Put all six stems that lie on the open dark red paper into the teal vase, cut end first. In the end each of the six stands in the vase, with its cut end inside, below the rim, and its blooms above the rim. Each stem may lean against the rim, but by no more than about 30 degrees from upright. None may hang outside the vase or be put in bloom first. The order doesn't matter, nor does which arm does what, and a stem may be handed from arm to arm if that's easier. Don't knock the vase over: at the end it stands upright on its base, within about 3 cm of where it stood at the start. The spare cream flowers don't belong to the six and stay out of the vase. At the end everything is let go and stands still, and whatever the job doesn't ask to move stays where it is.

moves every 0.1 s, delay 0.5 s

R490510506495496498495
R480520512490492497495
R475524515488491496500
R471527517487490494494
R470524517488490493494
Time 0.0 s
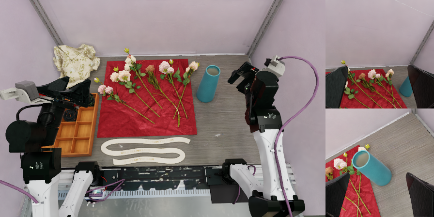C561 R580655372521526594588536470086 L435618343523467591590470467086

R470519516490490493500
R481505511495493495500
R482506513495493495495
R479508514494493494494
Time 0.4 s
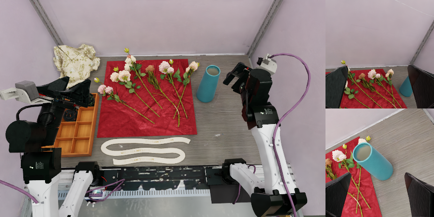C561 R574664376514538592591531473080 L435618343523467591590470467086

R470513518492490494500
R476510514494492495500
R478512513494492494495
R477510513494492495495
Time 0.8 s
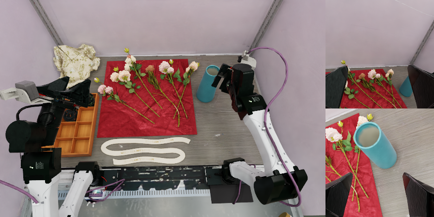C561 R566673380508548587595524478075 L435618343523467591590470467086

R470513518492489494500
R476509514494492495500
R476513513493491495494
R474513512492490496494
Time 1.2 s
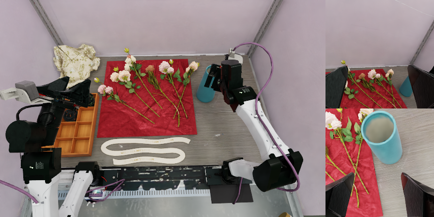C561 R559680384503556583597518484070 L435618343523467591590470467086

R468514518491488496500
R464521520489487495494
R464525518488486495494
R465524516488486495500
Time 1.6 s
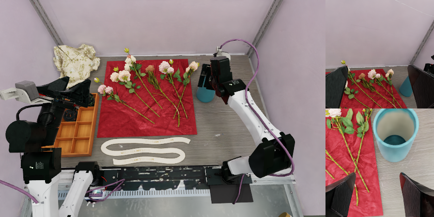C561 R552688388500565576599512490065 L435618343523467591590470467086

R466522517488486495494
R466521517488486495495
R467522516487486495500
R468525515486486495494
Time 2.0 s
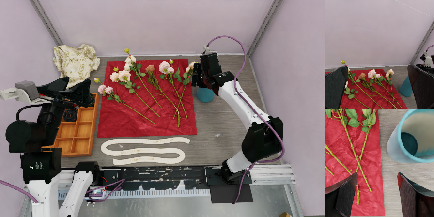C561 R543695394496573568600507498056 L435618343523467591590470467086

R470527514486486495494
R472526512486486495500
R479518505489489496500
R484515501490490497495
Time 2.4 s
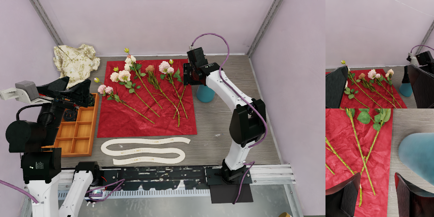C561 R533704401493581558600503509051 L435618343523467591590470467086

R487512499492491497495
R487510502493492498500
R488512503494492498500
R489512499494493498500
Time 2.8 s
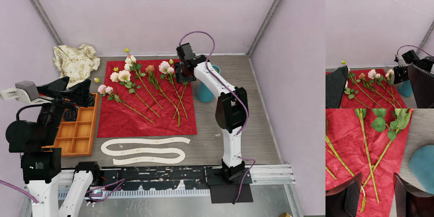C561 R525713408491588546598500519046 L435618343523467591590470467086

R491509498494493498500
R491505498496494498500
R491503499496494499500
R491505498496495499500
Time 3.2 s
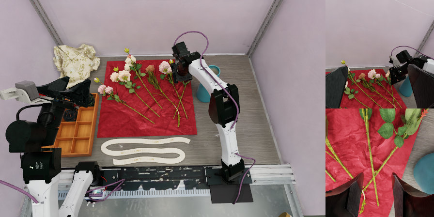C561 R523717410491591541597500523042 L435618343523467591590470467086

R491506498496495499500
R492504497497495499500
R493502495497496499500
R494498495498496499500
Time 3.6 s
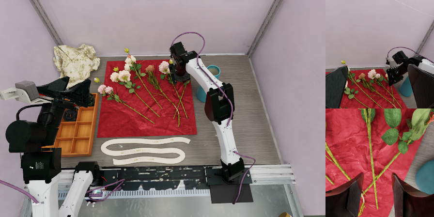C561 R522721411491593537597499526042 L435618343523467591590470467086

R494496496499496500500
R494497496499497500500
R494498496499497500500
R495498496
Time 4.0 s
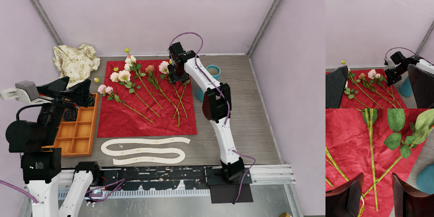C561 R521723412491594534596499528042 L435618343523467591590470467086

R496499498
hold
hold
hold
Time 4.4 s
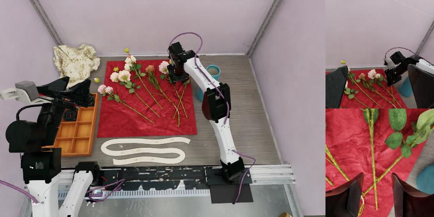C561 R521722412491594533596499529042 L435618343523467591590470467086

hold
R499515504
R497527506
R496534508
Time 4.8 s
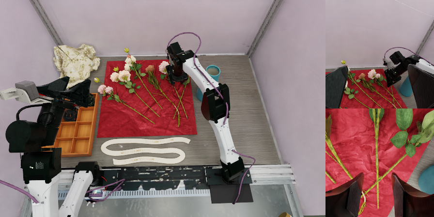C561 R519722411490594533595499531042 L435618343523467591590470467086

R496538509
R496533509
R496526510
R496520509
R497515507
R498513506
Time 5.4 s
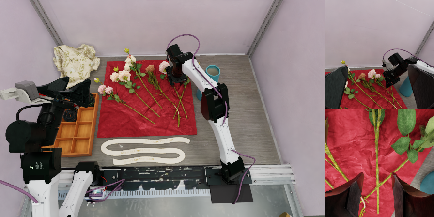C561 R519729412491594532595499531042 L435618343523467591590470467086

R498510506
R498510507
R498512507
R498513507
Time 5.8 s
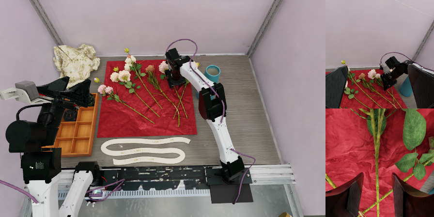C561 R518736414491595531595499531042 L435618343523467591590470467086

R498508506
R498501507
R498501507
R498501506
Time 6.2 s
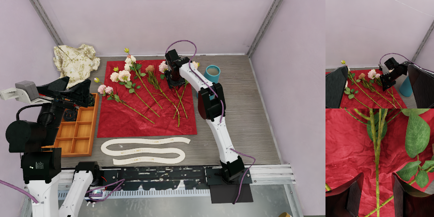C561 R518738415491595531595499531042 L435618343523467591590470467086

R498501506502500501491
R498501506502500501491
R499501505502500501493
R500501504
R500501502
R501502499
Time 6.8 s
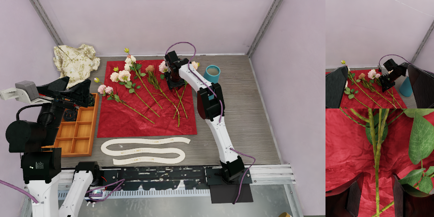C561 R517740415491595531595499531039 L435618343523467591590470467086

R502502498499500499467
R502502498499500499467
R502502497499500499480
R502502497
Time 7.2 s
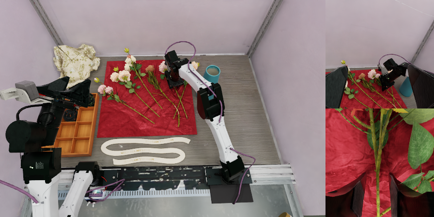C561 R517740417490594533595499531033 L435618343523467591590470467086

R502502497
R502501497
R502501497
R502501497
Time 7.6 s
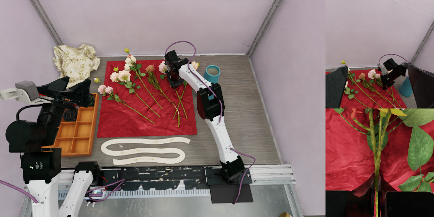C561 R516740417490594533595499531003 L435618343523467591590470467086

R502501497
R502501498
R502501497
R502501497
R502501497
R502501498
R503480494
R505459491
R510439489503502501498
R514420488507502502498
R511427494509502503498
R514417501516503505498
R520418506519504506498
R530420505521505506498
R525433512519505505498
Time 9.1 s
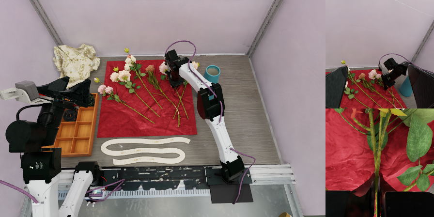C561 R518737414491595531595499532003 L435618343523467591590470467086

R525427517523505506498
R524424518524505506498
R527421513524505506498
R522430513521504505498
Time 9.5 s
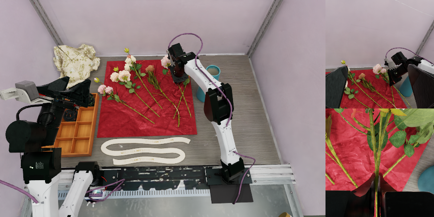C561 R521720410489592537595499531003 L435618343523467591590470467086

R522423514523504505498
R521421513522504505498
R524417510522505505498
R520429509519504504498
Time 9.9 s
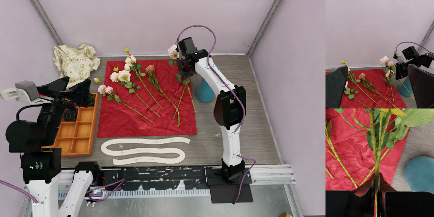C561 R529704412486585551596500526003 L435618343523467591590470467086

R520418509521504505498
R520410507523504506498
R516422506520503505498
R520416502521504505498
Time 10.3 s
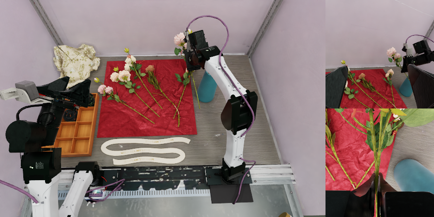C561 R535690414485577562597501523003 L435618343523467591590470467086

R523412500523503506498
R518425500519503505498
R522418499522503505498
R524413498525503506498
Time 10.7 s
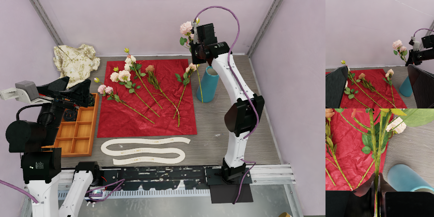C561 R539676417485568571598501520003 L435618343523467591590470467086

R519426497522502505498
R523418496526503506498
R515429498523502505498
R519429499527502506498
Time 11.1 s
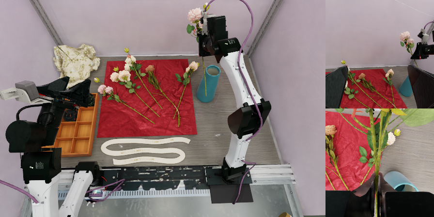C561 R545663418485559579599502516003 L435618343523467591590470467086

R524430499530502506498
R530433500533503507498
R532429502536504508498
R523433506535503507498
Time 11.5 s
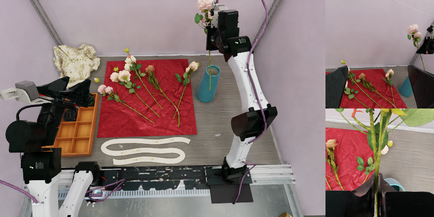C561 R550651418486549586599504514003 L435618343523467591590470467086

R513439509531501506498
R505447509526500505498
R503454507523500505498
R505459505521501505498
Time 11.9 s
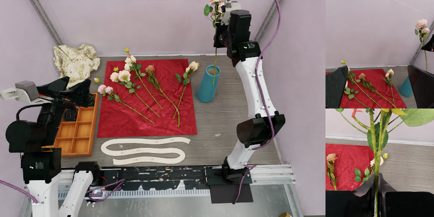C561 R559645418488534593599506510003 L435618343523467591590470467086

R507461504519501505498
R508459502518501505498
R506459499516501504498
R504462497514501504498
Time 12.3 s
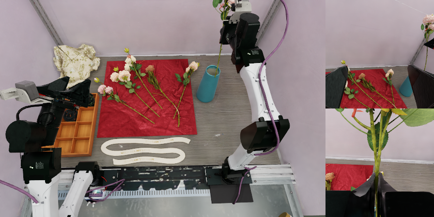C561 R561640422489518598599507510003 L435618343523467591590470467086

R502466495512500504498
R502468494511500504498
R502469494510500504498
R502468493510500503498
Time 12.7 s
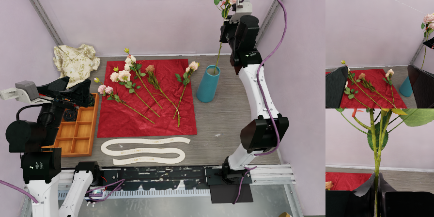C561 R563639425490510599599507510003 L435618343523467591590470467086

R503469493509500503498
R503474493508500502498
R502480495506500501498
R500489498503500500498
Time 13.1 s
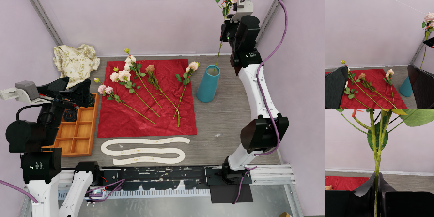C561 R563638426490508599599508510003 L435618343523467591590470467086

R499498501
R499504502
R499504502
R499504502
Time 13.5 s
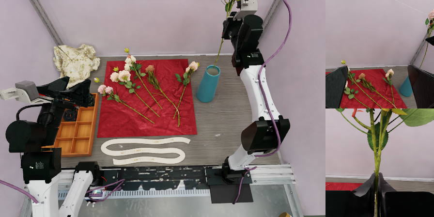C561 R564631424490499599599509510003 L435618343523467591590470467086

R499505502
R499507502
R499509503
R499508503
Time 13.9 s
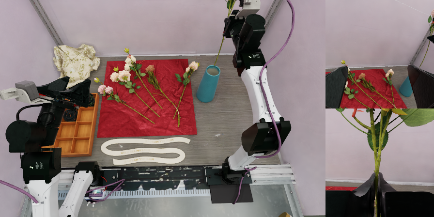C561 R564629424490498599599509510003 L435618343523467591590470467086

R500507503
R500506503
R501503502
hold
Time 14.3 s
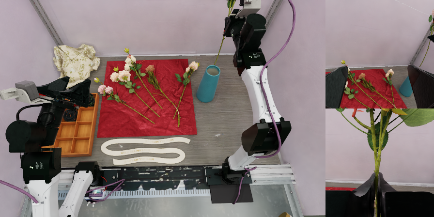C561 R564628423490497599599509510003 L435618343523467591590470467086

hold
hold
hold
R499514497
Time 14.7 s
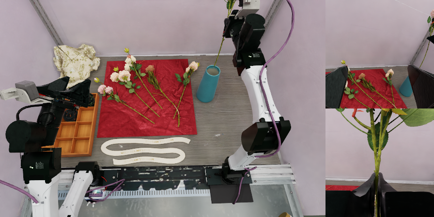C561 R564630424490499599599510510003 L435618343523467591590470467086

R498528494
R498532494
R498533491
R497522490506500500498
R496511489508500500498
R495512489509500500498
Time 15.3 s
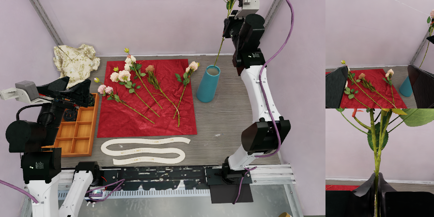C561 R564634424490501599599510510003 L435618343523467591590470467086

R495515491509500500498
R496513490508500500498
R496517490507500500498
R496518489508501500498
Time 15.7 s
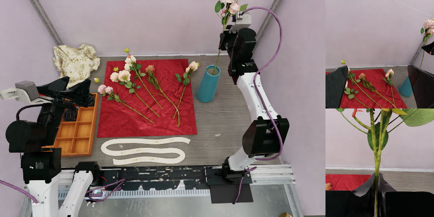C561 R564649424490507599599510509003 L435618343523467591590470467086

R496514489508501500498
R496518487507501500498
R497515488508500500498
R498514488508500500498
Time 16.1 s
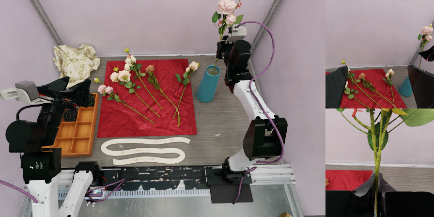C561 R563660422489506599599510510003 L435618343523467591590470467086

R498513487507500500498
R497508489507500500498
R497506489507500500498
R497506490506500500498
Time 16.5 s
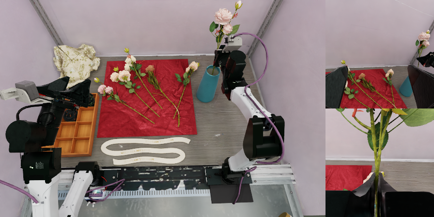C561 R562670420489505599599510510003 L435618343523467591590470467086

R497505491505501500498
R497504492504501500498
R497503493504501500498
R498505493
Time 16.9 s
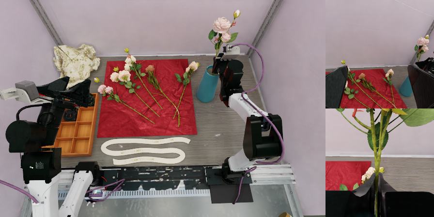C561 R562678417489503599599510510003 L435618343523467591590470467086

R499508493
R498510493
R498509493
R498507494
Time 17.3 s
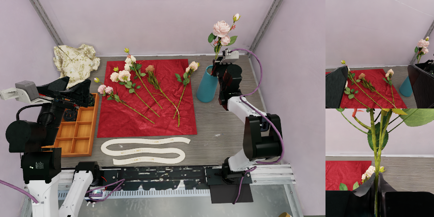C561 R562680416489501599599510510003 L435618343523467591590470467086

R498506495
R498505496500500500524
R498506496500500499524
R498506496500500499520
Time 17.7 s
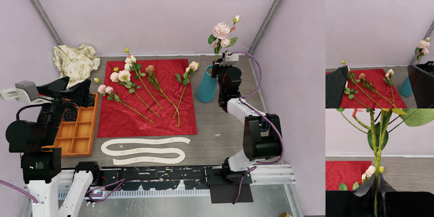C561 R562681415490499599599510510003 L435618343523467591590470467086

R499504497
R500502499
hold
hold
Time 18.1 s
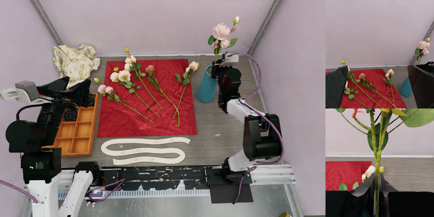C561 R562681415490498599599510510024 L435618343523467591590470467086

hold
hold
hold
hold
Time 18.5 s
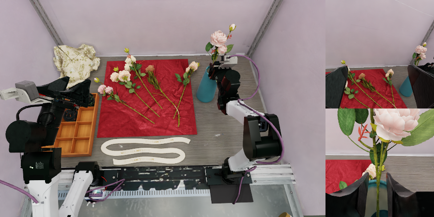C561 R561683414490498599599509510025 L435618343523467591590470467086

R501497489496500500500
R502494478493500500500
R499490465491499499500
R496487456491498498500
R493493457490497497500
R480496469483495495500
R470497482476493492500
R460498496472492490500
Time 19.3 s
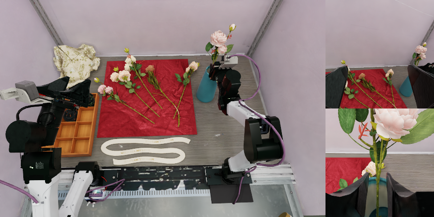C561 R562681411490501599599509510025 L435618343523467591590470467086

R459496503473492490500
R473511503477495491500
R475533502474496490500
R474541500474495489500
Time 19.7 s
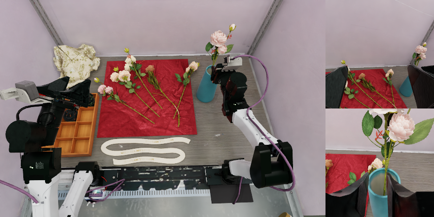C561 R558672400486505599599507514025 L435618343523467591590470467086

R477530501479496492500
R476529500482495493500
R479533498484496493500
R478534499485496493500
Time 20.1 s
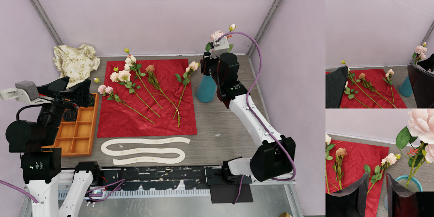C561 R545667402478526594597503522025 L435618343523467591590470467086

R475538500485495493505
R476540499485495494505
R478537500487496494500
R477536499487495494500
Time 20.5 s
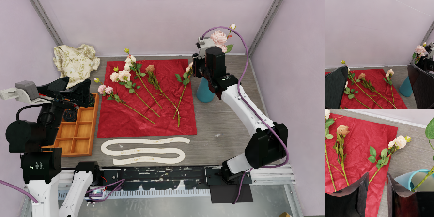C561 R537675403475543587596500527025 L435618343523467591590470467086

R475535500487495494500
R475534500487495495500
R474534500486495495500
R472535499485495494500
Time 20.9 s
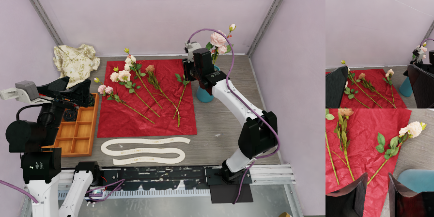C561 R529687403474556578594498533030 L435618343523467591590470467086

R472532499485494494500
R469531498483494494500
R470530497482494494500
R473527496483494494500
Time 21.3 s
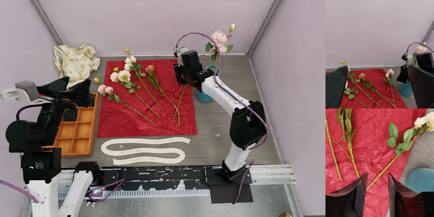C561 R520700403473568568592497539030 L435618343523467591590470467086

R483520492486496496500
R489519490487496496500
R492516492488497497500
R490514496489497497500
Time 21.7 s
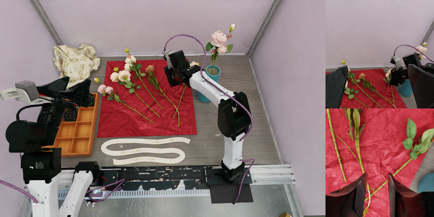C561 R512708406474576560590496544030 L435618343523467591590470467086

R490516495489497497500
R493516492489497497500
R494513491490497498500
R495511491491497498500
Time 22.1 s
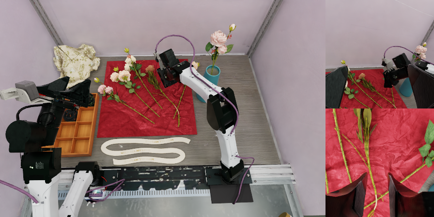C561 R506715407476583551588496548030 L435618343523467591590470467086

R495509492492497498500
R494510493492497498500
R495509492493497498500
R497508491494498499500
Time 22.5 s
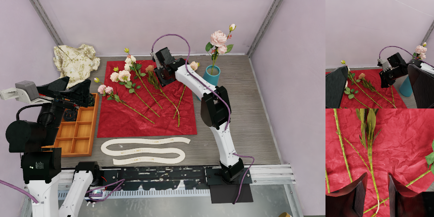C561 R502719408477586545587497550030 L435618343523467591590470467086

R500506489494498499500
R500503491495499499500
R500503491495499499500
R500503492495499500500
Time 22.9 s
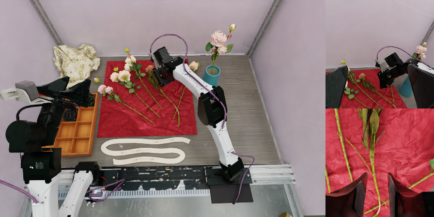C561 R501720409477588542586498551030 L435618343523467591590470467086

R499503493496499500500
R499503495497499500500
R499502497
hold
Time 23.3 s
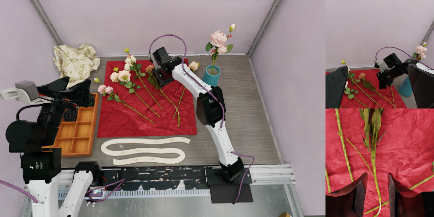C561 R501721408478589540586498552030 L435618343523467591590470467086

hold
hold
R500498502
R500499502
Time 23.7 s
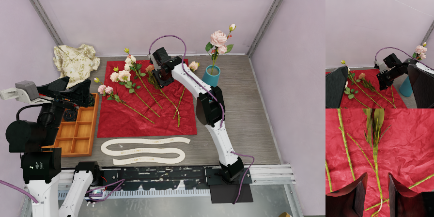C561 R501722407478590537585499553030 L435618343523467591590470467086

hold
hold
hold
R496513505500503500500
R493524509500504500500
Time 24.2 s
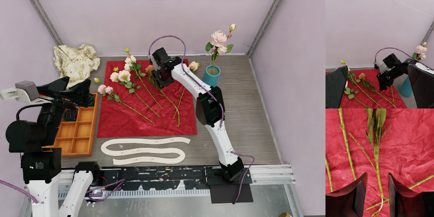C561 R500721407477590537585500553030 L435618343523467591590470467086

R491528511501505500500
R491528511501505500500
R492520512502505501500
R493513514503505502500
R494508515504504502500
R496505513504504501500
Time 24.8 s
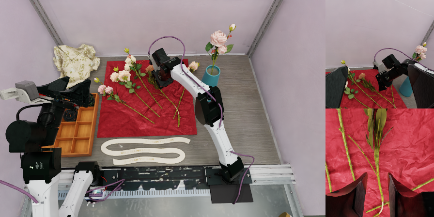C561 R499727408478591536585500553030 L435618343523467591590470467086

R497504511503504501500
R498504510503504501500
R498505510503504501500
R498507510502504500500
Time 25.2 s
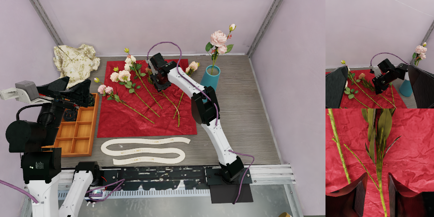C561 R497734409479591535586500552030 L435618343523467591590470467086

R498507510502504500500
R499505508502503500500
R502503504501503500500
R502499503501503500500
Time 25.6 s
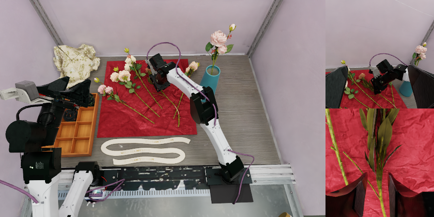C561 R496736410478591536586501551030 L435618343523467591590470467086

R502499503501503500500
R502499503501503500500
R502499503501503500500
R502499503501503500500
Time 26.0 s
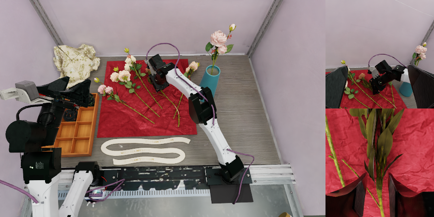C561 R495738412478590536586500551030 L435618343523467591590470467086

R502499503
R501499503
R501499502501501500470
R501499501501501500470
R501499501501500500481
R501500500500500500492
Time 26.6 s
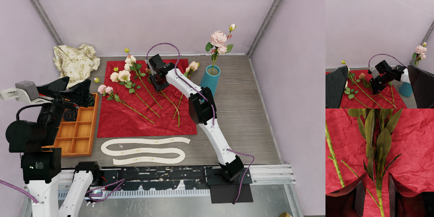C561 R495738412479590537587500550030 L435618343523467591590470467086

R501500499500500500492
R501500499500500500492
hold
hold
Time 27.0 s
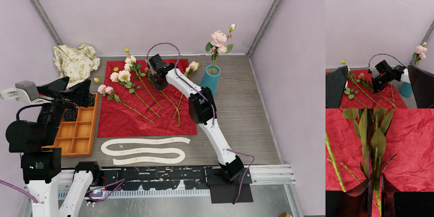C561 R495738413479590538588500548009 L435618343523467591590470467086

R501498499
R501498499
R501497499
R501498499
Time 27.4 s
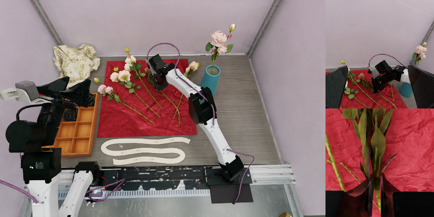C561 R495738413479590538588500548008 L435618343523467591590470467086

R501498499
R501498499
R501498499
R501498499
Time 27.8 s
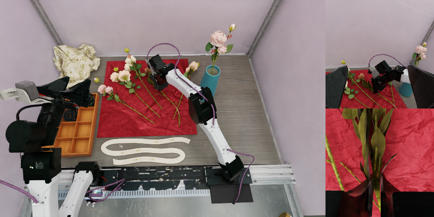C561 R495738413479590538588500548008 L435618343523467591590470467086

R501498499
R501498499
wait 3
R503478496
R504457493
R509437492504500500493
R512420495510500503493
R519413500516501504493
R523414504520502505493
R525421512523502505493
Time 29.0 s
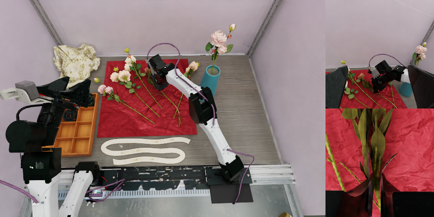C561 R496737412479590537588500548008 L435618343523467591590470467086

R528431518524503505493
R530435522523503504493
R529434523523503504493
R526429523523503505493
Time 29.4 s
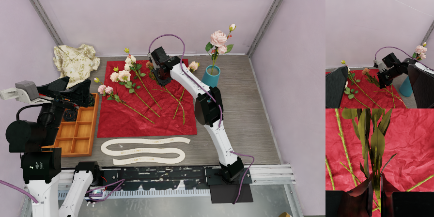C561 R501713407478587544588498548008 L435618343523467591590470467086

R524426520523502504493
R524425518522502504493
R523424518521502504493
R523420518522502504493
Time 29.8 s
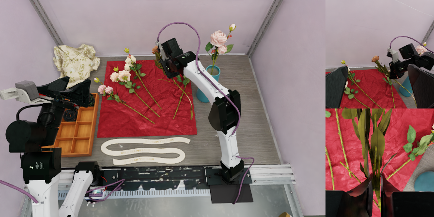C561 R510696408477579557589493545008 L435618343523467591590470467086

R525416517522502504493
R528416513522502504493
R529416511522502504493
R531420509524502504493
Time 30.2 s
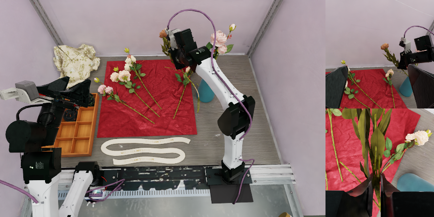C561 R519675411476566571590488541008 L435618343523467591590470467086

R532422508525502505493
R534427508527502505493
R534427511530501507493
R532436515532500507493
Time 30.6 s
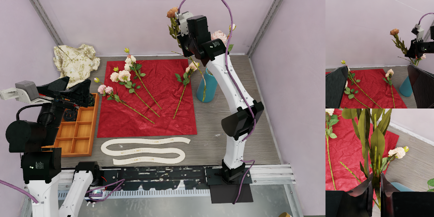C561 R527653415476550583592484536008 L435618343523467591590470467086

R529442518533500507493
R518454523530499506493
R507461524527498505493
R500467523523497504493
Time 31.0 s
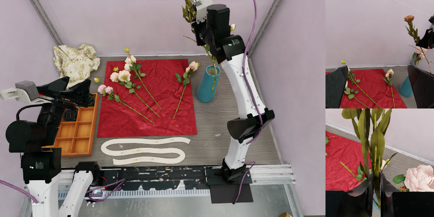C561 R540635414480533592594481528008 L435618343523467591590470467086

R498473520519497503493
R500474517517498503493
R502474515517498503493
R502478515516498503493
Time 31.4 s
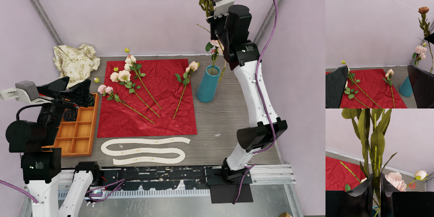C561 R549627418482513598596481520008 L435618343523467591590470467086

R501481513513498502493
R500480509512498502493
R498479507510498502493
R498483506509498501493
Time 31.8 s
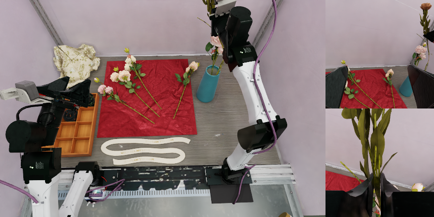C561 R549625422481502598596481519008 L435618343523467591590470467086

R498486506507498501493
R498487506507498501493
R498488506506499501493
R499492505505499501493
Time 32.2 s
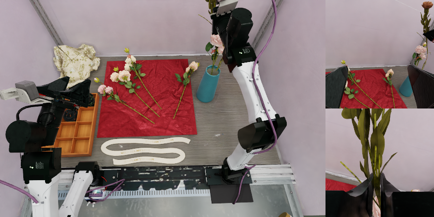C561 R550624423481497598597481518008 L435618343523467591590470467086

R499496505
R499500505
R499505505
R499507504
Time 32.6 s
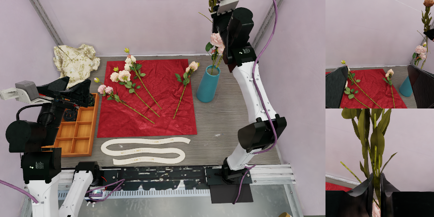C561 R550621424480493598596481518008 L435618343523467591590470467086

R500505502
hold
hold
hold
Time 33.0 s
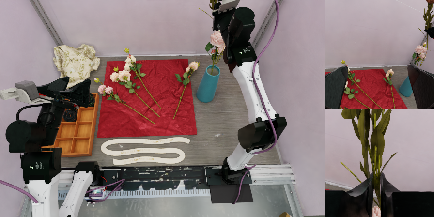C561 R550619424479489597596481518008 L435618343523467591590470467086

R500515495
R500529491499501501493
R500535489
R497530485
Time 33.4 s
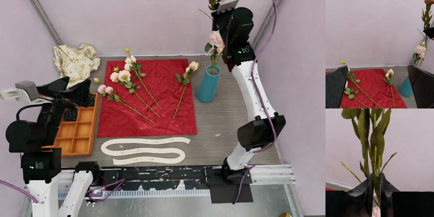C561 R550620425479490597596481518008 L435618343523467591590470467086

R493518482506501502493
R493511482507501502493
R490514484507501502493
R490517487507501502493
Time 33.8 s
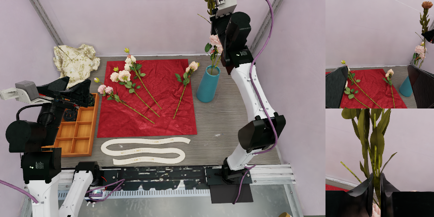C561 R550632425479496598596481520008 L435618343523467591590470467086

R492517488507501502493
R495520488506501502493
R498520488507501502493
R500515488507501502493
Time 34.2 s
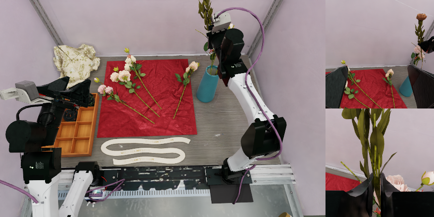C561 R549643422479497598596481520008 L435618343523467591590470467086

R503516487507501502493
R506515487508501502493
R508514487508500502493
R509512489507500502493
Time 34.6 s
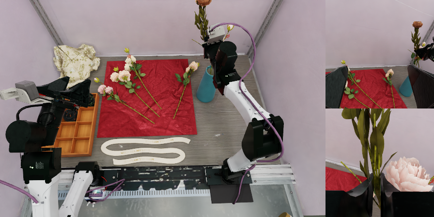C561 R548656420480497598596481519008 L435618343523467591590470467086

R509506491507500502493
R508504492506500502493
R507506493505500502493
R507507494503501501493
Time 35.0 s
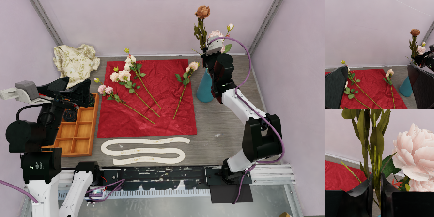C561 R548668418480497598596481519008 L435618343523467591590470467086

R507507495
R507508496
R507510496
R507513496
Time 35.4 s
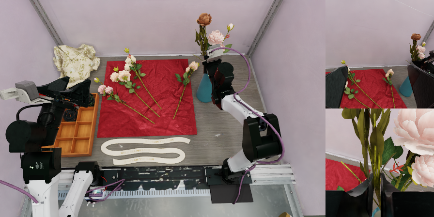C561 R550672416479493598596482519008 L435618343523467591590470467086

R506515496
R506515497
R506513498
R506512499
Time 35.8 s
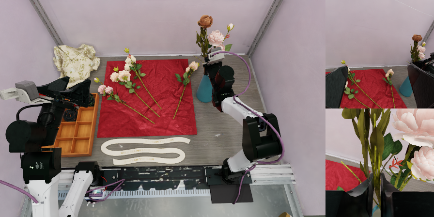C561 R551673415479490597596482519008 L435618343523467591590470467086

R506511500498501499519
R505512500498501499519
R505511500498501499517
R501509499
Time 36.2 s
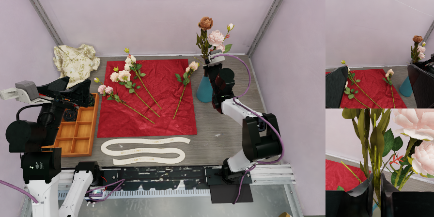C561 R551674414479489597597482519008 L435618343523467591590470467086

R499505499
R499502499
hold
hold
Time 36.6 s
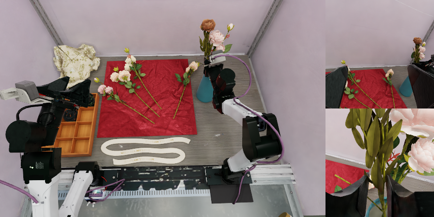C561 R553675415480489597597482518025 L435618343523467591590470467086

hold
hold
hold
R501497489497500500500
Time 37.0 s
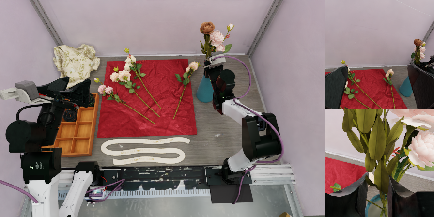C561 R553676414480490598597482518026 L435618343523467591590470467086

R504494479494500499500
R503495464491502500500
R503494454490504501500
R500497456490504501500
R490507470485507502500
R483517483479510503500
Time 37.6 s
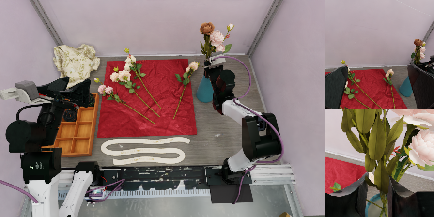C561 R553677413480492598597482518026 L435618343523467591590470467086

R476525496474513503500
R475521503474515504500
R478521509475517504506
R481528508474518504506
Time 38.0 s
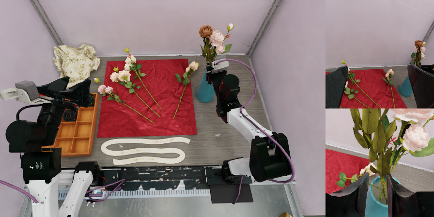C561 R553672400482497598597482517026 L435618343523467591590470467086

R483535506474519504505
R483538504475518504500
R485540503476518504500
R486540502476518503500
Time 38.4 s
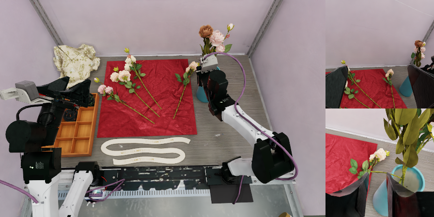C561 R543678401490519598598486513027 L435618343523467591590470467086

R489538502477518504500
R491537501477518504500
R494534500477518504505
R497532499477518504505
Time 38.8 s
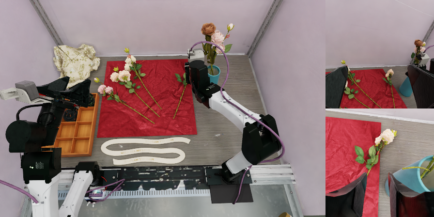C561 R535690404502542591599489503031 L435618343523467591590470467086

R500528500477517505505
R504525499477517505500
R506523500476516506500
R510522500476516506500
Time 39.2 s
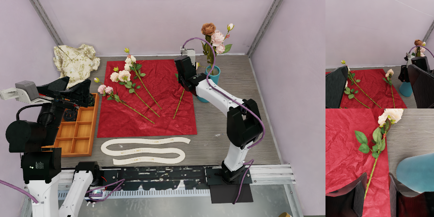C561 R530701407511559580599491493032 L435618343523467591590470467086

R511516495480513504500
R511515490483511503500
R510511487485508502500
R507507491488507502500
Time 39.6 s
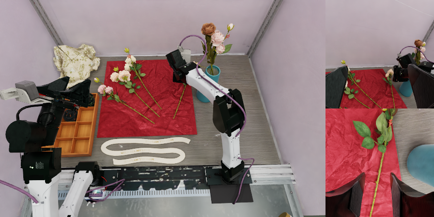C561 R526711412518576563598493481037 L435618343523467591590470467086

R508505495491507502500
R509506494491507501500
R509505494492506501500
R508504496492506501500
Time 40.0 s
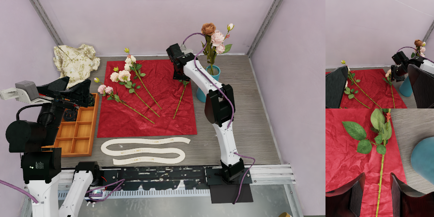C561 R527717414520585549596493473037 L435618343523467591590470467086

R508503496493506501500
R508501494494505500500
R508499491495505500500
R507496490496504500500
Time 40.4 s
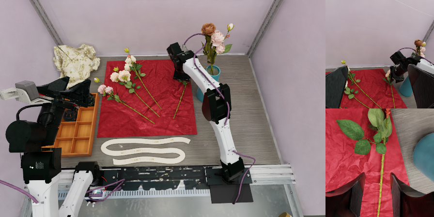C561 R528720415520588543595493471037 L435618343523467591590470467086

R506495493497504500500
R506494494497504500500
R506494494498504500500
R506496495498503500500
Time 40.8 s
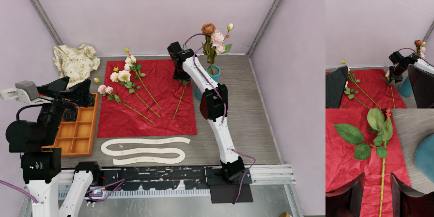C561 R528722416520590539595492469037 L435618343523467591590470467086

R505499494498502499500
R504499496
R501498497
R500498499
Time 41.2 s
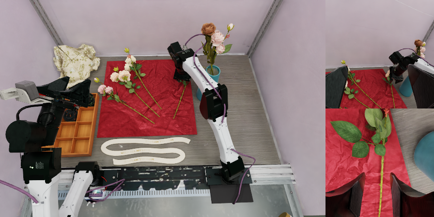C561 R528722415520590538595492468037 L435618343523467591590470467086

R500498500
R500498501
R500498501
R499497501
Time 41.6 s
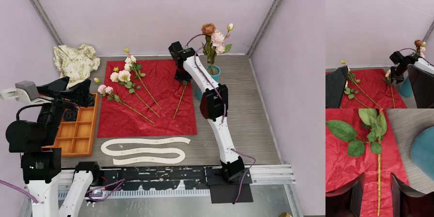C561 R530721414521591535594491466037 L435618343523467591590470467086

R500497501
R500497501
R500497501
R499497502
R499496502
R499496502
R499496502
R499496501
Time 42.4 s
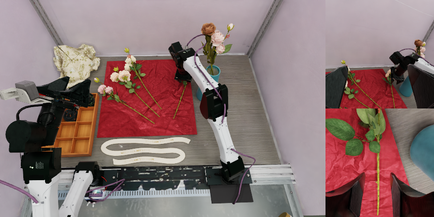C561 R530722414522591534594491466037 L435618343523467591590470467086

R500496501
R500496501
R504510507
R507520512501501500500
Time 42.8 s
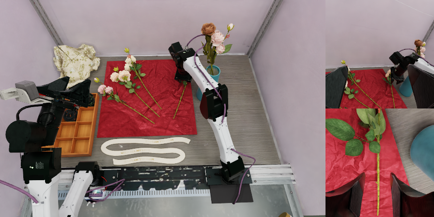C561 R530722414522591535594491466037 L435618343523467591590470467086

R508526514
R511530514
R510532513
R508535510
R506535508497499499500
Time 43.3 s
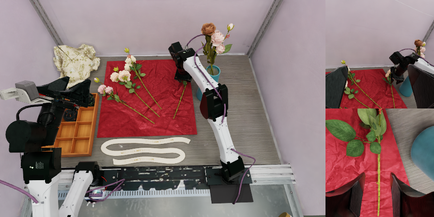C561 R530723414521591535594491466037 L435618343523467591590470467086

R505535505496499498500
R505537503495499498500
R506539501494499498500
R507539501494500498500
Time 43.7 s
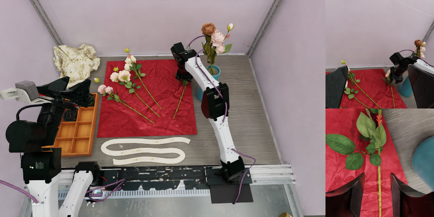C561 R532726419521590539593494464037 L435618343523467591590470467086

R507539501494500498500
R507539501494499498500
R506537500494499498500
R505534498494499498500
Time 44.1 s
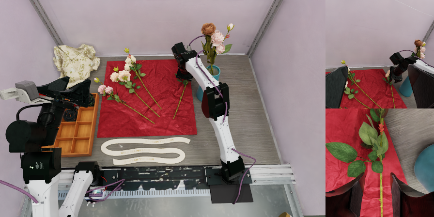C561 R532727421520589541593495464037 L435618343523467591590470467086

R504532497494499498500
R504531496493499498500
R504530496493499498495
R504530496493499498495
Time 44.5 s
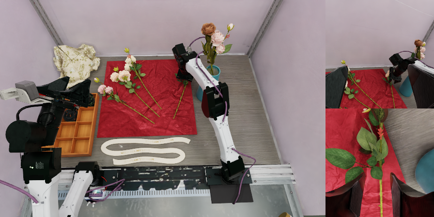C561 R533730422520589540593495464037 L435618343523467591590470467086

R503525496494499498500
R502513498497500500500
hold
R498494501
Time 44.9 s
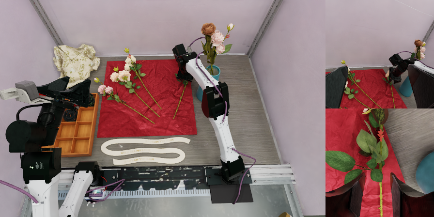C561 R533731422521589540593495464036 L435618343523467591590470467086

R498494501501500501467
R498493501501500501467
R498494501501500501480
R499494501
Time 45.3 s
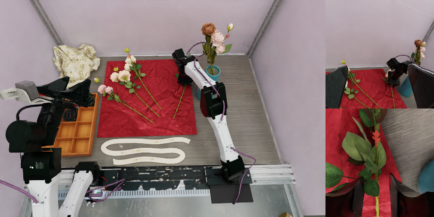C561 R535739421523591535593490465033 L435618343523467591590470467086

R499494501
R499494501
R499495501
R500496501
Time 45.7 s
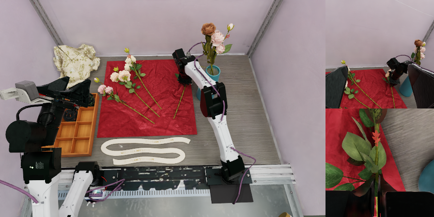C561 R535739421522591535593491465003 L435618343523467591590470467086

R500497500
R500497500
R500497500
R500497500
R500498500
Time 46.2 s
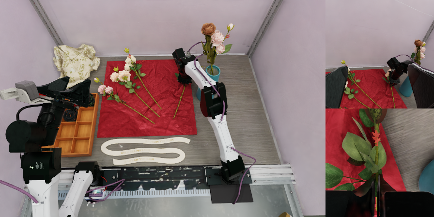C561 R534739421522591535593491465003 L435618343523467591590470467086

R500497500
R500498500
R500498500
R500498500
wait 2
R500502500
R500504499
R500504499
R500504499
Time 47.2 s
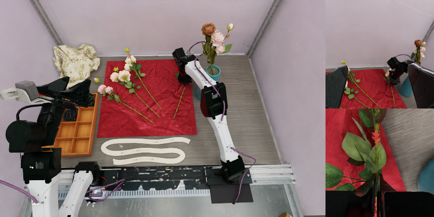C561 R534738421522591536593492465002 L435618343523467591590470467086

R500503500
hold
hold
hold
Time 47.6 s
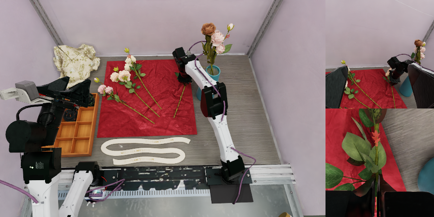C561 R534737421522591536593492465002 L435618343523467591590470467086

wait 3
R501487498 L502508504495498499500
R501472495 L503517508490496498500
R502460494 L503524511486494498500
R497448493504499500499 L497529516483489499493
R493445491507498499499 L491531518482485500493
R490445487508497498499 L490532518482484500495
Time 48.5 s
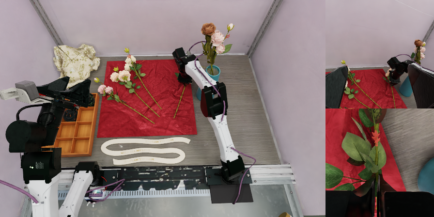C561 R534738421522591535593492465002 L435618343523467592589470467086

R491459489507498497499 L489522512488487501500
R485462491508497496499 L489521511488487500500
R482466492509496495499 L492522510488489499500
R481464493511496495499 L497526511486490498500
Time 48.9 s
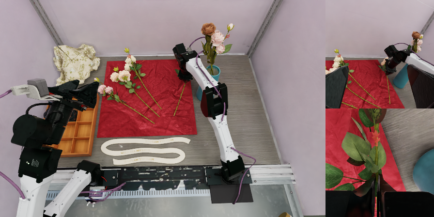C561 R534727421520590538593494464002 L440626346524480595588463470080

R486469495510497496499 L498520509489492498500
R485461498513497497499 L498521510488492498493
R484456502516497497499 L498522509488492497493
R482452502517496496499 L499525510486491497495
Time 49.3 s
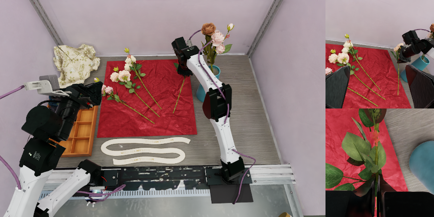C561 R530715420520586547594496467002 L439634350514493599591461484080

R485463501514496496499 L500518507489493497500
R486460501514496496499 L500519507489493497500
R488456502515496497499 L499520507489493497500
R489450503517496497499 L500523508487492496500
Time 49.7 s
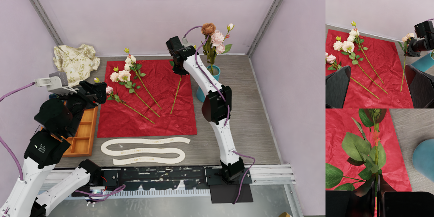C561 R526706418519581555595498470002 L440642353508506600591459495074

R490458502514497497499 L500516506490494497500
R492453501515496498499 L500518506489493497493
R494452501515496498499 L500519506489493497493
R495446502516496498499 L499521508487492496495
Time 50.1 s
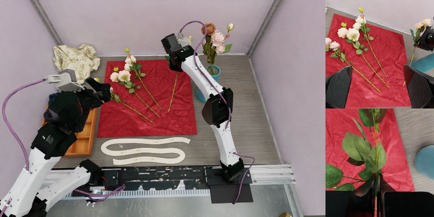C561 R521696418518574565596500473002 L441650356503519598590458506073

R496455502514497498499 L498514506491493497500
R497453501514497499499 L499517506490493497500
R499449502515496500499 L499518506489493497500
R501442501516496501499 L500522509487492497500
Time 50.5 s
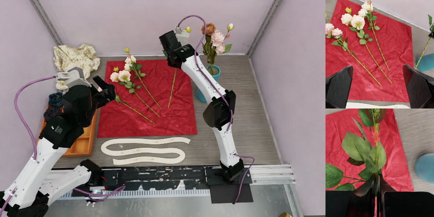C561 R518685418516566573597502477002 L443659360499533594589458516067

R501451501514497501499 L499516507490493498500
R505450500514497501499 L500518506489494497493
R508450501514497501499 L501517505489494496493
R512448501515497501499 L502521508487493496495
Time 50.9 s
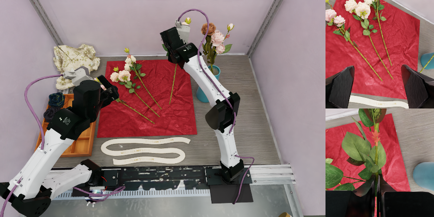C561 R518675418514558580598504481002 L445665362495544590588459525067

R509459501512497501499 L502517506489494497500
R514459501513497501499 L503519505488495497500
R518459502513497502499 L503518505488494496500
R521457502513496502499 L503521508487493496500
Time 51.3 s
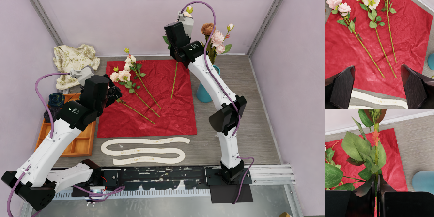C561 R519662418510549586599507485002 L446672365490554583585461536061

R514463503512496503499 L502517506489495497500
R516461501513496503499 L502519505488495497493
R519464499514495503499 L503518505488494497493
R524463499515495503499 L504521508486493496495
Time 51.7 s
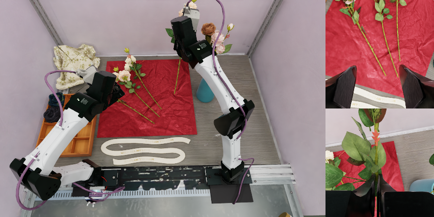C561 R523652417508541591599510487002 L447679367487564576583465544060

R518467501513496503499 L503517505489495497500
R520463500515495503499 L502519504488495497500
R521465499516494503499 L503518504487494497500
R527470497516494503499 L504521508485493497500
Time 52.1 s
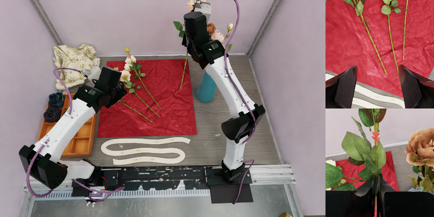C561 R530642416505532595599513490002 L448687370484573566579469553054

R522473500514496502499 L503518505488495498500
R522470498516495503499 L502521502487495498493
R522472497517494503499 L502519501486494497493
R529478496517493502499 L503522506484493497495
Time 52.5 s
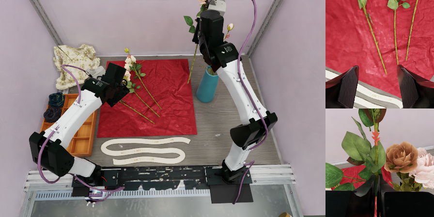C561 R539635414503523597598517493002 L450694373483581556575474560054

R523478499515495502499 L502518503487494498500
R522475498518494502499 L501521500486495498500
R520477498519493502499 L501520499486495498500
R524483498518493501499 L502519503486494498500
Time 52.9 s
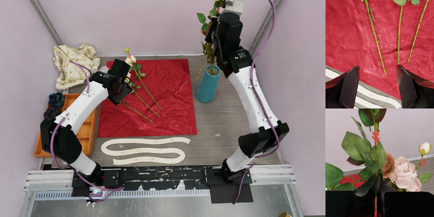C561 R549630412503514599598520494002 L452700376482587546572480566050

R524481499517495501499 L501519502487494498500
R516480503517494501499 L500519497487495499493
R508483505516493501499 L498515495488496499493
R507488507515493501499 L498512497489496499495
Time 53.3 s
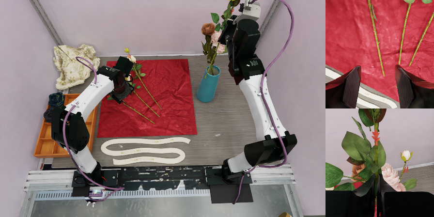C561 R560628410503504600597523496002 L453707379482592534568487572047

R506490507513494501499 L497511496490496499500
R504489506512494501499 L497509495491496499500
R502487504512495501499 L497508494492497499500
R502489504511495501499 L497506495492497500500
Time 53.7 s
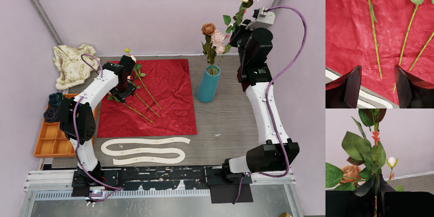C561 R571627410502491600597524500002 L455715382482596522564494576041

R503492505509495501499 L497506495493497500500
R504493505509496501499 L497506495492497500500
R502493504507496501499 L497504493493498500500
R498496505506496501499 L496501494494498500500
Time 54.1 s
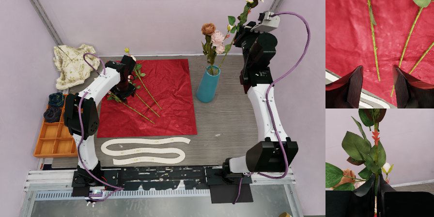C561 R574627411500484599597525504002 L455719383483597516562497578041

R496498505504496501499 L496499493495499501500
R496499505503497501499 L496497493496499501500
R497501505502497501499 L496498493496499501500
R497501505502497501499 L496499493496499501500
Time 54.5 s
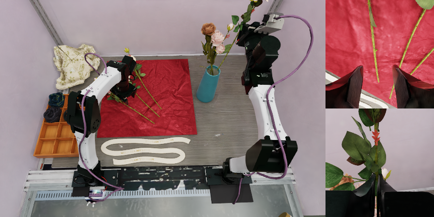C561 R577625411500478597597525506002 L455721384484598512561500579041

R498502505 L496499493497499501500
R499504506 L497499495
R500505505 L498500497
R500505504
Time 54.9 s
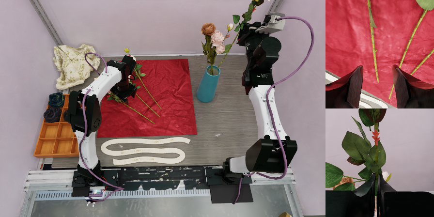C561 R576624411499476597596526508002 L455721384484598511561501579041

R500502501
hold
hold
hold
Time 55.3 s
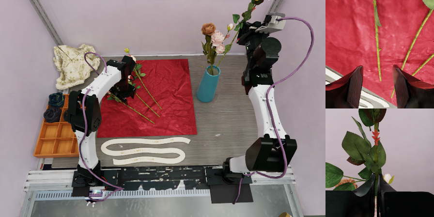C561 R576624412496474596596526511002 L454721382483598508560503580041

R498514498 L498514502
R494529496501501500499 L496528504500498500500
R493532496 L496533504
R491529493 L495537505
R488516490506501499499 L497538506
R488508489508501499499 L498532505
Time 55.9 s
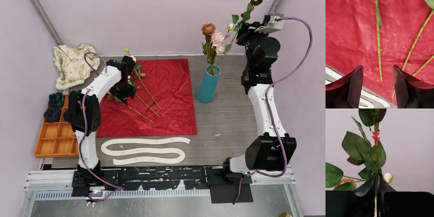C561 R576625413496474596596526511002 L454721382483598508560504580041

R489512489508501499499 L498529505
R490514490508502498499 L498526505
R491512490508502498499 L499522504
R491515491507502498499 L499517501
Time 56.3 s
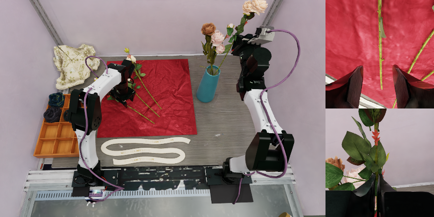C561 R575643413496480598596528509002 L453730383483598507558504581041

R492517492507502498499 L500512499
R493516494507502498499 L500508498
R492524496505502498499 L499507498
R492526497505501498499 L499507497
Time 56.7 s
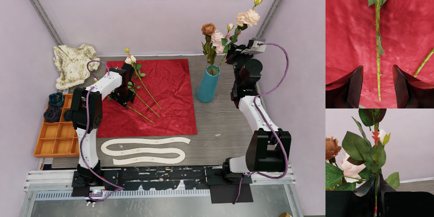C561 R572654412496480598595528510002 L452736384483598508557503582041

R493524497504501498499 L499507496
R494521497504501498499 L499506496499502500491
R494514497505502498499 L499504498499501500491
R494510497506502498499 L500502500500501500494
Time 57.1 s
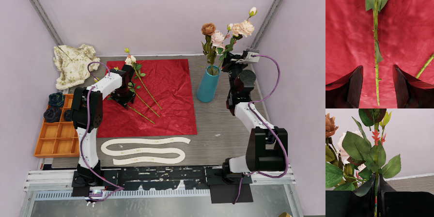C561 R570662410496477597595528510002 L452738384483598508557503582041

R495509497505502498499
R496508498504501498499
R496505498503501498499
R496503499503501498499
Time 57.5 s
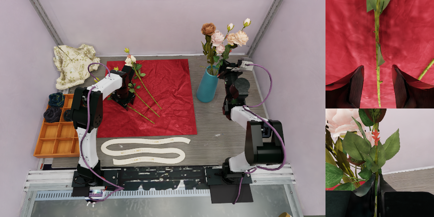C561 R569672409496478597595528510002 L452739384483598508558504582035

R496503499502501498499 L500500499500500500467
R496505499502501498499 L500500500500500500467
R496508499 L500500500500500500480
R496507499
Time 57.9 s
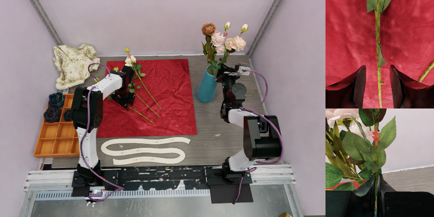C561 R568677408496475597595528511002 L452739384483598508558504581032

R496504500
R497500500501502498499
R497497500501502498524
R497499500501502497524
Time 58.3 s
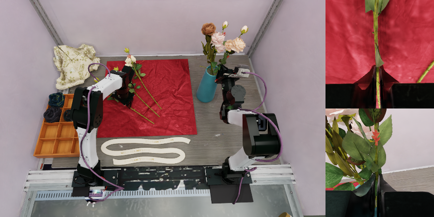C561 R568679408496474596595528511002 L452739384483598508558503581002

R497499500500501497521
R497499500
hold
hold
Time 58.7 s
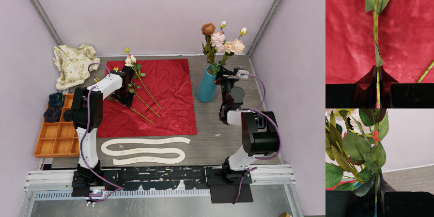C561 R568680408497474596595528511005 L452739384483598508558503581001

hold
hold
hold
hold
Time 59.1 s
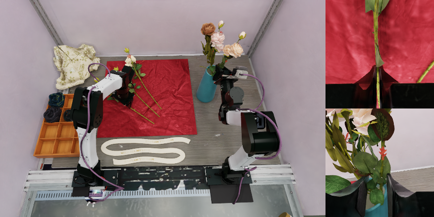C561 R567680408497473596596526511025 L452739384483598508558503581001

hold
R500498500
R500496500
R499496500
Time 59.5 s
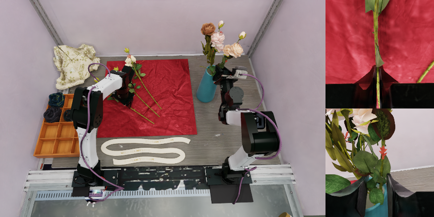C561 R567680408497474596596525510025 L452739384483598508558503581001

R499496500
R500496500
R500496500
R500497500
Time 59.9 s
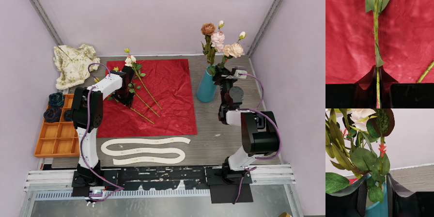C561 R567681408497475597596525510025 L452739384483598508558503581001

R500497500
R500498500
R500498500
R500498500
R500498500
R500498500
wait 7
R500497492499500500500 L499485497
R500495485497500500500 L499470495
R501495479494500500500 L498458494
R500506473492499500500 L501445493506503499499
R499522472489499500500 L504434494512506498499
R498534477488498500500 L505435496515508498499
R495535477487496499500 L508442493519511498500
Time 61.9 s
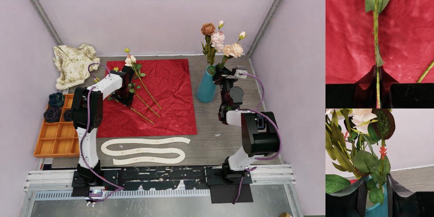C561 R567677407497472596596525510025 L451739383483598507558504581001

R491529473487494499500 L511455488520514499500
R485523474487490499500 L514465486521516500500
R481519477488487499500 L517464494526517500500
R476523488486485498500 L520463504529517499500
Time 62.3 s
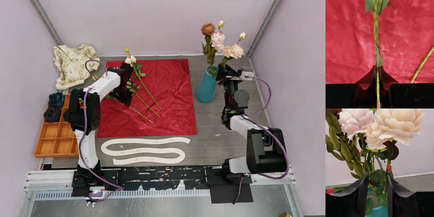C561 R568670398497470595596525511025 L451727383485598513560499580001

R474531496483484498500 L522463508531517499500
R473532501482484498500 L526464513530517498500
R472524502485484498500 L529465515530518498500
R471517501488484499505 L532465518530518497500
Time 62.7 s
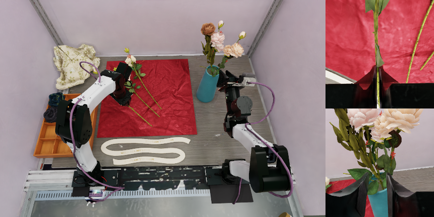C561 R566667389492470595596524516025 L454719375489596526570489570001

R470515500489483499505 L534465519530519497500
R469517499489483499505 L537463521530519496500
R469518499489484498500 L539461523531519496500
R469520498489484498500 L541460524531520495500
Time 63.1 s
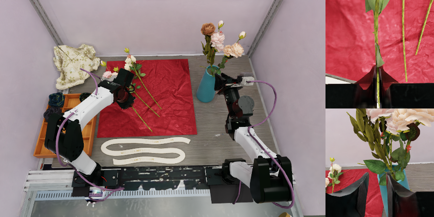C561 R560670388479480596594524526025 L460714374497588547581474553001

R470523499488484498500 L543459524531520494500
R471524499488484498500 L544457523530521493500
R471524498488484499500 L546456522530522492500
R470523497488484499500 L547456520530523492500
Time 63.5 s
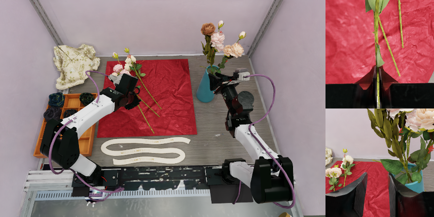C561 R554669387467483593590524536031 L468712376508580560588466534001

R471522496489484499500 L548459518529523493500
R471520496489484498500 L547461515529523493500
R472520495489484498500 L547463514529523493500
R472519495489484498500 L545464511528523493500
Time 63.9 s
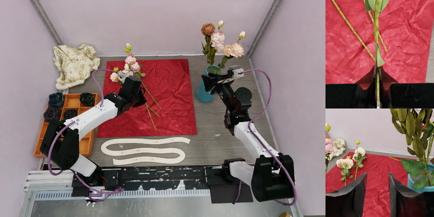C561 R545670386453488588584525548031 L479708382523565573591460507001

R473519495489484498500 L545462510529523493500
R472519497489484498505 L545459507529523492500
R473518498489485498505 L544459505528522492500
R478518499490488498500 L537462502524518492500
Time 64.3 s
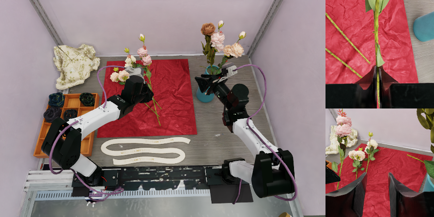C561 R538672385442493581577526558031 L489703386539549578589459481001

R482518500490491499500 L533463500521515493500
R485518502491493499500 L529463499519513493500
R486517503491494499500 L527464499517511493500
R487517504492495499500 L525466500515510493500
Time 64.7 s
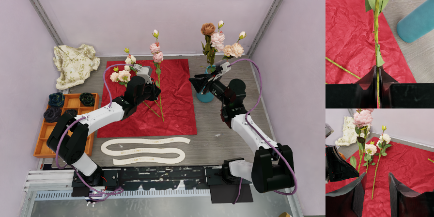C561 R532672384432496573570527566034 L497700389553536577583462460001

R489516503492495499500 L523465500514509493500
R489516503493495499500 L523464500514508493500
R490516503493496499500 L523461500515508492500
R489516503493496499500 L524459501515508492500
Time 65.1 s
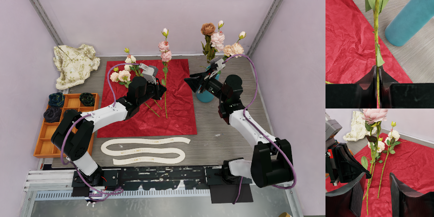C561 R527672385426499568564529571035 L504698390564525573576466445001

R491516502493496499500 L521459501514507492500
R494516502493497499500 L518460502512506492500
R496516501493498499500 L515461501511505492500
R496516500493498499500 L515463501511504493500
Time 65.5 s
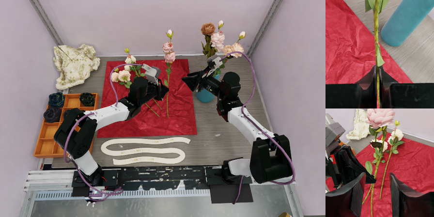C561 R525672386424500565562530572035 L507699390567523571574468440001

R496516500493498499500 L514464501510504493500
R496516500494498499500 L513464501510503493500
R497514500494498499500 L512467501509503493500
R498510500496499499500 L507476500507502495500
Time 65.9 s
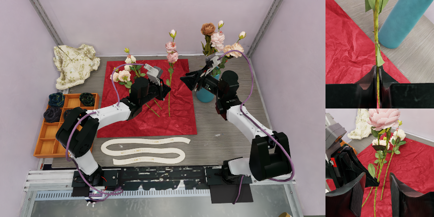C561 R523672386423500564561530573035 L509697390569520569572470437001

R499505499 L503488500504501497500
L500495500
hold
hold
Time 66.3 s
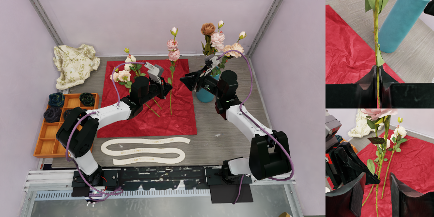C561 R523675386423503563561532572035 L512691391571514569569471434001

L499501499
L499501499
L499502499
hold
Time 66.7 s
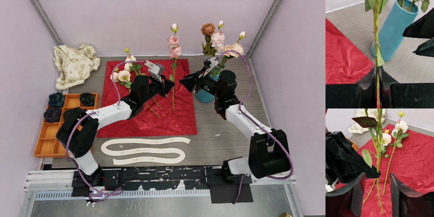C561 R522676386422505563561534572035 L513688391573509568568471432001

hold
L499501499
L499502499
L499502499
hold
L499501500
L499501500
L499501500
L499501500
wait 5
R492499509499500501500
R485499515
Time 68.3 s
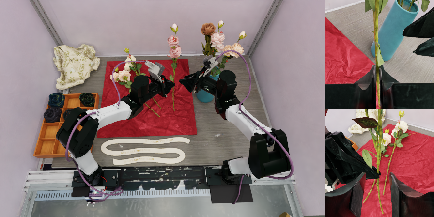C561 R522676386422505563561534572035 L513689391573509568568471432002

R481498519498500502500
R482501520497501502500
R487503518497502502500
R489502516498503501500
R491501515498503501500
R493501512
R495501512
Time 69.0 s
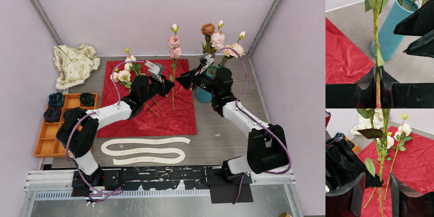C561 R517676389421504561558534574035 L513689391573510568568471432002

R495503512
R493503512
R492504512
R495504509
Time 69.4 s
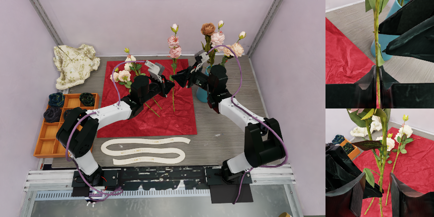C561 R513675392421504561559535573035 L513689391573510568568471432002

R498504508
R500503506
R500503506
R500503506499501500493
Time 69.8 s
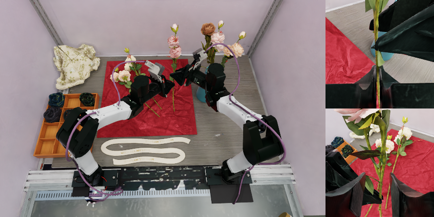C561 R511675394421504562559535573035 L513689391573510568568471432001

R500503506499501500493
R500502505499501500494
R501502503
R501500502
hold
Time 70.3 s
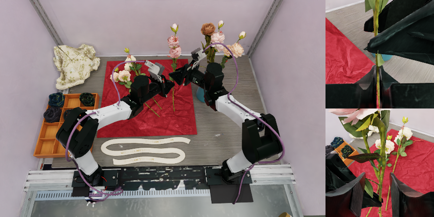C561 R511676394422504562559535572035 L513688391573509568568471432001

R500500501500500500471
R500500500500500500471
R501501500500500500483
R500501500500500500492
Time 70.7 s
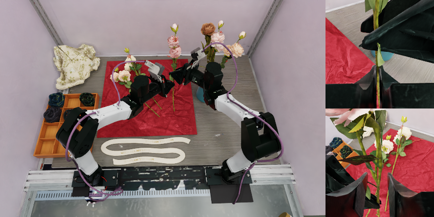C561 R511676395422505563560536572029 L513688391573509568568471432001

R500501500500500500493
R500501500500500500493
hold
hold
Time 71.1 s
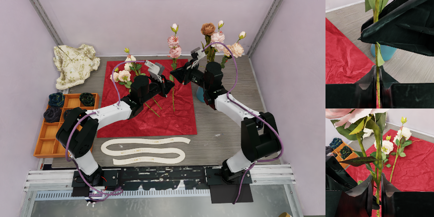C561 R511676396422505563560536572008 L513688391573509568568471432002

hold
hold
hold
L500501500500500500527
L500501500500500500527
L500501500500500500523
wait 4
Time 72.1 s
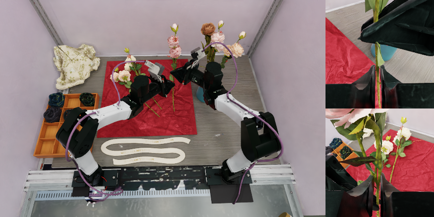C561 R511676396422505563560536571008 L513688391572509568568471432026

L489499490
L479498481
L467500476495496501500
L461497478491492502500
L471500488490492502500
R508487499501501500494 L475513498486490505500
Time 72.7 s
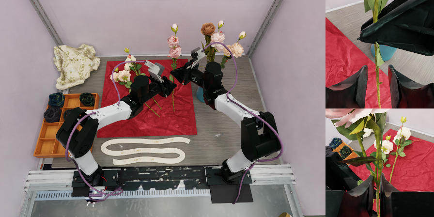C561 R511676396422505563560536571007 L512689390572510568568471432028

R516474499501503500494 L479528506481488507500
R518470499502504500494 L482534507480488508500
R528461498504506500494 L482528510480486507500
R535458498506507500494 L484519513482485506500
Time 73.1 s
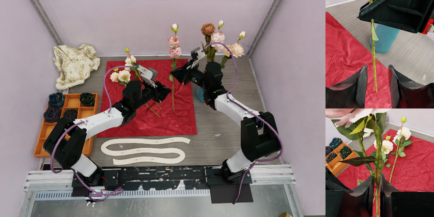C561 R511676396422505563560536571007 L504684381571510570569469434028

R533466499505507499494 L486512514485487505500
R536469499505508499494 L486514515484486505500
R537472498505508498494 L485522515481485506500
R534477498504508498494 L486524514482486506500
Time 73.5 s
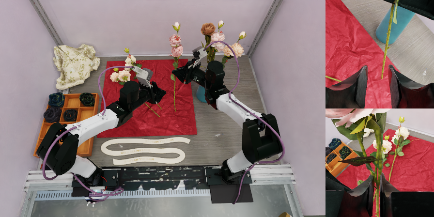C561 R514672396424504565562536570007 L499691380564525573576464446028

R537474498505509498494 L485528514480486507505
R537473497506510498494 L483531513479485508505
R533477497506509497494 L485528512481486507500
R535473497506510498494 L484527511481486507500
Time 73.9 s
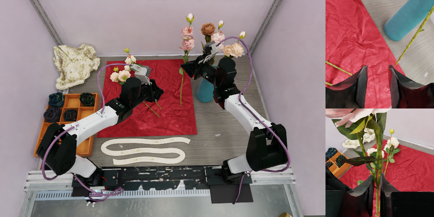C561 R524664396430501571567534566007 L496691383555534576582460459028

R535469497507512498494 L482529509480485508500
R532472499506511498494 L483526509482487507500
R532465499506514499494 L481527509480485508500
R530459499507515500494 L479529508479485508500
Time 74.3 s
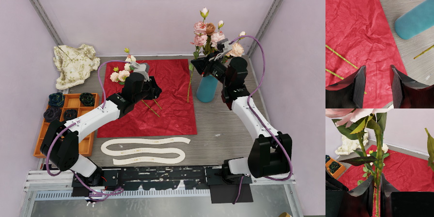C561 R535657396437497578573531560007 L493695385545547576587458475032

R526464499506514500494 L481527507481486508500
R526460499506516501494 L479528506480485508500
R526458499506518503494 L476531504478484509500
R521468500504515502494 L480525503481487508500
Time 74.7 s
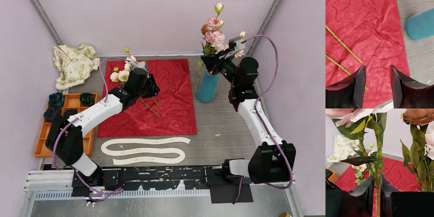C561 R543651396444493583578529555007 L490698387536557574590459488032

R521466498504517503494 L478527504480486508500
R521465498504518503494 L476528501478485509500
R523464497504521504494 L475529504475483510505
R524464495506521504494 L473531504474481511505
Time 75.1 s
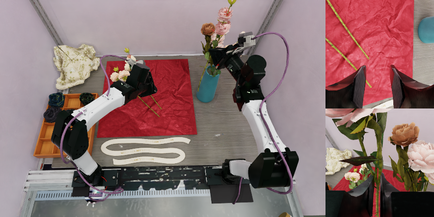C561 R550640397456486589585527546007 L486702389524570567592462507032

R529471493506523503494 L470533501472481511500
R534478493506523502494 L469534497471481511500
R537485495507523501494 L470533495471481511500
R536489496507521500494 L472532493472483511500
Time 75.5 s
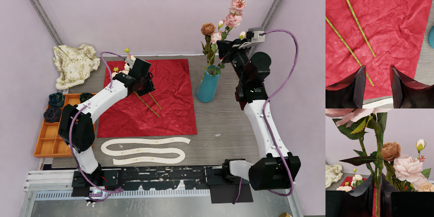C561 R555631398471481594590528533007 L483705392515580558591467523034

R531493497506518499494 L476529489476486510500
R526500501504515499494 L478529486478489509500
R521503504503512498494 L480527485481491508500
R517505506503510498494 L483524488483492507500
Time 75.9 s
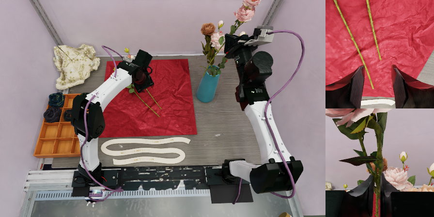C561 R563625397491475596593531517007 L478710396502590543587477543037

R515507508502509498494 L485523490485493506500
R514509509500508498494 L486522490486494506500
R514510510500507497494 L487521490486494506500
R513510509500507497494 L488521490487495505500
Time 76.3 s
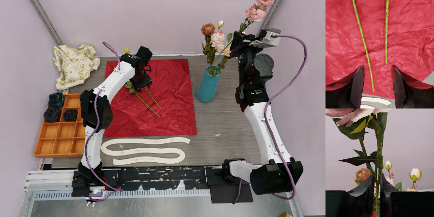C561 R569623397504469595594532506007 L474715396494596529583489555037

R513510508500507497494 L488520491487495505500
R510510506499505497494 L488518489488496505500
R508508504498504497494 L490515490490497504500
R506507503498503497494 L491514488490498504500
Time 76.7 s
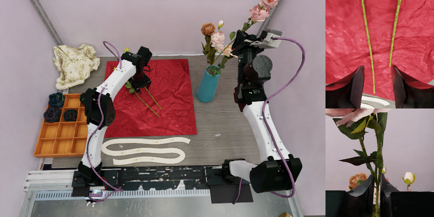C561 R571623399510467594594533502007 L473718396491597522580494560037

R506507503498503497494 L491513489491498503500
R505507503497503497494 L491513489491498503500
R505508503497503497494 L492513489491498503500
R504508503497502498494 L492512490492499503500
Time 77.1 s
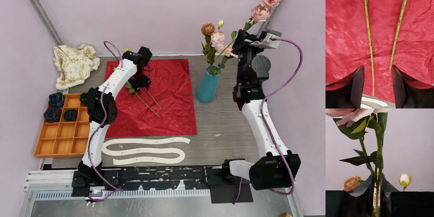C561 R573623400513465593594533499007 L472719397489598519578496562037

R503508503497501498494 L494508492494499503500
R502506502 L497503494497500502500
R500505502 L499498497
R499504501 L500497500
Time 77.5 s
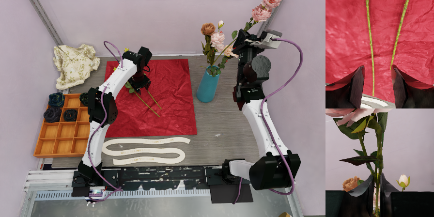C561 R574623400514465593595532498007 L471720396488598517578498563037

R499503501 L501497501
R499502501 L501497501
L501498501
L500498501
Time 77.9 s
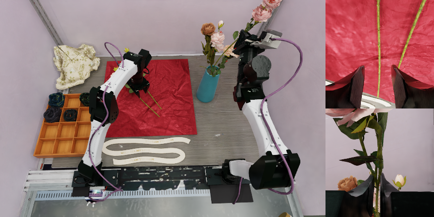C561 R575624400515465593595530496007 L470723394486598511577504564037

L500498501
L500498501
L500498501
L499498501
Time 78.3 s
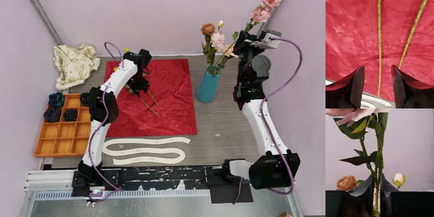C561 R575625401515467593595530495007 L470723394486598511577504564037

L499499502
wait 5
R499501499501500498494 L499514502
R499503499501501495494 L500528505500499500500
R499503499501501495494 L500529505
R496516501501501495494 L500529507
R493526502502500497494 L499531510
R492527503502500497494 L498530507
R492529502502500498494 L497528507
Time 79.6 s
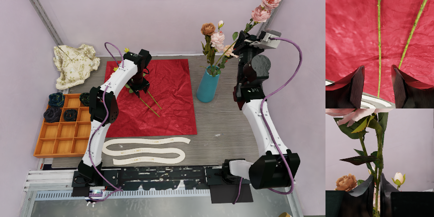C561 R575626401515467593595530495007 L470726394485598510577505564037

R491526500505500499494 L498526507
R493520498506501499494 L499524505
R494524499505501499494 L499520503
R494524499506501499494 L499516501
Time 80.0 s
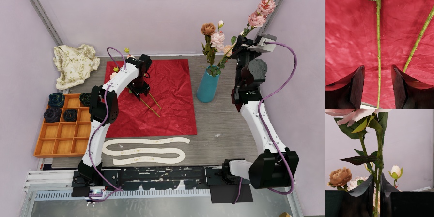C561 R575636402514470594596526494007 L469734395485598510577505564037

R495518497506502500494 L498515500
R494522499506502500494 L497515498497500501500
R494523499506502500494 L497515497496500501500
R495518498506502500494 L497515497496500501500
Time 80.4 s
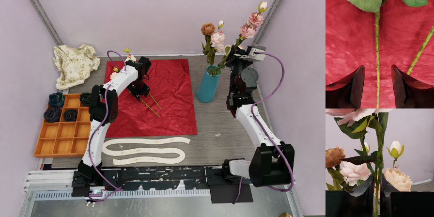C561 R573647403513471595597525495007 L469737396486598513576502565037

R494523499506502500494 L497514497496500501495
R493520499507502500494 L498512497497501501495
R493517498507502500494 L500506498
R493516498506502500494 L501500499500501500467
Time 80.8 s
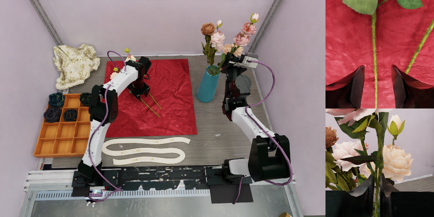C561 R571657404512471595597525495007 L469737397487598514576501565037

R495508497507502500494 L501498500500501500467
R496504497507502501494 L502498500500500500480
R496504497506502500494 L501499500
R497503496505502500494 L502498500
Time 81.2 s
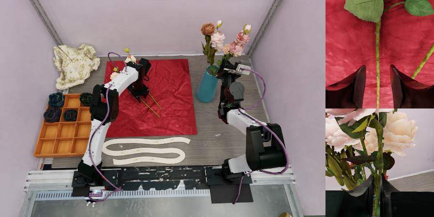C561 R569670405512472595597525495007 L468741396485598510576505565033

R496502496505501500494 L501498501
R497500496504501500494 L501498501
R497500497504501500494 L501498502
R497502497503502500494 L501499502
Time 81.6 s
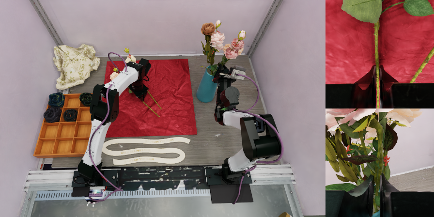C561 R568676406513470595597525495007 L468741396485598510576505564002

R497504497503502500494 L501498502
R497504497 L501499502
R498500496 L501499502
R498496496 L501499502
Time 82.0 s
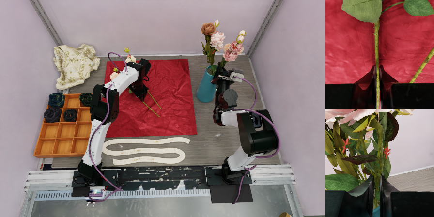C561 R567678406513468594597525496007 L468741396485598510576505564002

R499495496502501500520
R498496496502501500520
R498497496502501500517
R501499497
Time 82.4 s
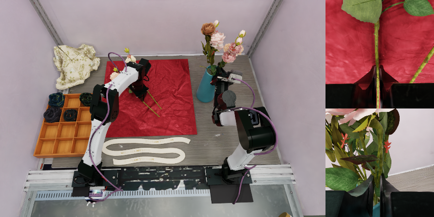C561 R567680406513468594597525495007 L468741397485598511576504564002

R502500498
hold
hold
R498501500
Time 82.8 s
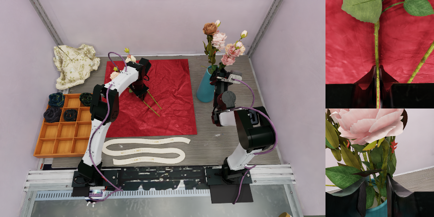C561 R566679406512466593597525497025 L469740397486598511576504565002

hold
hold
hold
R498498493497499500500 L498485497
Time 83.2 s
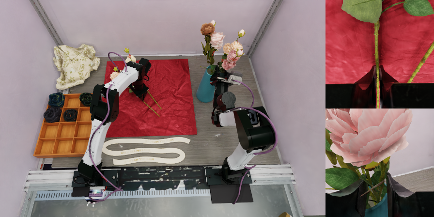C561 R567679405515466593596526494025 L469740397486598511576504565002

R497496485495499500500 L497470495
R496494480494500501500 L497459493
R496492475496499501500 L493453486504501499499
R496498475496499501500 L489450477508502498499
R497507476495499500500 L485448472511503497499
R493507478494497499500 L485448472517503496499
R491503480495495499500 L486455475522504495499
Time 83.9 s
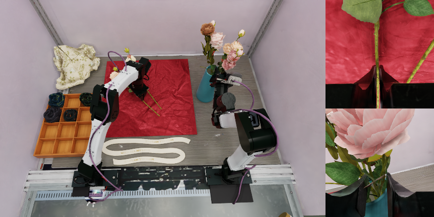C561 R566678402514468594597525495025 L468737397485598510576505565002

R489501480495494499500 L484467473522505496499
R485502485495491499500 L487472472525507496499
R480505490493488498500 L492473475529509495499
R476507497492485498500 L501473482531513495499
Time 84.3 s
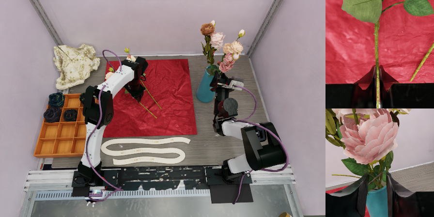C561 R564677394512470595597526496025 L464726387486598512576503565002

R474509501491483498500 L509471492531515495499
R472507503491482499505 L519472508531517495499
R472503505492482499505 L525476515529519496499
R472497505494482500500 L529478519527520497499
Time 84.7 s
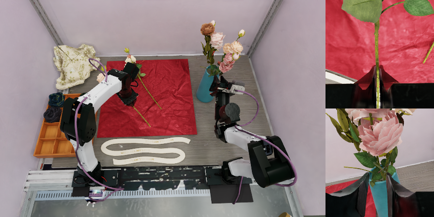C561 R562674388507470595597525501025 L458720375489596525577492563002

R473492504495482501500 L533477523527521497499
R473492503495482502500 L536474527527522496499
R473493502495482502500 L538472528527522496499
R473492501495483502500 L541471529526523495499
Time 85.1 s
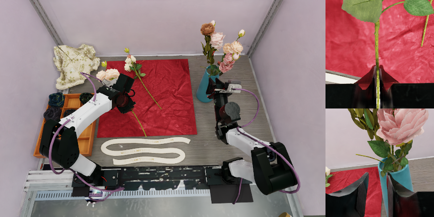C561 R555679387491479597597521513029 L461715369500587550585474546002

R474493500495483502500 L544473528525525495499
R475494499495483501500 L545476527524525496499
R475496499495483501500 L546479526524526496499
R474497499494483501500 L546477524525526496499
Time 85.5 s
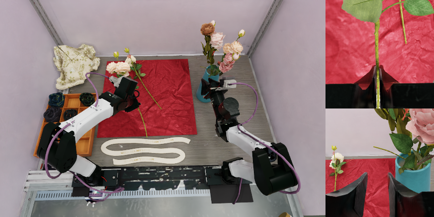C561 R547679388475485596594521527029 L468712375511577563591466525002

R475497499494483501500 L546473523526526494499
R475497499494483501505 L545470520527526494499
R476496498494483502505 L543469517528526493499
R476496499494483502505 L541468512528525493499
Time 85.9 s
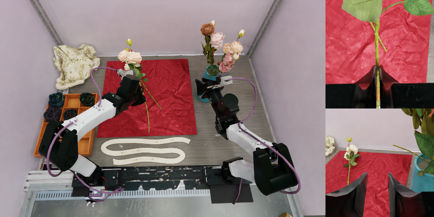C561 R540679387461489591589521540029 L478708383526565572593462501002

R476495499493484501500 L540467508529525492499
R476494501494484501500 L538468504529525492499
R476494502494484501500 L537470500528524493499
R482495502495488501500 L530473498523519494499
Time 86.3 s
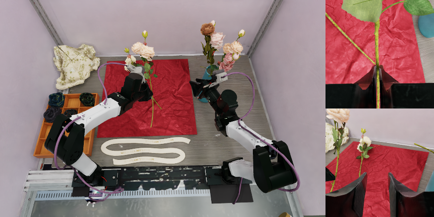C561 R534680386449493586583522551032 L486706389540554574590462480002

R484496503495490501500 L527474496520516494499
R487494504496492502500 L524475495518514494499
R487491505497493502500 L522478495516512495499
R487492505497494502500 L520481494515511496499
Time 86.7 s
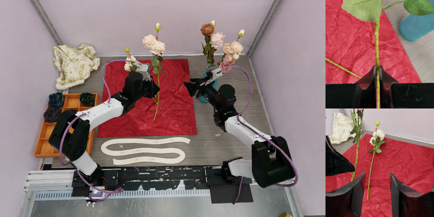C561 R527680386436498577574524562035 L496701393558536574581464454002

R488492504497495502500 L519481494514510496499
R489491505498495502500 L518479495513510495499
R490492505498495502500 L518479495513509495499
R491492505498496502500 L517479495513509495499
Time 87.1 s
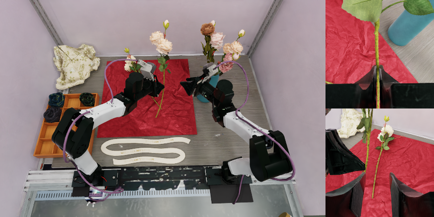C561 R524681387431501572570526567035 L501698394566526571575467442001

R493492503498497502500 L515479495512508496499
R494491502498497503500 L512478496511507496499
R495490502499498503500 L510479496510506496499
R496490502499498503500 L510479497510505496499
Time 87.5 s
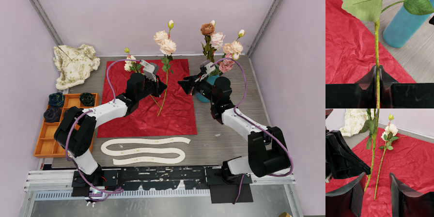C561 R521681388428502569567526569035 L504697394569523569572469438001

R497490503 L509479497510505496499
R497490503 L508480497509504496499
R497491502 L506484498507503496499
R499496501 L503488499505502497499
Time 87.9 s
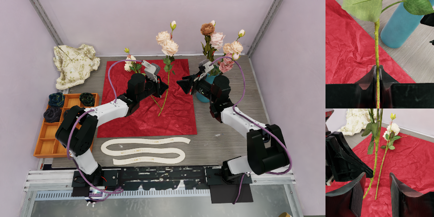C561 R520681388427503568566527570035 L506697393571521567570470435001

L501493500503501498499
L499498500
hold
L498503500
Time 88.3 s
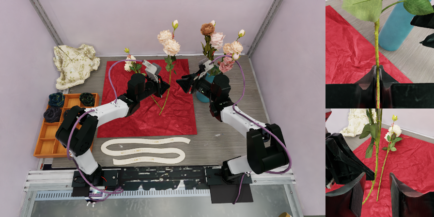C561 R519679389426501567565528571035 L508694393574516566567473431001

L498503499
L498503500
L498503499
L498503499
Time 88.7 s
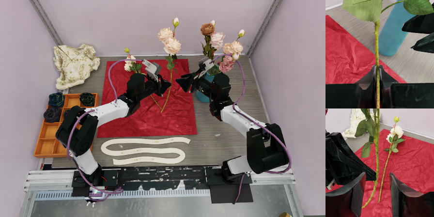C561 R519679389426501567564529571035 L509691393575511565565474429001

L498503499
L498503500
L498502500
hold
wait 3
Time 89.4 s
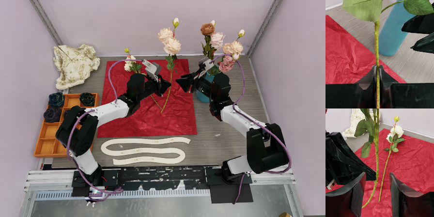C561 R519679389426502567564530571035 L509692393575512565565474429001

hold
hold
hold
R491500508501500499500
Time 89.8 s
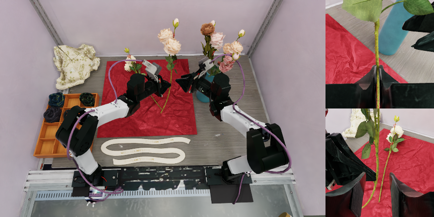C561 R519679389426502567564530571035 L509692393575513565566474429001

R484500514502500498500
R481500516503500498500
R481500513503500498500
R485498511503501498500
R488495511504502499500
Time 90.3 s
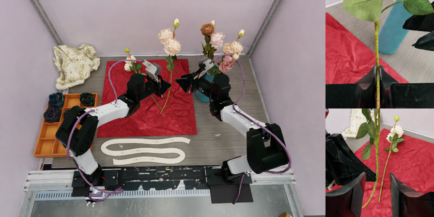C561 R519679389426502567564530571035 L509692393575513565566474429001

R490495510504502499500
R492498507503502499500
R493498507503501499500
R492496507503501499500
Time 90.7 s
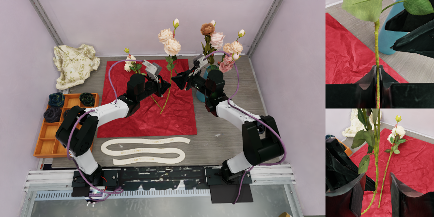C561 R513680393424503565563529572035 L509692393575513565566474429001

R491496507503501499500
R491496506503501499500
R493498504
R496499502
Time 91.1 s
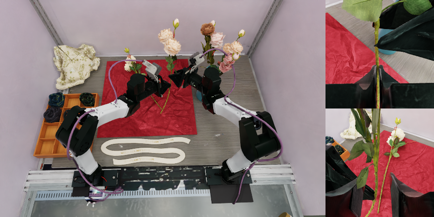C561 R511680396425503566564529571035 L509692393575513565566474429001

R498499501
R498498500
R498498500502501499493
R498498500502501499493
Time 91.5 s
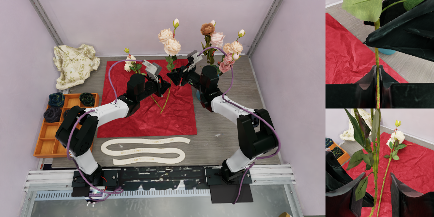C561 R508679398425502566564528572035 L509692393575513565566474429001

R498498500502500499494
R499498500
hold
hold
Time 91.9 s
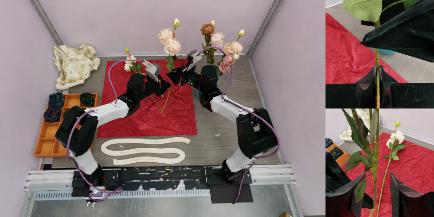C561 R508680398425502566564528571034 L509692392575513565566474429001

R500499500500500500472
R500499500500500501472
R500499500500500501483
hold
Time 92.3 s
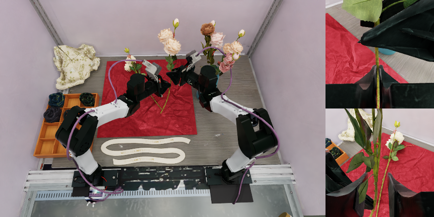C561 R508679398425502567565526572029 L509692392575513565566474429001

hold
hold
hold
hold
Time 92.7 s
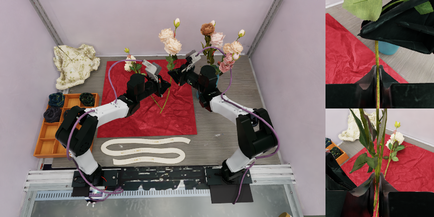C561 R508679398425502566564526572005 L509692393575513565566474429001

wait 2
L501500500500500500528
L501500500500500500528
L500500500500500500523
hold
R500503500
R500503499
R500503499
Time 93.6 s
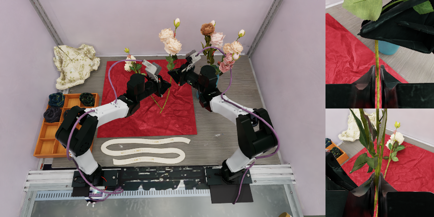C561 R508679398425502566565525572004 L509692393575513565566474429016

R500502499 L489499491
R500502499 L479497482
R501502499 L466499479494496501500
R500502499 L460498482490492501500
R500502499 L469501490490493501500
R509490500501502497497 L477515498486492503500
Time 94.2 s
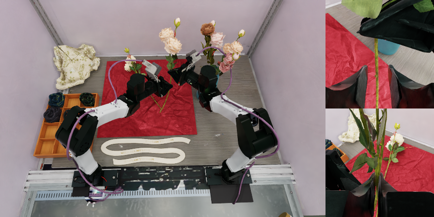C561 R508679398425501567565526572004 L508692392575513565566474429028

R518478501502505495497 L484527506482492505500
R526466501503507493497 L485533511479490506500
R523462501505506494497 L488525511483492504500
R529456503509508492497 L490519515484490503500
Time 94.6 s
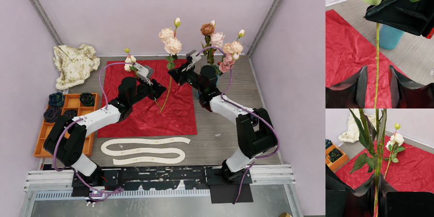C561 R508679398425501567564526572004 L498687386572513568568471433028

R534463503510510490497 L491521518483490503500
R537472503508511488497 L491523520482489504500
R542469505509515486497 L488527523479487505505
R542463506511517484497 L486531523477485505505
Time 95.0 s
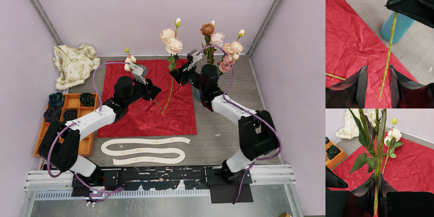C561 R512676398428505569568525569004 L493691386567524571574465442028

R533467504509514486497 L488529518480488505500
R528461504510516486497 L486531517479487505500
R524457505509518486497 L484532516477486505500
R519463505507515488497 L487527514481488505500
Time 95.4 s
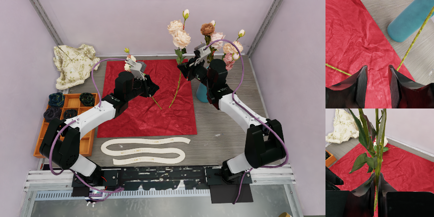C561 R521669400435506576576515563004 L491693390560533573578459453029

R511456503508515489497 L486527514481488505500
R504453501507516490497 L484529512480488505500
R500453500507516490497 L485528513480489504500
R499450502507518491497 L483529514479488505500
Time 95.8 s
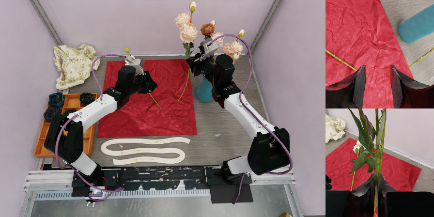C561 R529660402448506585585502552004 L488697395551546573584455469032

R500456505505520490497 L482530512478487505500
R501466507502520490497 L484529510479488505500
R505466505503522488497 L481530510477486505500
R511464502504524487497 L478532511475485506500
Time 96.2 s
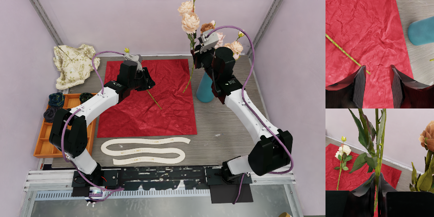C561 R530646403460503592591492540004 L484700399543557571587454485032

R523466500505526485497 L476533513472483506506
R532470498506527484497 L475535513471483506505
R542482497506526483497 L475537509470483507505
R544488498505524483497 L477538504471484507500
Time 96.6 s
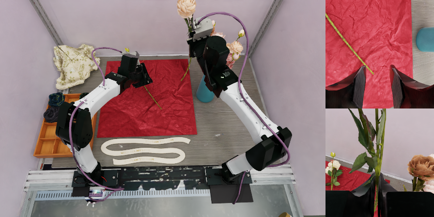C561 R527633405475498597596485524004 L480704403534567565589454501032

R537490498505519485497 L480536499474487506500
R532495501505515488497 L484535494477489506500
R527497504504512490497 L487534493480491505500
R525497505504510492497 L489531494483493505500
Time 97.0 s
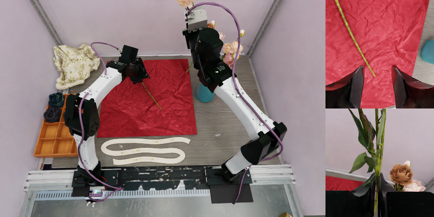C561 R531625406495494600597474503004 L476706410525578557588457520037

R522494504504508493497 L491530495485494505500
R516497504503506494497 L490527495486494505500
R513500505502505494497 L491525496487495504500
R512501505502505494497 L491525496488495504500
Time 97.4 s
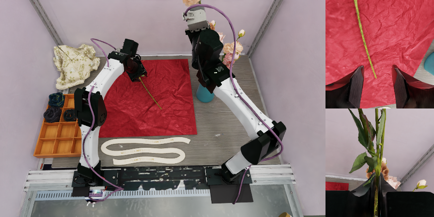C561 R540624407512490599591462485004 L472712413517588544585465538038

R512502506501505494497 L491525496488495504500
R511504507501504494497 L491525495489496504500
R508503506500503495497 L492523494490497504500
R505504504499502496497 L492521492491498504500
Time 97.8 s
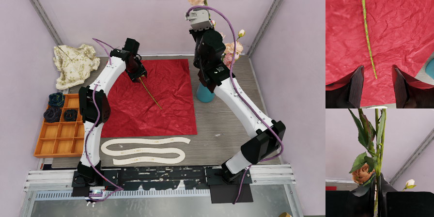C561 R545623408517486597589460478004 L472715414514591539584468544038

R503502502499501496497 L492519493492498504500
R502502502499501497497 L493518494493498504500
R502502502499501497497 L493517495493498504500
R502502502499501497497 L493518495493498504500
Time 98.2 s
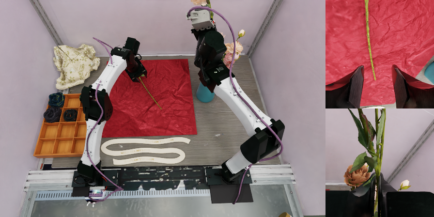C561 R548623409522483596587458473004 L471717415513593535583470548038

R502502502 L494517495494499503500
R502501501 L495512495495499502500
L497505496
L499501498
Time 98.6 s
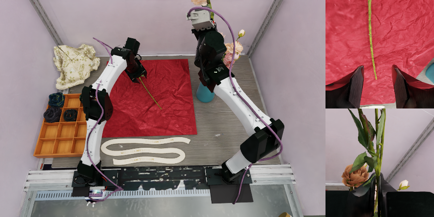C561 R548623409522483596586457473004 L471717414512593534583472549038

hold
hold
hold
R501516501 L502513507501502500500
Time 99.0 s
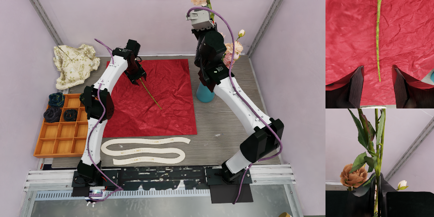C561 R549624410522483596585455472004 L469721413509595529583476551039

R502531502 L503525513501503500500
R503534501 L503530515501504500500
R503530499 L504533516501504500500
R503519497506498504497 L505528517503504499500
R502511497508498504497 L506517517505503498500
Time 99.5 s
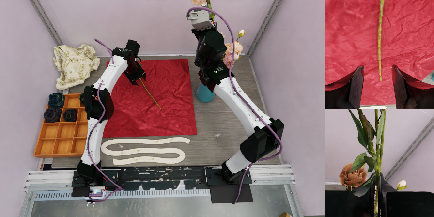C561 R549624410522483596585455472004 L469721413509595529583477552039

R502514497507498504497 L507512518506503498500
R500514497508498505497 L506512516505503498500
R499513498508497504497 L505512513504503498500
R500519498507497504497 L504507510503503498500
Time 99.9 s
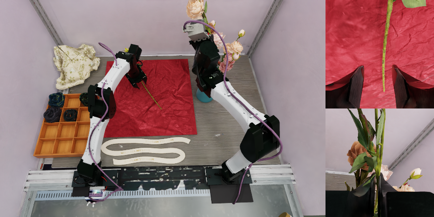C561 R549642412523489597583450474004 L469733415507597524583481552039

R500523499506498504497 L504500508503502498500
R499522500506498504497 L504496507503502498500
R500528500505498503497 L504496507503502498500
R501529500505498503497 L504496506503502498500
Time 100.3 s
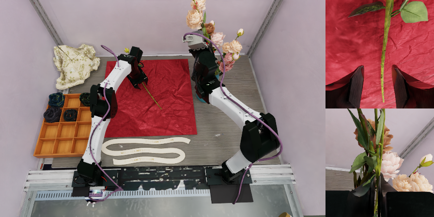C561 R550653412523488597583450474004 L470738418508596526584479551039

R502525499505498503497 L503497505503502498500
R501521499504498503497 L503498504502502498493
R498520499503497503497 L502498503502502499493
R497521499502496502497 L501499501501502499495
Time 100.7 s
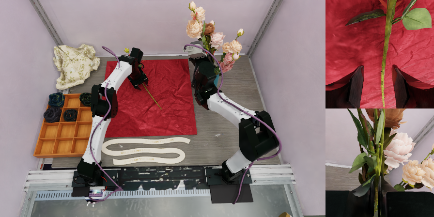C561 R551663411523487596583451474004 L470739418508596527584479551039

R497520500501496502497
R498517500501496502497
R498509500502497502497
R497509501501497502497 L500500497
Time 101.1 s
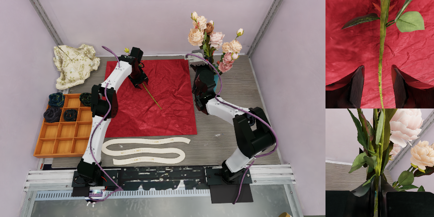C561 R554670410525484596583454470004 L470739420509595529584477549032

R497510501500497502497 L500500497499499500468
R498512501500497502497 L500500498499499501468
R499514500 L500498499499499500480
R499513501 L500498499
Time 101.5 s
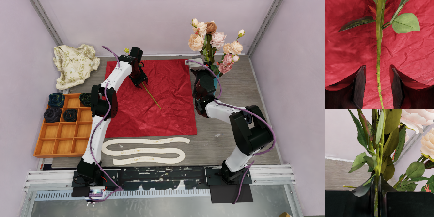C561 R555676410524483596584454471004 L471739420510595530584476548032

R498508501 L500498499
R498502501 L500497500
R498500501501499502523 L500498500
R498500501501499502523
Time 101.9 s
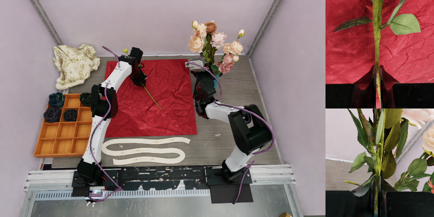C561 R555678409523483596584454471004 L471739420510595529585476548002

R498500501501499502520
R497502501 L500502501
R496503501 L500502501
R496503501 L500502501
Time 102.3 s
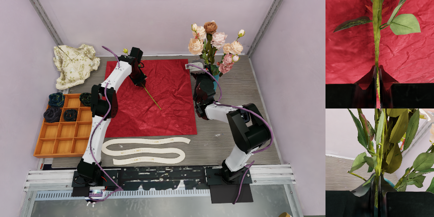C561 R555680410522484596584453473006 L470738420510595529584477548002

R496503501 L500502501
R497503501 L500502501
R498503501
R498502501
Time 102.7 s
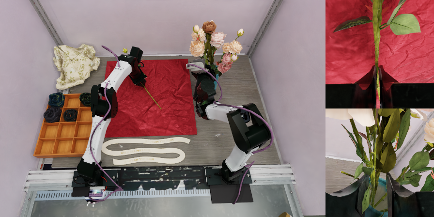C561 R556679410523482596584455471025 L470738420510595528584477549002

R499503501
R499502500
R499502500
R499502500
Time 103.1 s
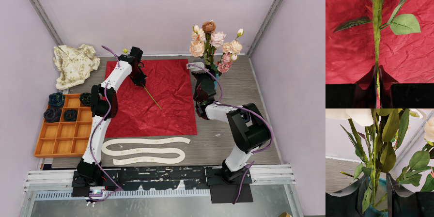C561 R556679410523482596585456471025 L470739419510595528584477549002

R499502500
R499502500
R499502500
R500502500
R500502500
R500502500
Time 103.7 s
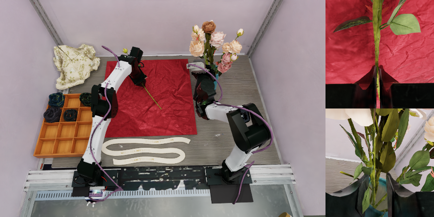C561 R555679410523482596585456472025 L471739420510595529584477549002

hold
R500502500
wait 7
R499498492497500500500 L499485497
R497496485495500501500 L498471495501500500499
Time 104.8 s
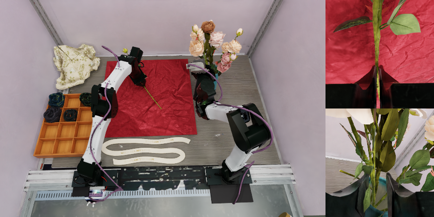C561 R555680410522483596585456472025 L471739420510595529584476549001

R496495479494500501500 L498458493
R491495468495499503500 L500448488507503498499
R488493462498498504500 L502438482514506496499
R489491463500498505500 L503439479516507495499
R488482465503498508500 L508435480523510493499
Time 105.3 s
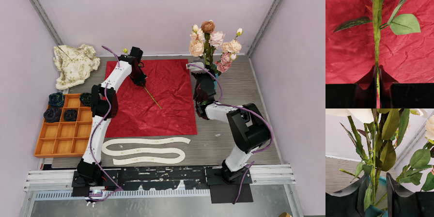C561 R555680410522484596585455473025 L470738420510595528584477549001

R486476467503497512500 L515438485529512491499
R488476473504497512500 L515455485525512492499
R486477479502495513500 L520460482525514492499
R485479485501494514500 L523459484528516491499
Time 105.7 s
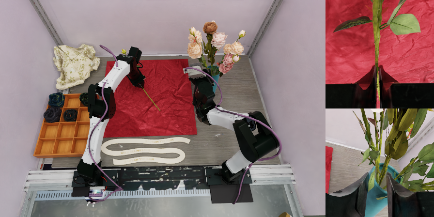C561 R550683400515494599585450484025 L468732411509596526585479548001

R478482489499491515500 L521460479529518491499
R472477492500489517500 L522454479531520490499
R469471494501487519505 L523448491533521489499
R468467495502487520505 L523449496533522489499
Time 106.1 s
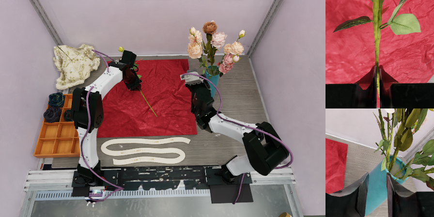C561 R544680392509496600589456491025 L468723403517589541587466537001

R467468493502486521505 L523452501532522490499
R467468493502486521500 L523454502531523491499
R466469492502486521500 L521454504530523492499
R466467491502486521500 L520452505530524491499
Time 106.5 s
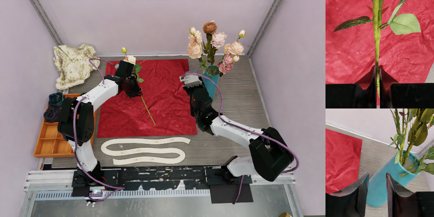C561 R537682389499506600593463503027 L471719394529579554588456517001

R466465490503486521500 L518450504531524491499
R466464489503486521500 L516450503531524491499
R467462489504486522500 L514450500531524491499
R467461489504486522500 L514450497532524491499
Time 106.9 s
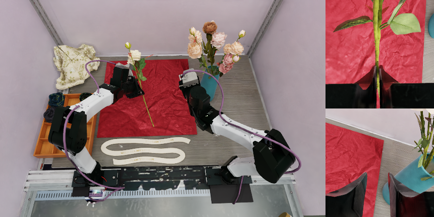C561 R528683387485512598595476518031 L475713393545565562585448492001

R466459489504485522500 L514450492532524491499
R466457489504485522500 L514451488532524491499
R465456492504485522505 L515450485532523491499
R466457494504487521505 L515451484531522491499
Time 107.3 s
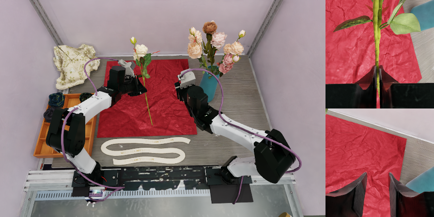C561 R520684384472516594594488531031 L478708394559551563579446470001

R472459497505490519500 L513455485527518493499
R475462502505492516500 L514458487524515494499
R479461506506494515500 L513462489521512495499
R481458509508495514500 L513466490519510495499
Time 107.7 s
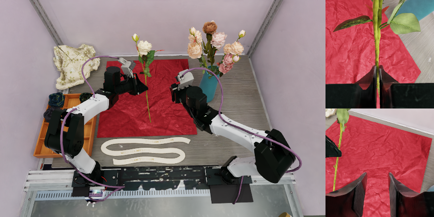C561 R510684380455517588589504545032 L481701394575532558565450443001

R484457509509496514500 L512470490516509496499
R487458510509497513500 L512473490515508496499
R489457511510498513500 L513475489514508497499
R489456512510499513500 L514476489514509497499
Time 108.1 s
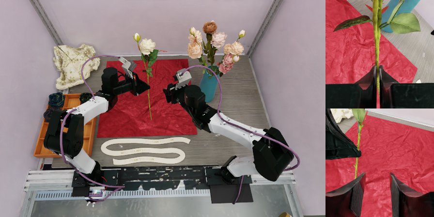C561 R504684379446518582584514552035 L484696392583520553556456430001

R491456512511499513500 L513479489512508497499
R494456511511501512500 L510482490510507498499
R497456510512501511500 L508485492508505498499
R500455510512502510500 L507487493507504499499
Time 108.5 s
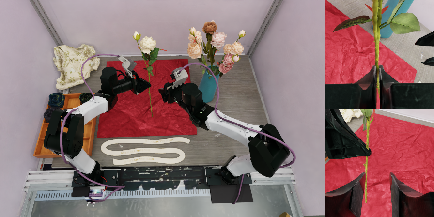C561 R500685379441519578580519556035 L486692392585513550551461424001

R500455511512503510500 L507488493507504499499
R501456511512503510500 L507488493506504499499
R501456511512503510500 L506489494506503499499
R501460510511503509500 L503491496505502499499
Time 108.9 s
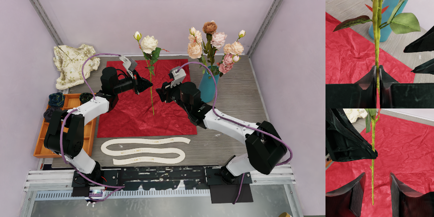C561 R497685379438518576578522558035 L488689391588509547547464420001

R502468507509503507500 L500492498503501500499
R501478504506502505500 L499494498
R502487502504502503500 L499496499
R502492501 L499498499
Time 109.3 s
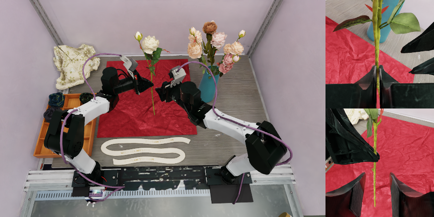C561 R496682380437514576577522559035 L490688390589507545545466417001

R502496500
R502498499 L499503500
L499503501
L499502501
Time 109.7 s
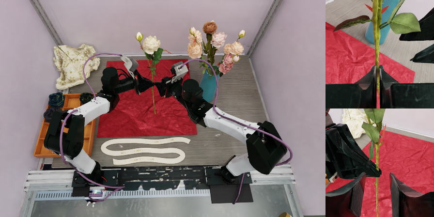C561 R496675382438506578577523560035 L490686389589505544544469415001

R500502499
R499504499
R499504499
R499504499
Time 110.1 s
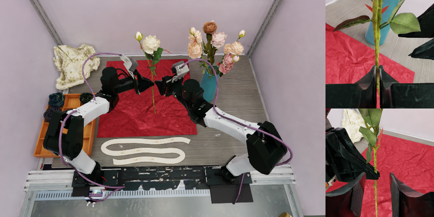C561 R496674382439504579577523559035 L490686389589505544544469416001

R499504499
R499504499
R500504500
R500504500
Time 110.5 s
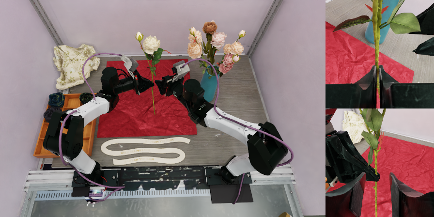C561 R497673382439503579577523559035 L490686389589506544544468416001

R500504500
R499504499
R491505508498499500500
R484505515497499501500
R481505518497499502500
R481505518497499502500
R484504515
R486500514
R487499512
R490500509
R491500509
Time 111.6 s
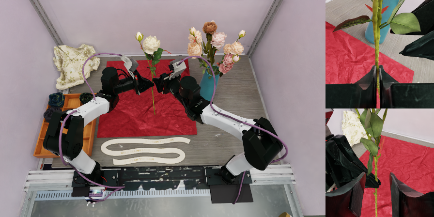C561 R493674386439505579577524559035 L490686389589506544544468416001

R491500509
R491500510
R491502510
R493502508
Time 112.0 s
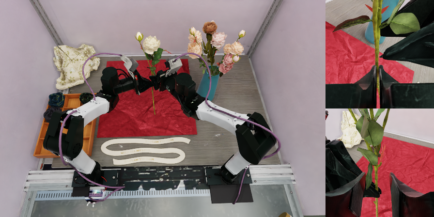C561 R490675390439505579577525558035 L490686389589506544544468416001

R495502506
R497501504
R497501503
R497500503499500501493
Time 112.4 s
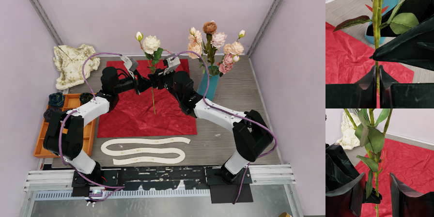C561 R488674392439505579577525559035 L490686389589506544544468416001

R497501503499500501493
R498501502500500501494
hold
hold
hold
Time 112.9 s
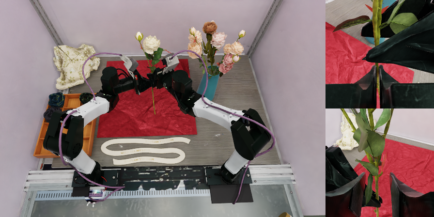C561 R487675392439505579577525558035 L490686389589506544544468416001

R500499500500500500471
R501499500500500500471
R500499500500500500483
R501499500500500500494
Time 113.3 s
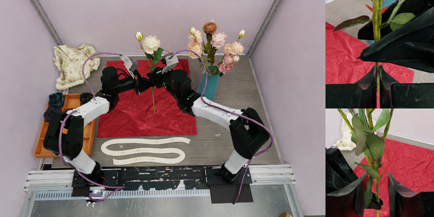C561 R486675393439505579577526558029 L490686389589506544544468416001

R501499500500500500495
R501499500500500500495
hold
hold
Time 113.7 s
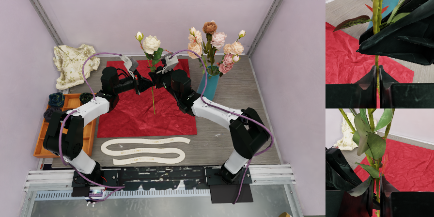C561 R486675393438505579577526558007 L490686389589506544544468416001

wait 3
L500500500500500500528
L500500500500500500528
L500500500500500500523
hold
L500502499
L500503499
L500502499
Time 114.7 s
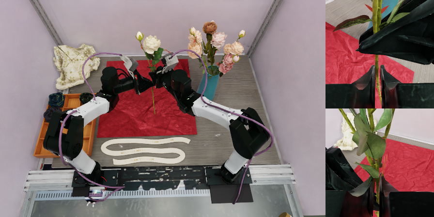C561 R487675393439505579577526558006 L490685389589506544544469416027

L487502493
L474501488
L463501480
L456500474
L457500470
R506486498502501499495 L460504468499504501500
R512473497503502498495 L460508468497504501500
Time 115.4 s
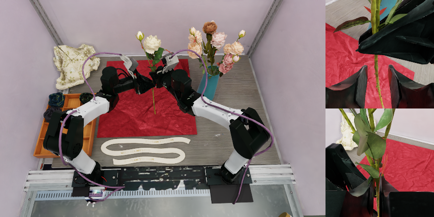C561 R487675393439506579577526558006 L488685389589505545544469416028

R518460496504503498495 L461511467496505501500
R525449493506505497495 L475511473496505501500
R531448492508506495495 L489512479496505501500
R535457493507508493495 L501513484496505501500
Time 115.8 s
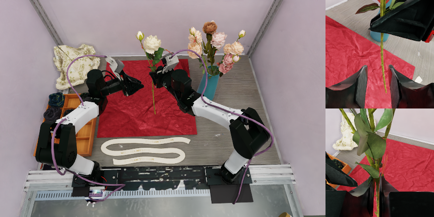C561 R487675393439506579577526558006 L473681385588503548547471417028

R537466493507509491495 L504514487495505501500
R538472493506510490495 L503514488495504500500
R538475492506510489495 L503513489496503500500
R537472490506512490495 L502511491496502500500
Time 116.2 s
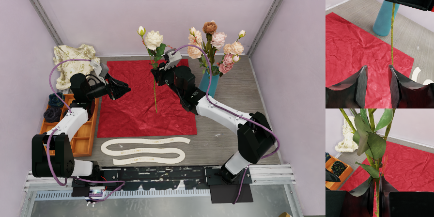C561 R491663390440503580578524558006 L462680380587502549547472417028

R537468488506513491495 L502506495
R536468487506513492495 L501500497
R534467486505515493495 L501498499
R530468485505516494495
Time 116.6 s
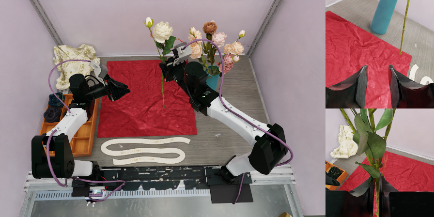C561 R501652387445501583582517554006 L463682378589504546545470416028

R526469484504516495495
R528470488505518497495
R533470493505521498495
R529476498505519499495
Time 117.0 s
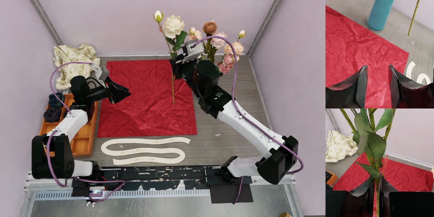C561 R511641383455498589589510545006 L463684377589505545544468416028

R534481506506518498495
R538485512507517497495
R539485516508516497495
R543485520510515497495
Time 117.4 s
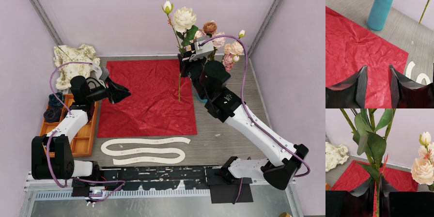C561 R518629378468492594594508533006 L463684377589505545544468416028

R543488523511514496495
R541493524511512495495
R537498527510510494495
R532500528510507493495
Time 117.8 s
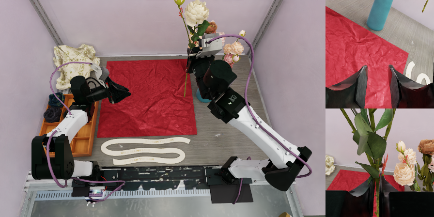C561 R527624380482487598598507519006 L463684377589505545544468416028

R528501528510505493495
R516504524507503493495
R508510524505502493495
R503511523503501493495
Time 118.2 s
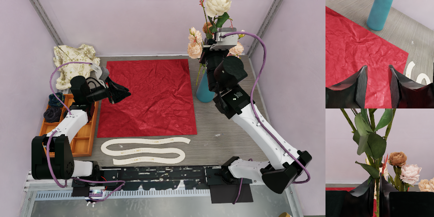C561 R542620387498477597600505503006 L463684377589505545544468416028

R505513523503501493495
R506514522502502494495
R504514519501501494495
R502513517501501495495
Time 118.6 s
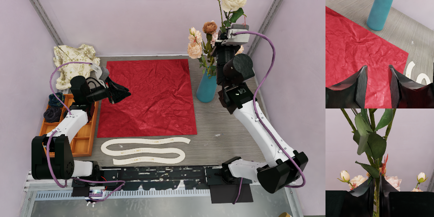C561 R551618393504469595600503496006 L463684377589505545544468416028

R502512516501501495495
R502513516500501495495
R502515516500501495495
R502516515499501495495
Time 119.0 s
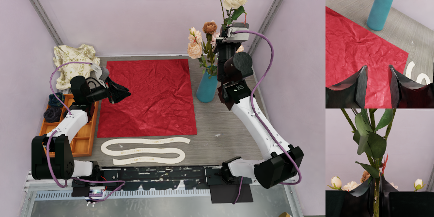C561 R554618398506465594600501494006 L463684377589505545544468416028

R501515513499501495495
R499515511498501495495
R498515510498500496495
R498515509497500496495
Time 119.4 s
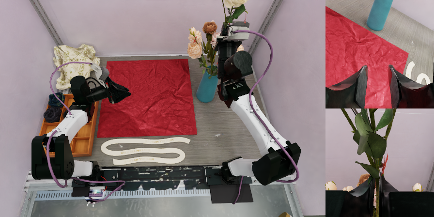C561 R556618400507463592600500493006 L463684377589505545544468416028

R497516509497500496495
R497516509497500496495
R498515509497500496495
R499511506498500497495
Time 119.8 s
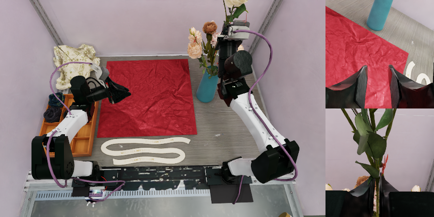C561 R557618401507461592600500492006 L463684377589505545544468416028

R500504502
R500498499
R500496498
R500496498
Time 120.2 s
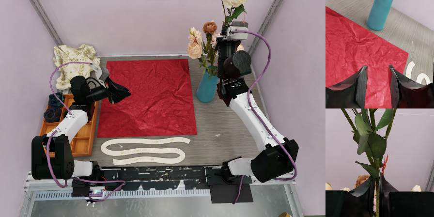C561 R556621403506463593600498492006 L463684377589505545544468416028

R500497498
R500498498
R500498499
R500498499
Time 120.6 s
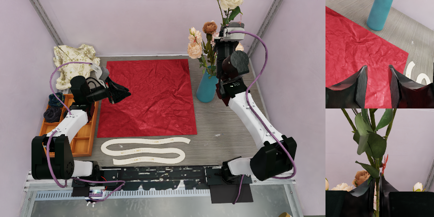C561 R556622404506464593600495492006 L463684377589505545544468416028

R500498499
R500498499
hold
R500498499
R500498499
R500498499
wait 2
R501499499
R502513500
R503529501
R503534501500500501495
R503541501
R504538500
R505532499502500502495
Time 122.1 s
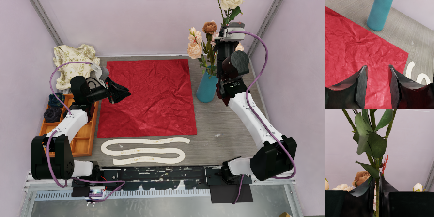C561 R556622404506463593600496492006 L463684377589505545544468416028

R504535499
R503535498503500502495
R502534499503500502495
R502541501
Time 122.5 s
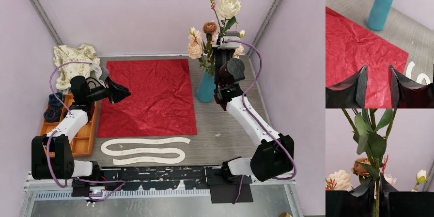C561 R556635404506465594600495492006 L463684377589505545544468416028

R502543503
R503539502
R503542502
R503541502
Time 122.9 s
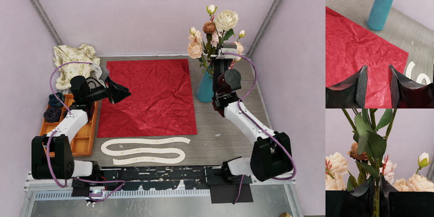C561 R557644403506464593600495492006 L463684377589505545544468416028

R503538501
R502535502
R502528501
R502522500503499502495
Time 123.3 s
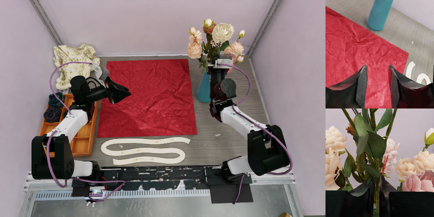C561 R557657403506465593600495491006 L463684377589505545544468416028

R502520500
R502518500
R502516500
R501515499
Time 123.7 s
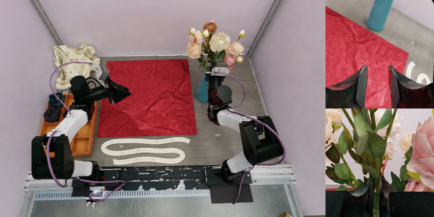C561 R557669404507465593599495491006 L463684377589505545544468416028

R501515500
R501516500
R501518501
R501518501
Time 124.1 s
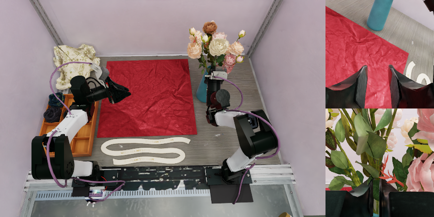C561 R558673405507463593599496491006 L463684377589505545544468416028

R500514500
R500509499
R501506498500499501521
R501506498500499501521
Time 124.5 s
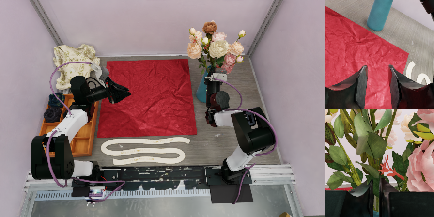C561 R558674404507462592599496491006 L463684377589505545544468416028

R500507498500499501518
R501506499
R500504500
hold
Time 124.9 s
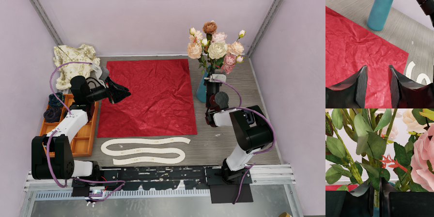C561 R558677405507463593599496491007 L463684377589505545544468416028

R501496499
R501494498
R501494498
R500494498
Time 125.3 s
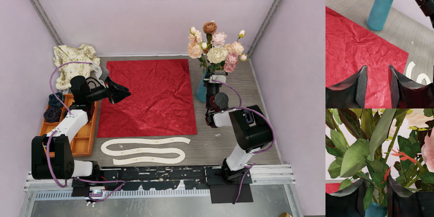C561 R558679405507465593600495491025 L463684377589505545544468416028

R501494498
R500494498
R500494498
R500494498
R501494498
R501494498
R501494498
R500494499
R500493499
R500494499
R500494499
R501494499
R501494499
R501494499
R500494499
R500494499
R501493499
R501494499
R500494499
R501494499
R501494499
R500494498
R500491488499500501500
R499488477496500501500
R497491463496498501500
R494502456493495500500
R490525463488494497500
R486540468484493496500
R482544472483493495500
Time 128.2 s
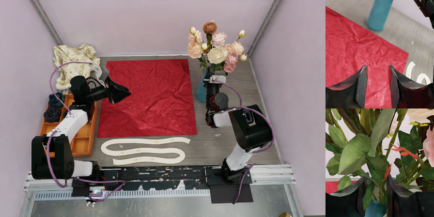C561 R558678404506464593600496492025 L463684377589505545544468416028

R481545474483493494500
R486541484484495494500
R487543490483496493500
R486544493483497493500
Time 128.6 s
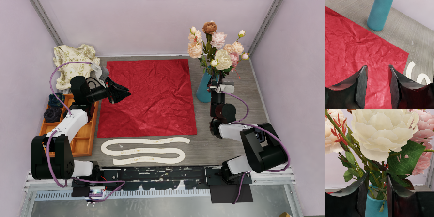C561 R559668388505455589600501495025 L463684377589505545544468416028

R484546493483497492500
R486544494483497492500
R489540496485499492500
R491536497486499492500
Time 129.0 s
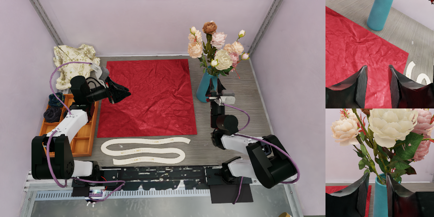C561 R555669378499454589600503502025 L463684377589505545544468416028

R490537497486499491500
R491536497487499491500
R491534496487499491500
R493532498488499491500
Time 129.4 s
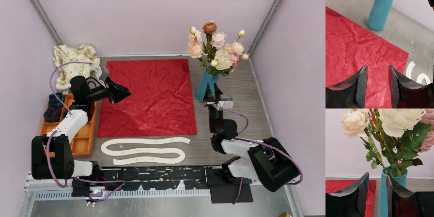C561 R552672375496456590600503506025 L463684377589505545544468416028

R495529500489500492500
R496530502488501492500
R495531504488501491500
R495531504488500491500
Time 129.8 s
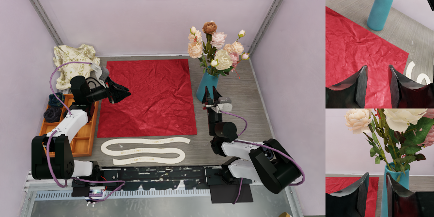C561 R550674372494458591600503508025 L463684377589505545544468416028

R495530504488500491500
R495529504489500492500
R494527505489500492500
R495525505489500493500
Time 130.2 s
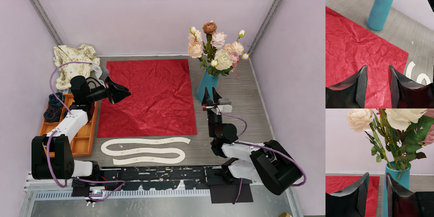C561 R550674371494458591600503508025 L463684377589505545544468416028

R496524506490500493500
R497523506490500494500
R497521505491500494500
R497518505493500495500
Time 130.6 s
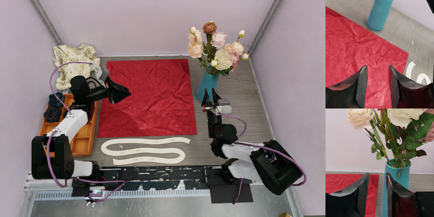C561 R550675371493459591600502508025 L463684377589505545544468416028

R498514503494500496500
R499509502496500498500
R499506502497500498500
R500502501
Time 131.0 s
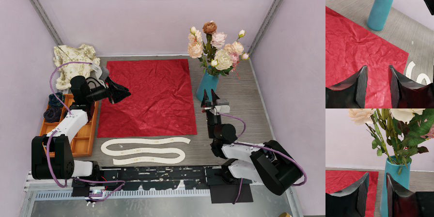C561 R549678371493463593600499508025 L463684377589505545544468416028

hold
R500496499
R500496499
R500496500
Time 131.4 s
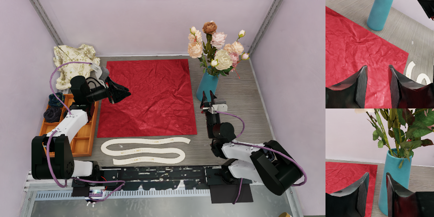C561 R549682372491469595600496508025 L463684377589505545544468416028

R500497500
R500497500
R500497500
R500497500
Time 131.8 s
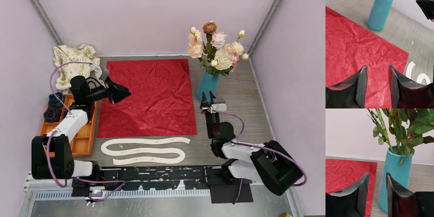C561 R549682372491469595600496508025 L463684377589505545544468416028

R500497500
R500497500
R500498500
hold
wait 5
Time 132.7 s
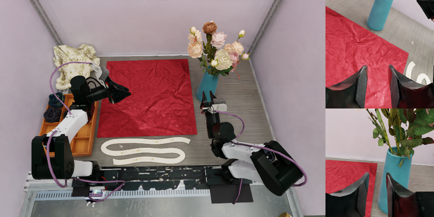C561 R549682372491469595600496508025 L463684377589505545544468416028

hold
hold
hold
hold
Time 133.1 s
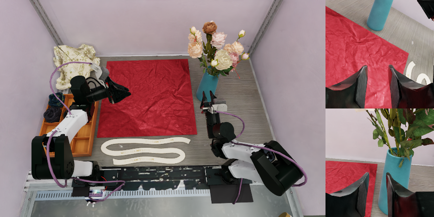C561 R549681372491468594600496508025 L463684377589505545544468416028

done
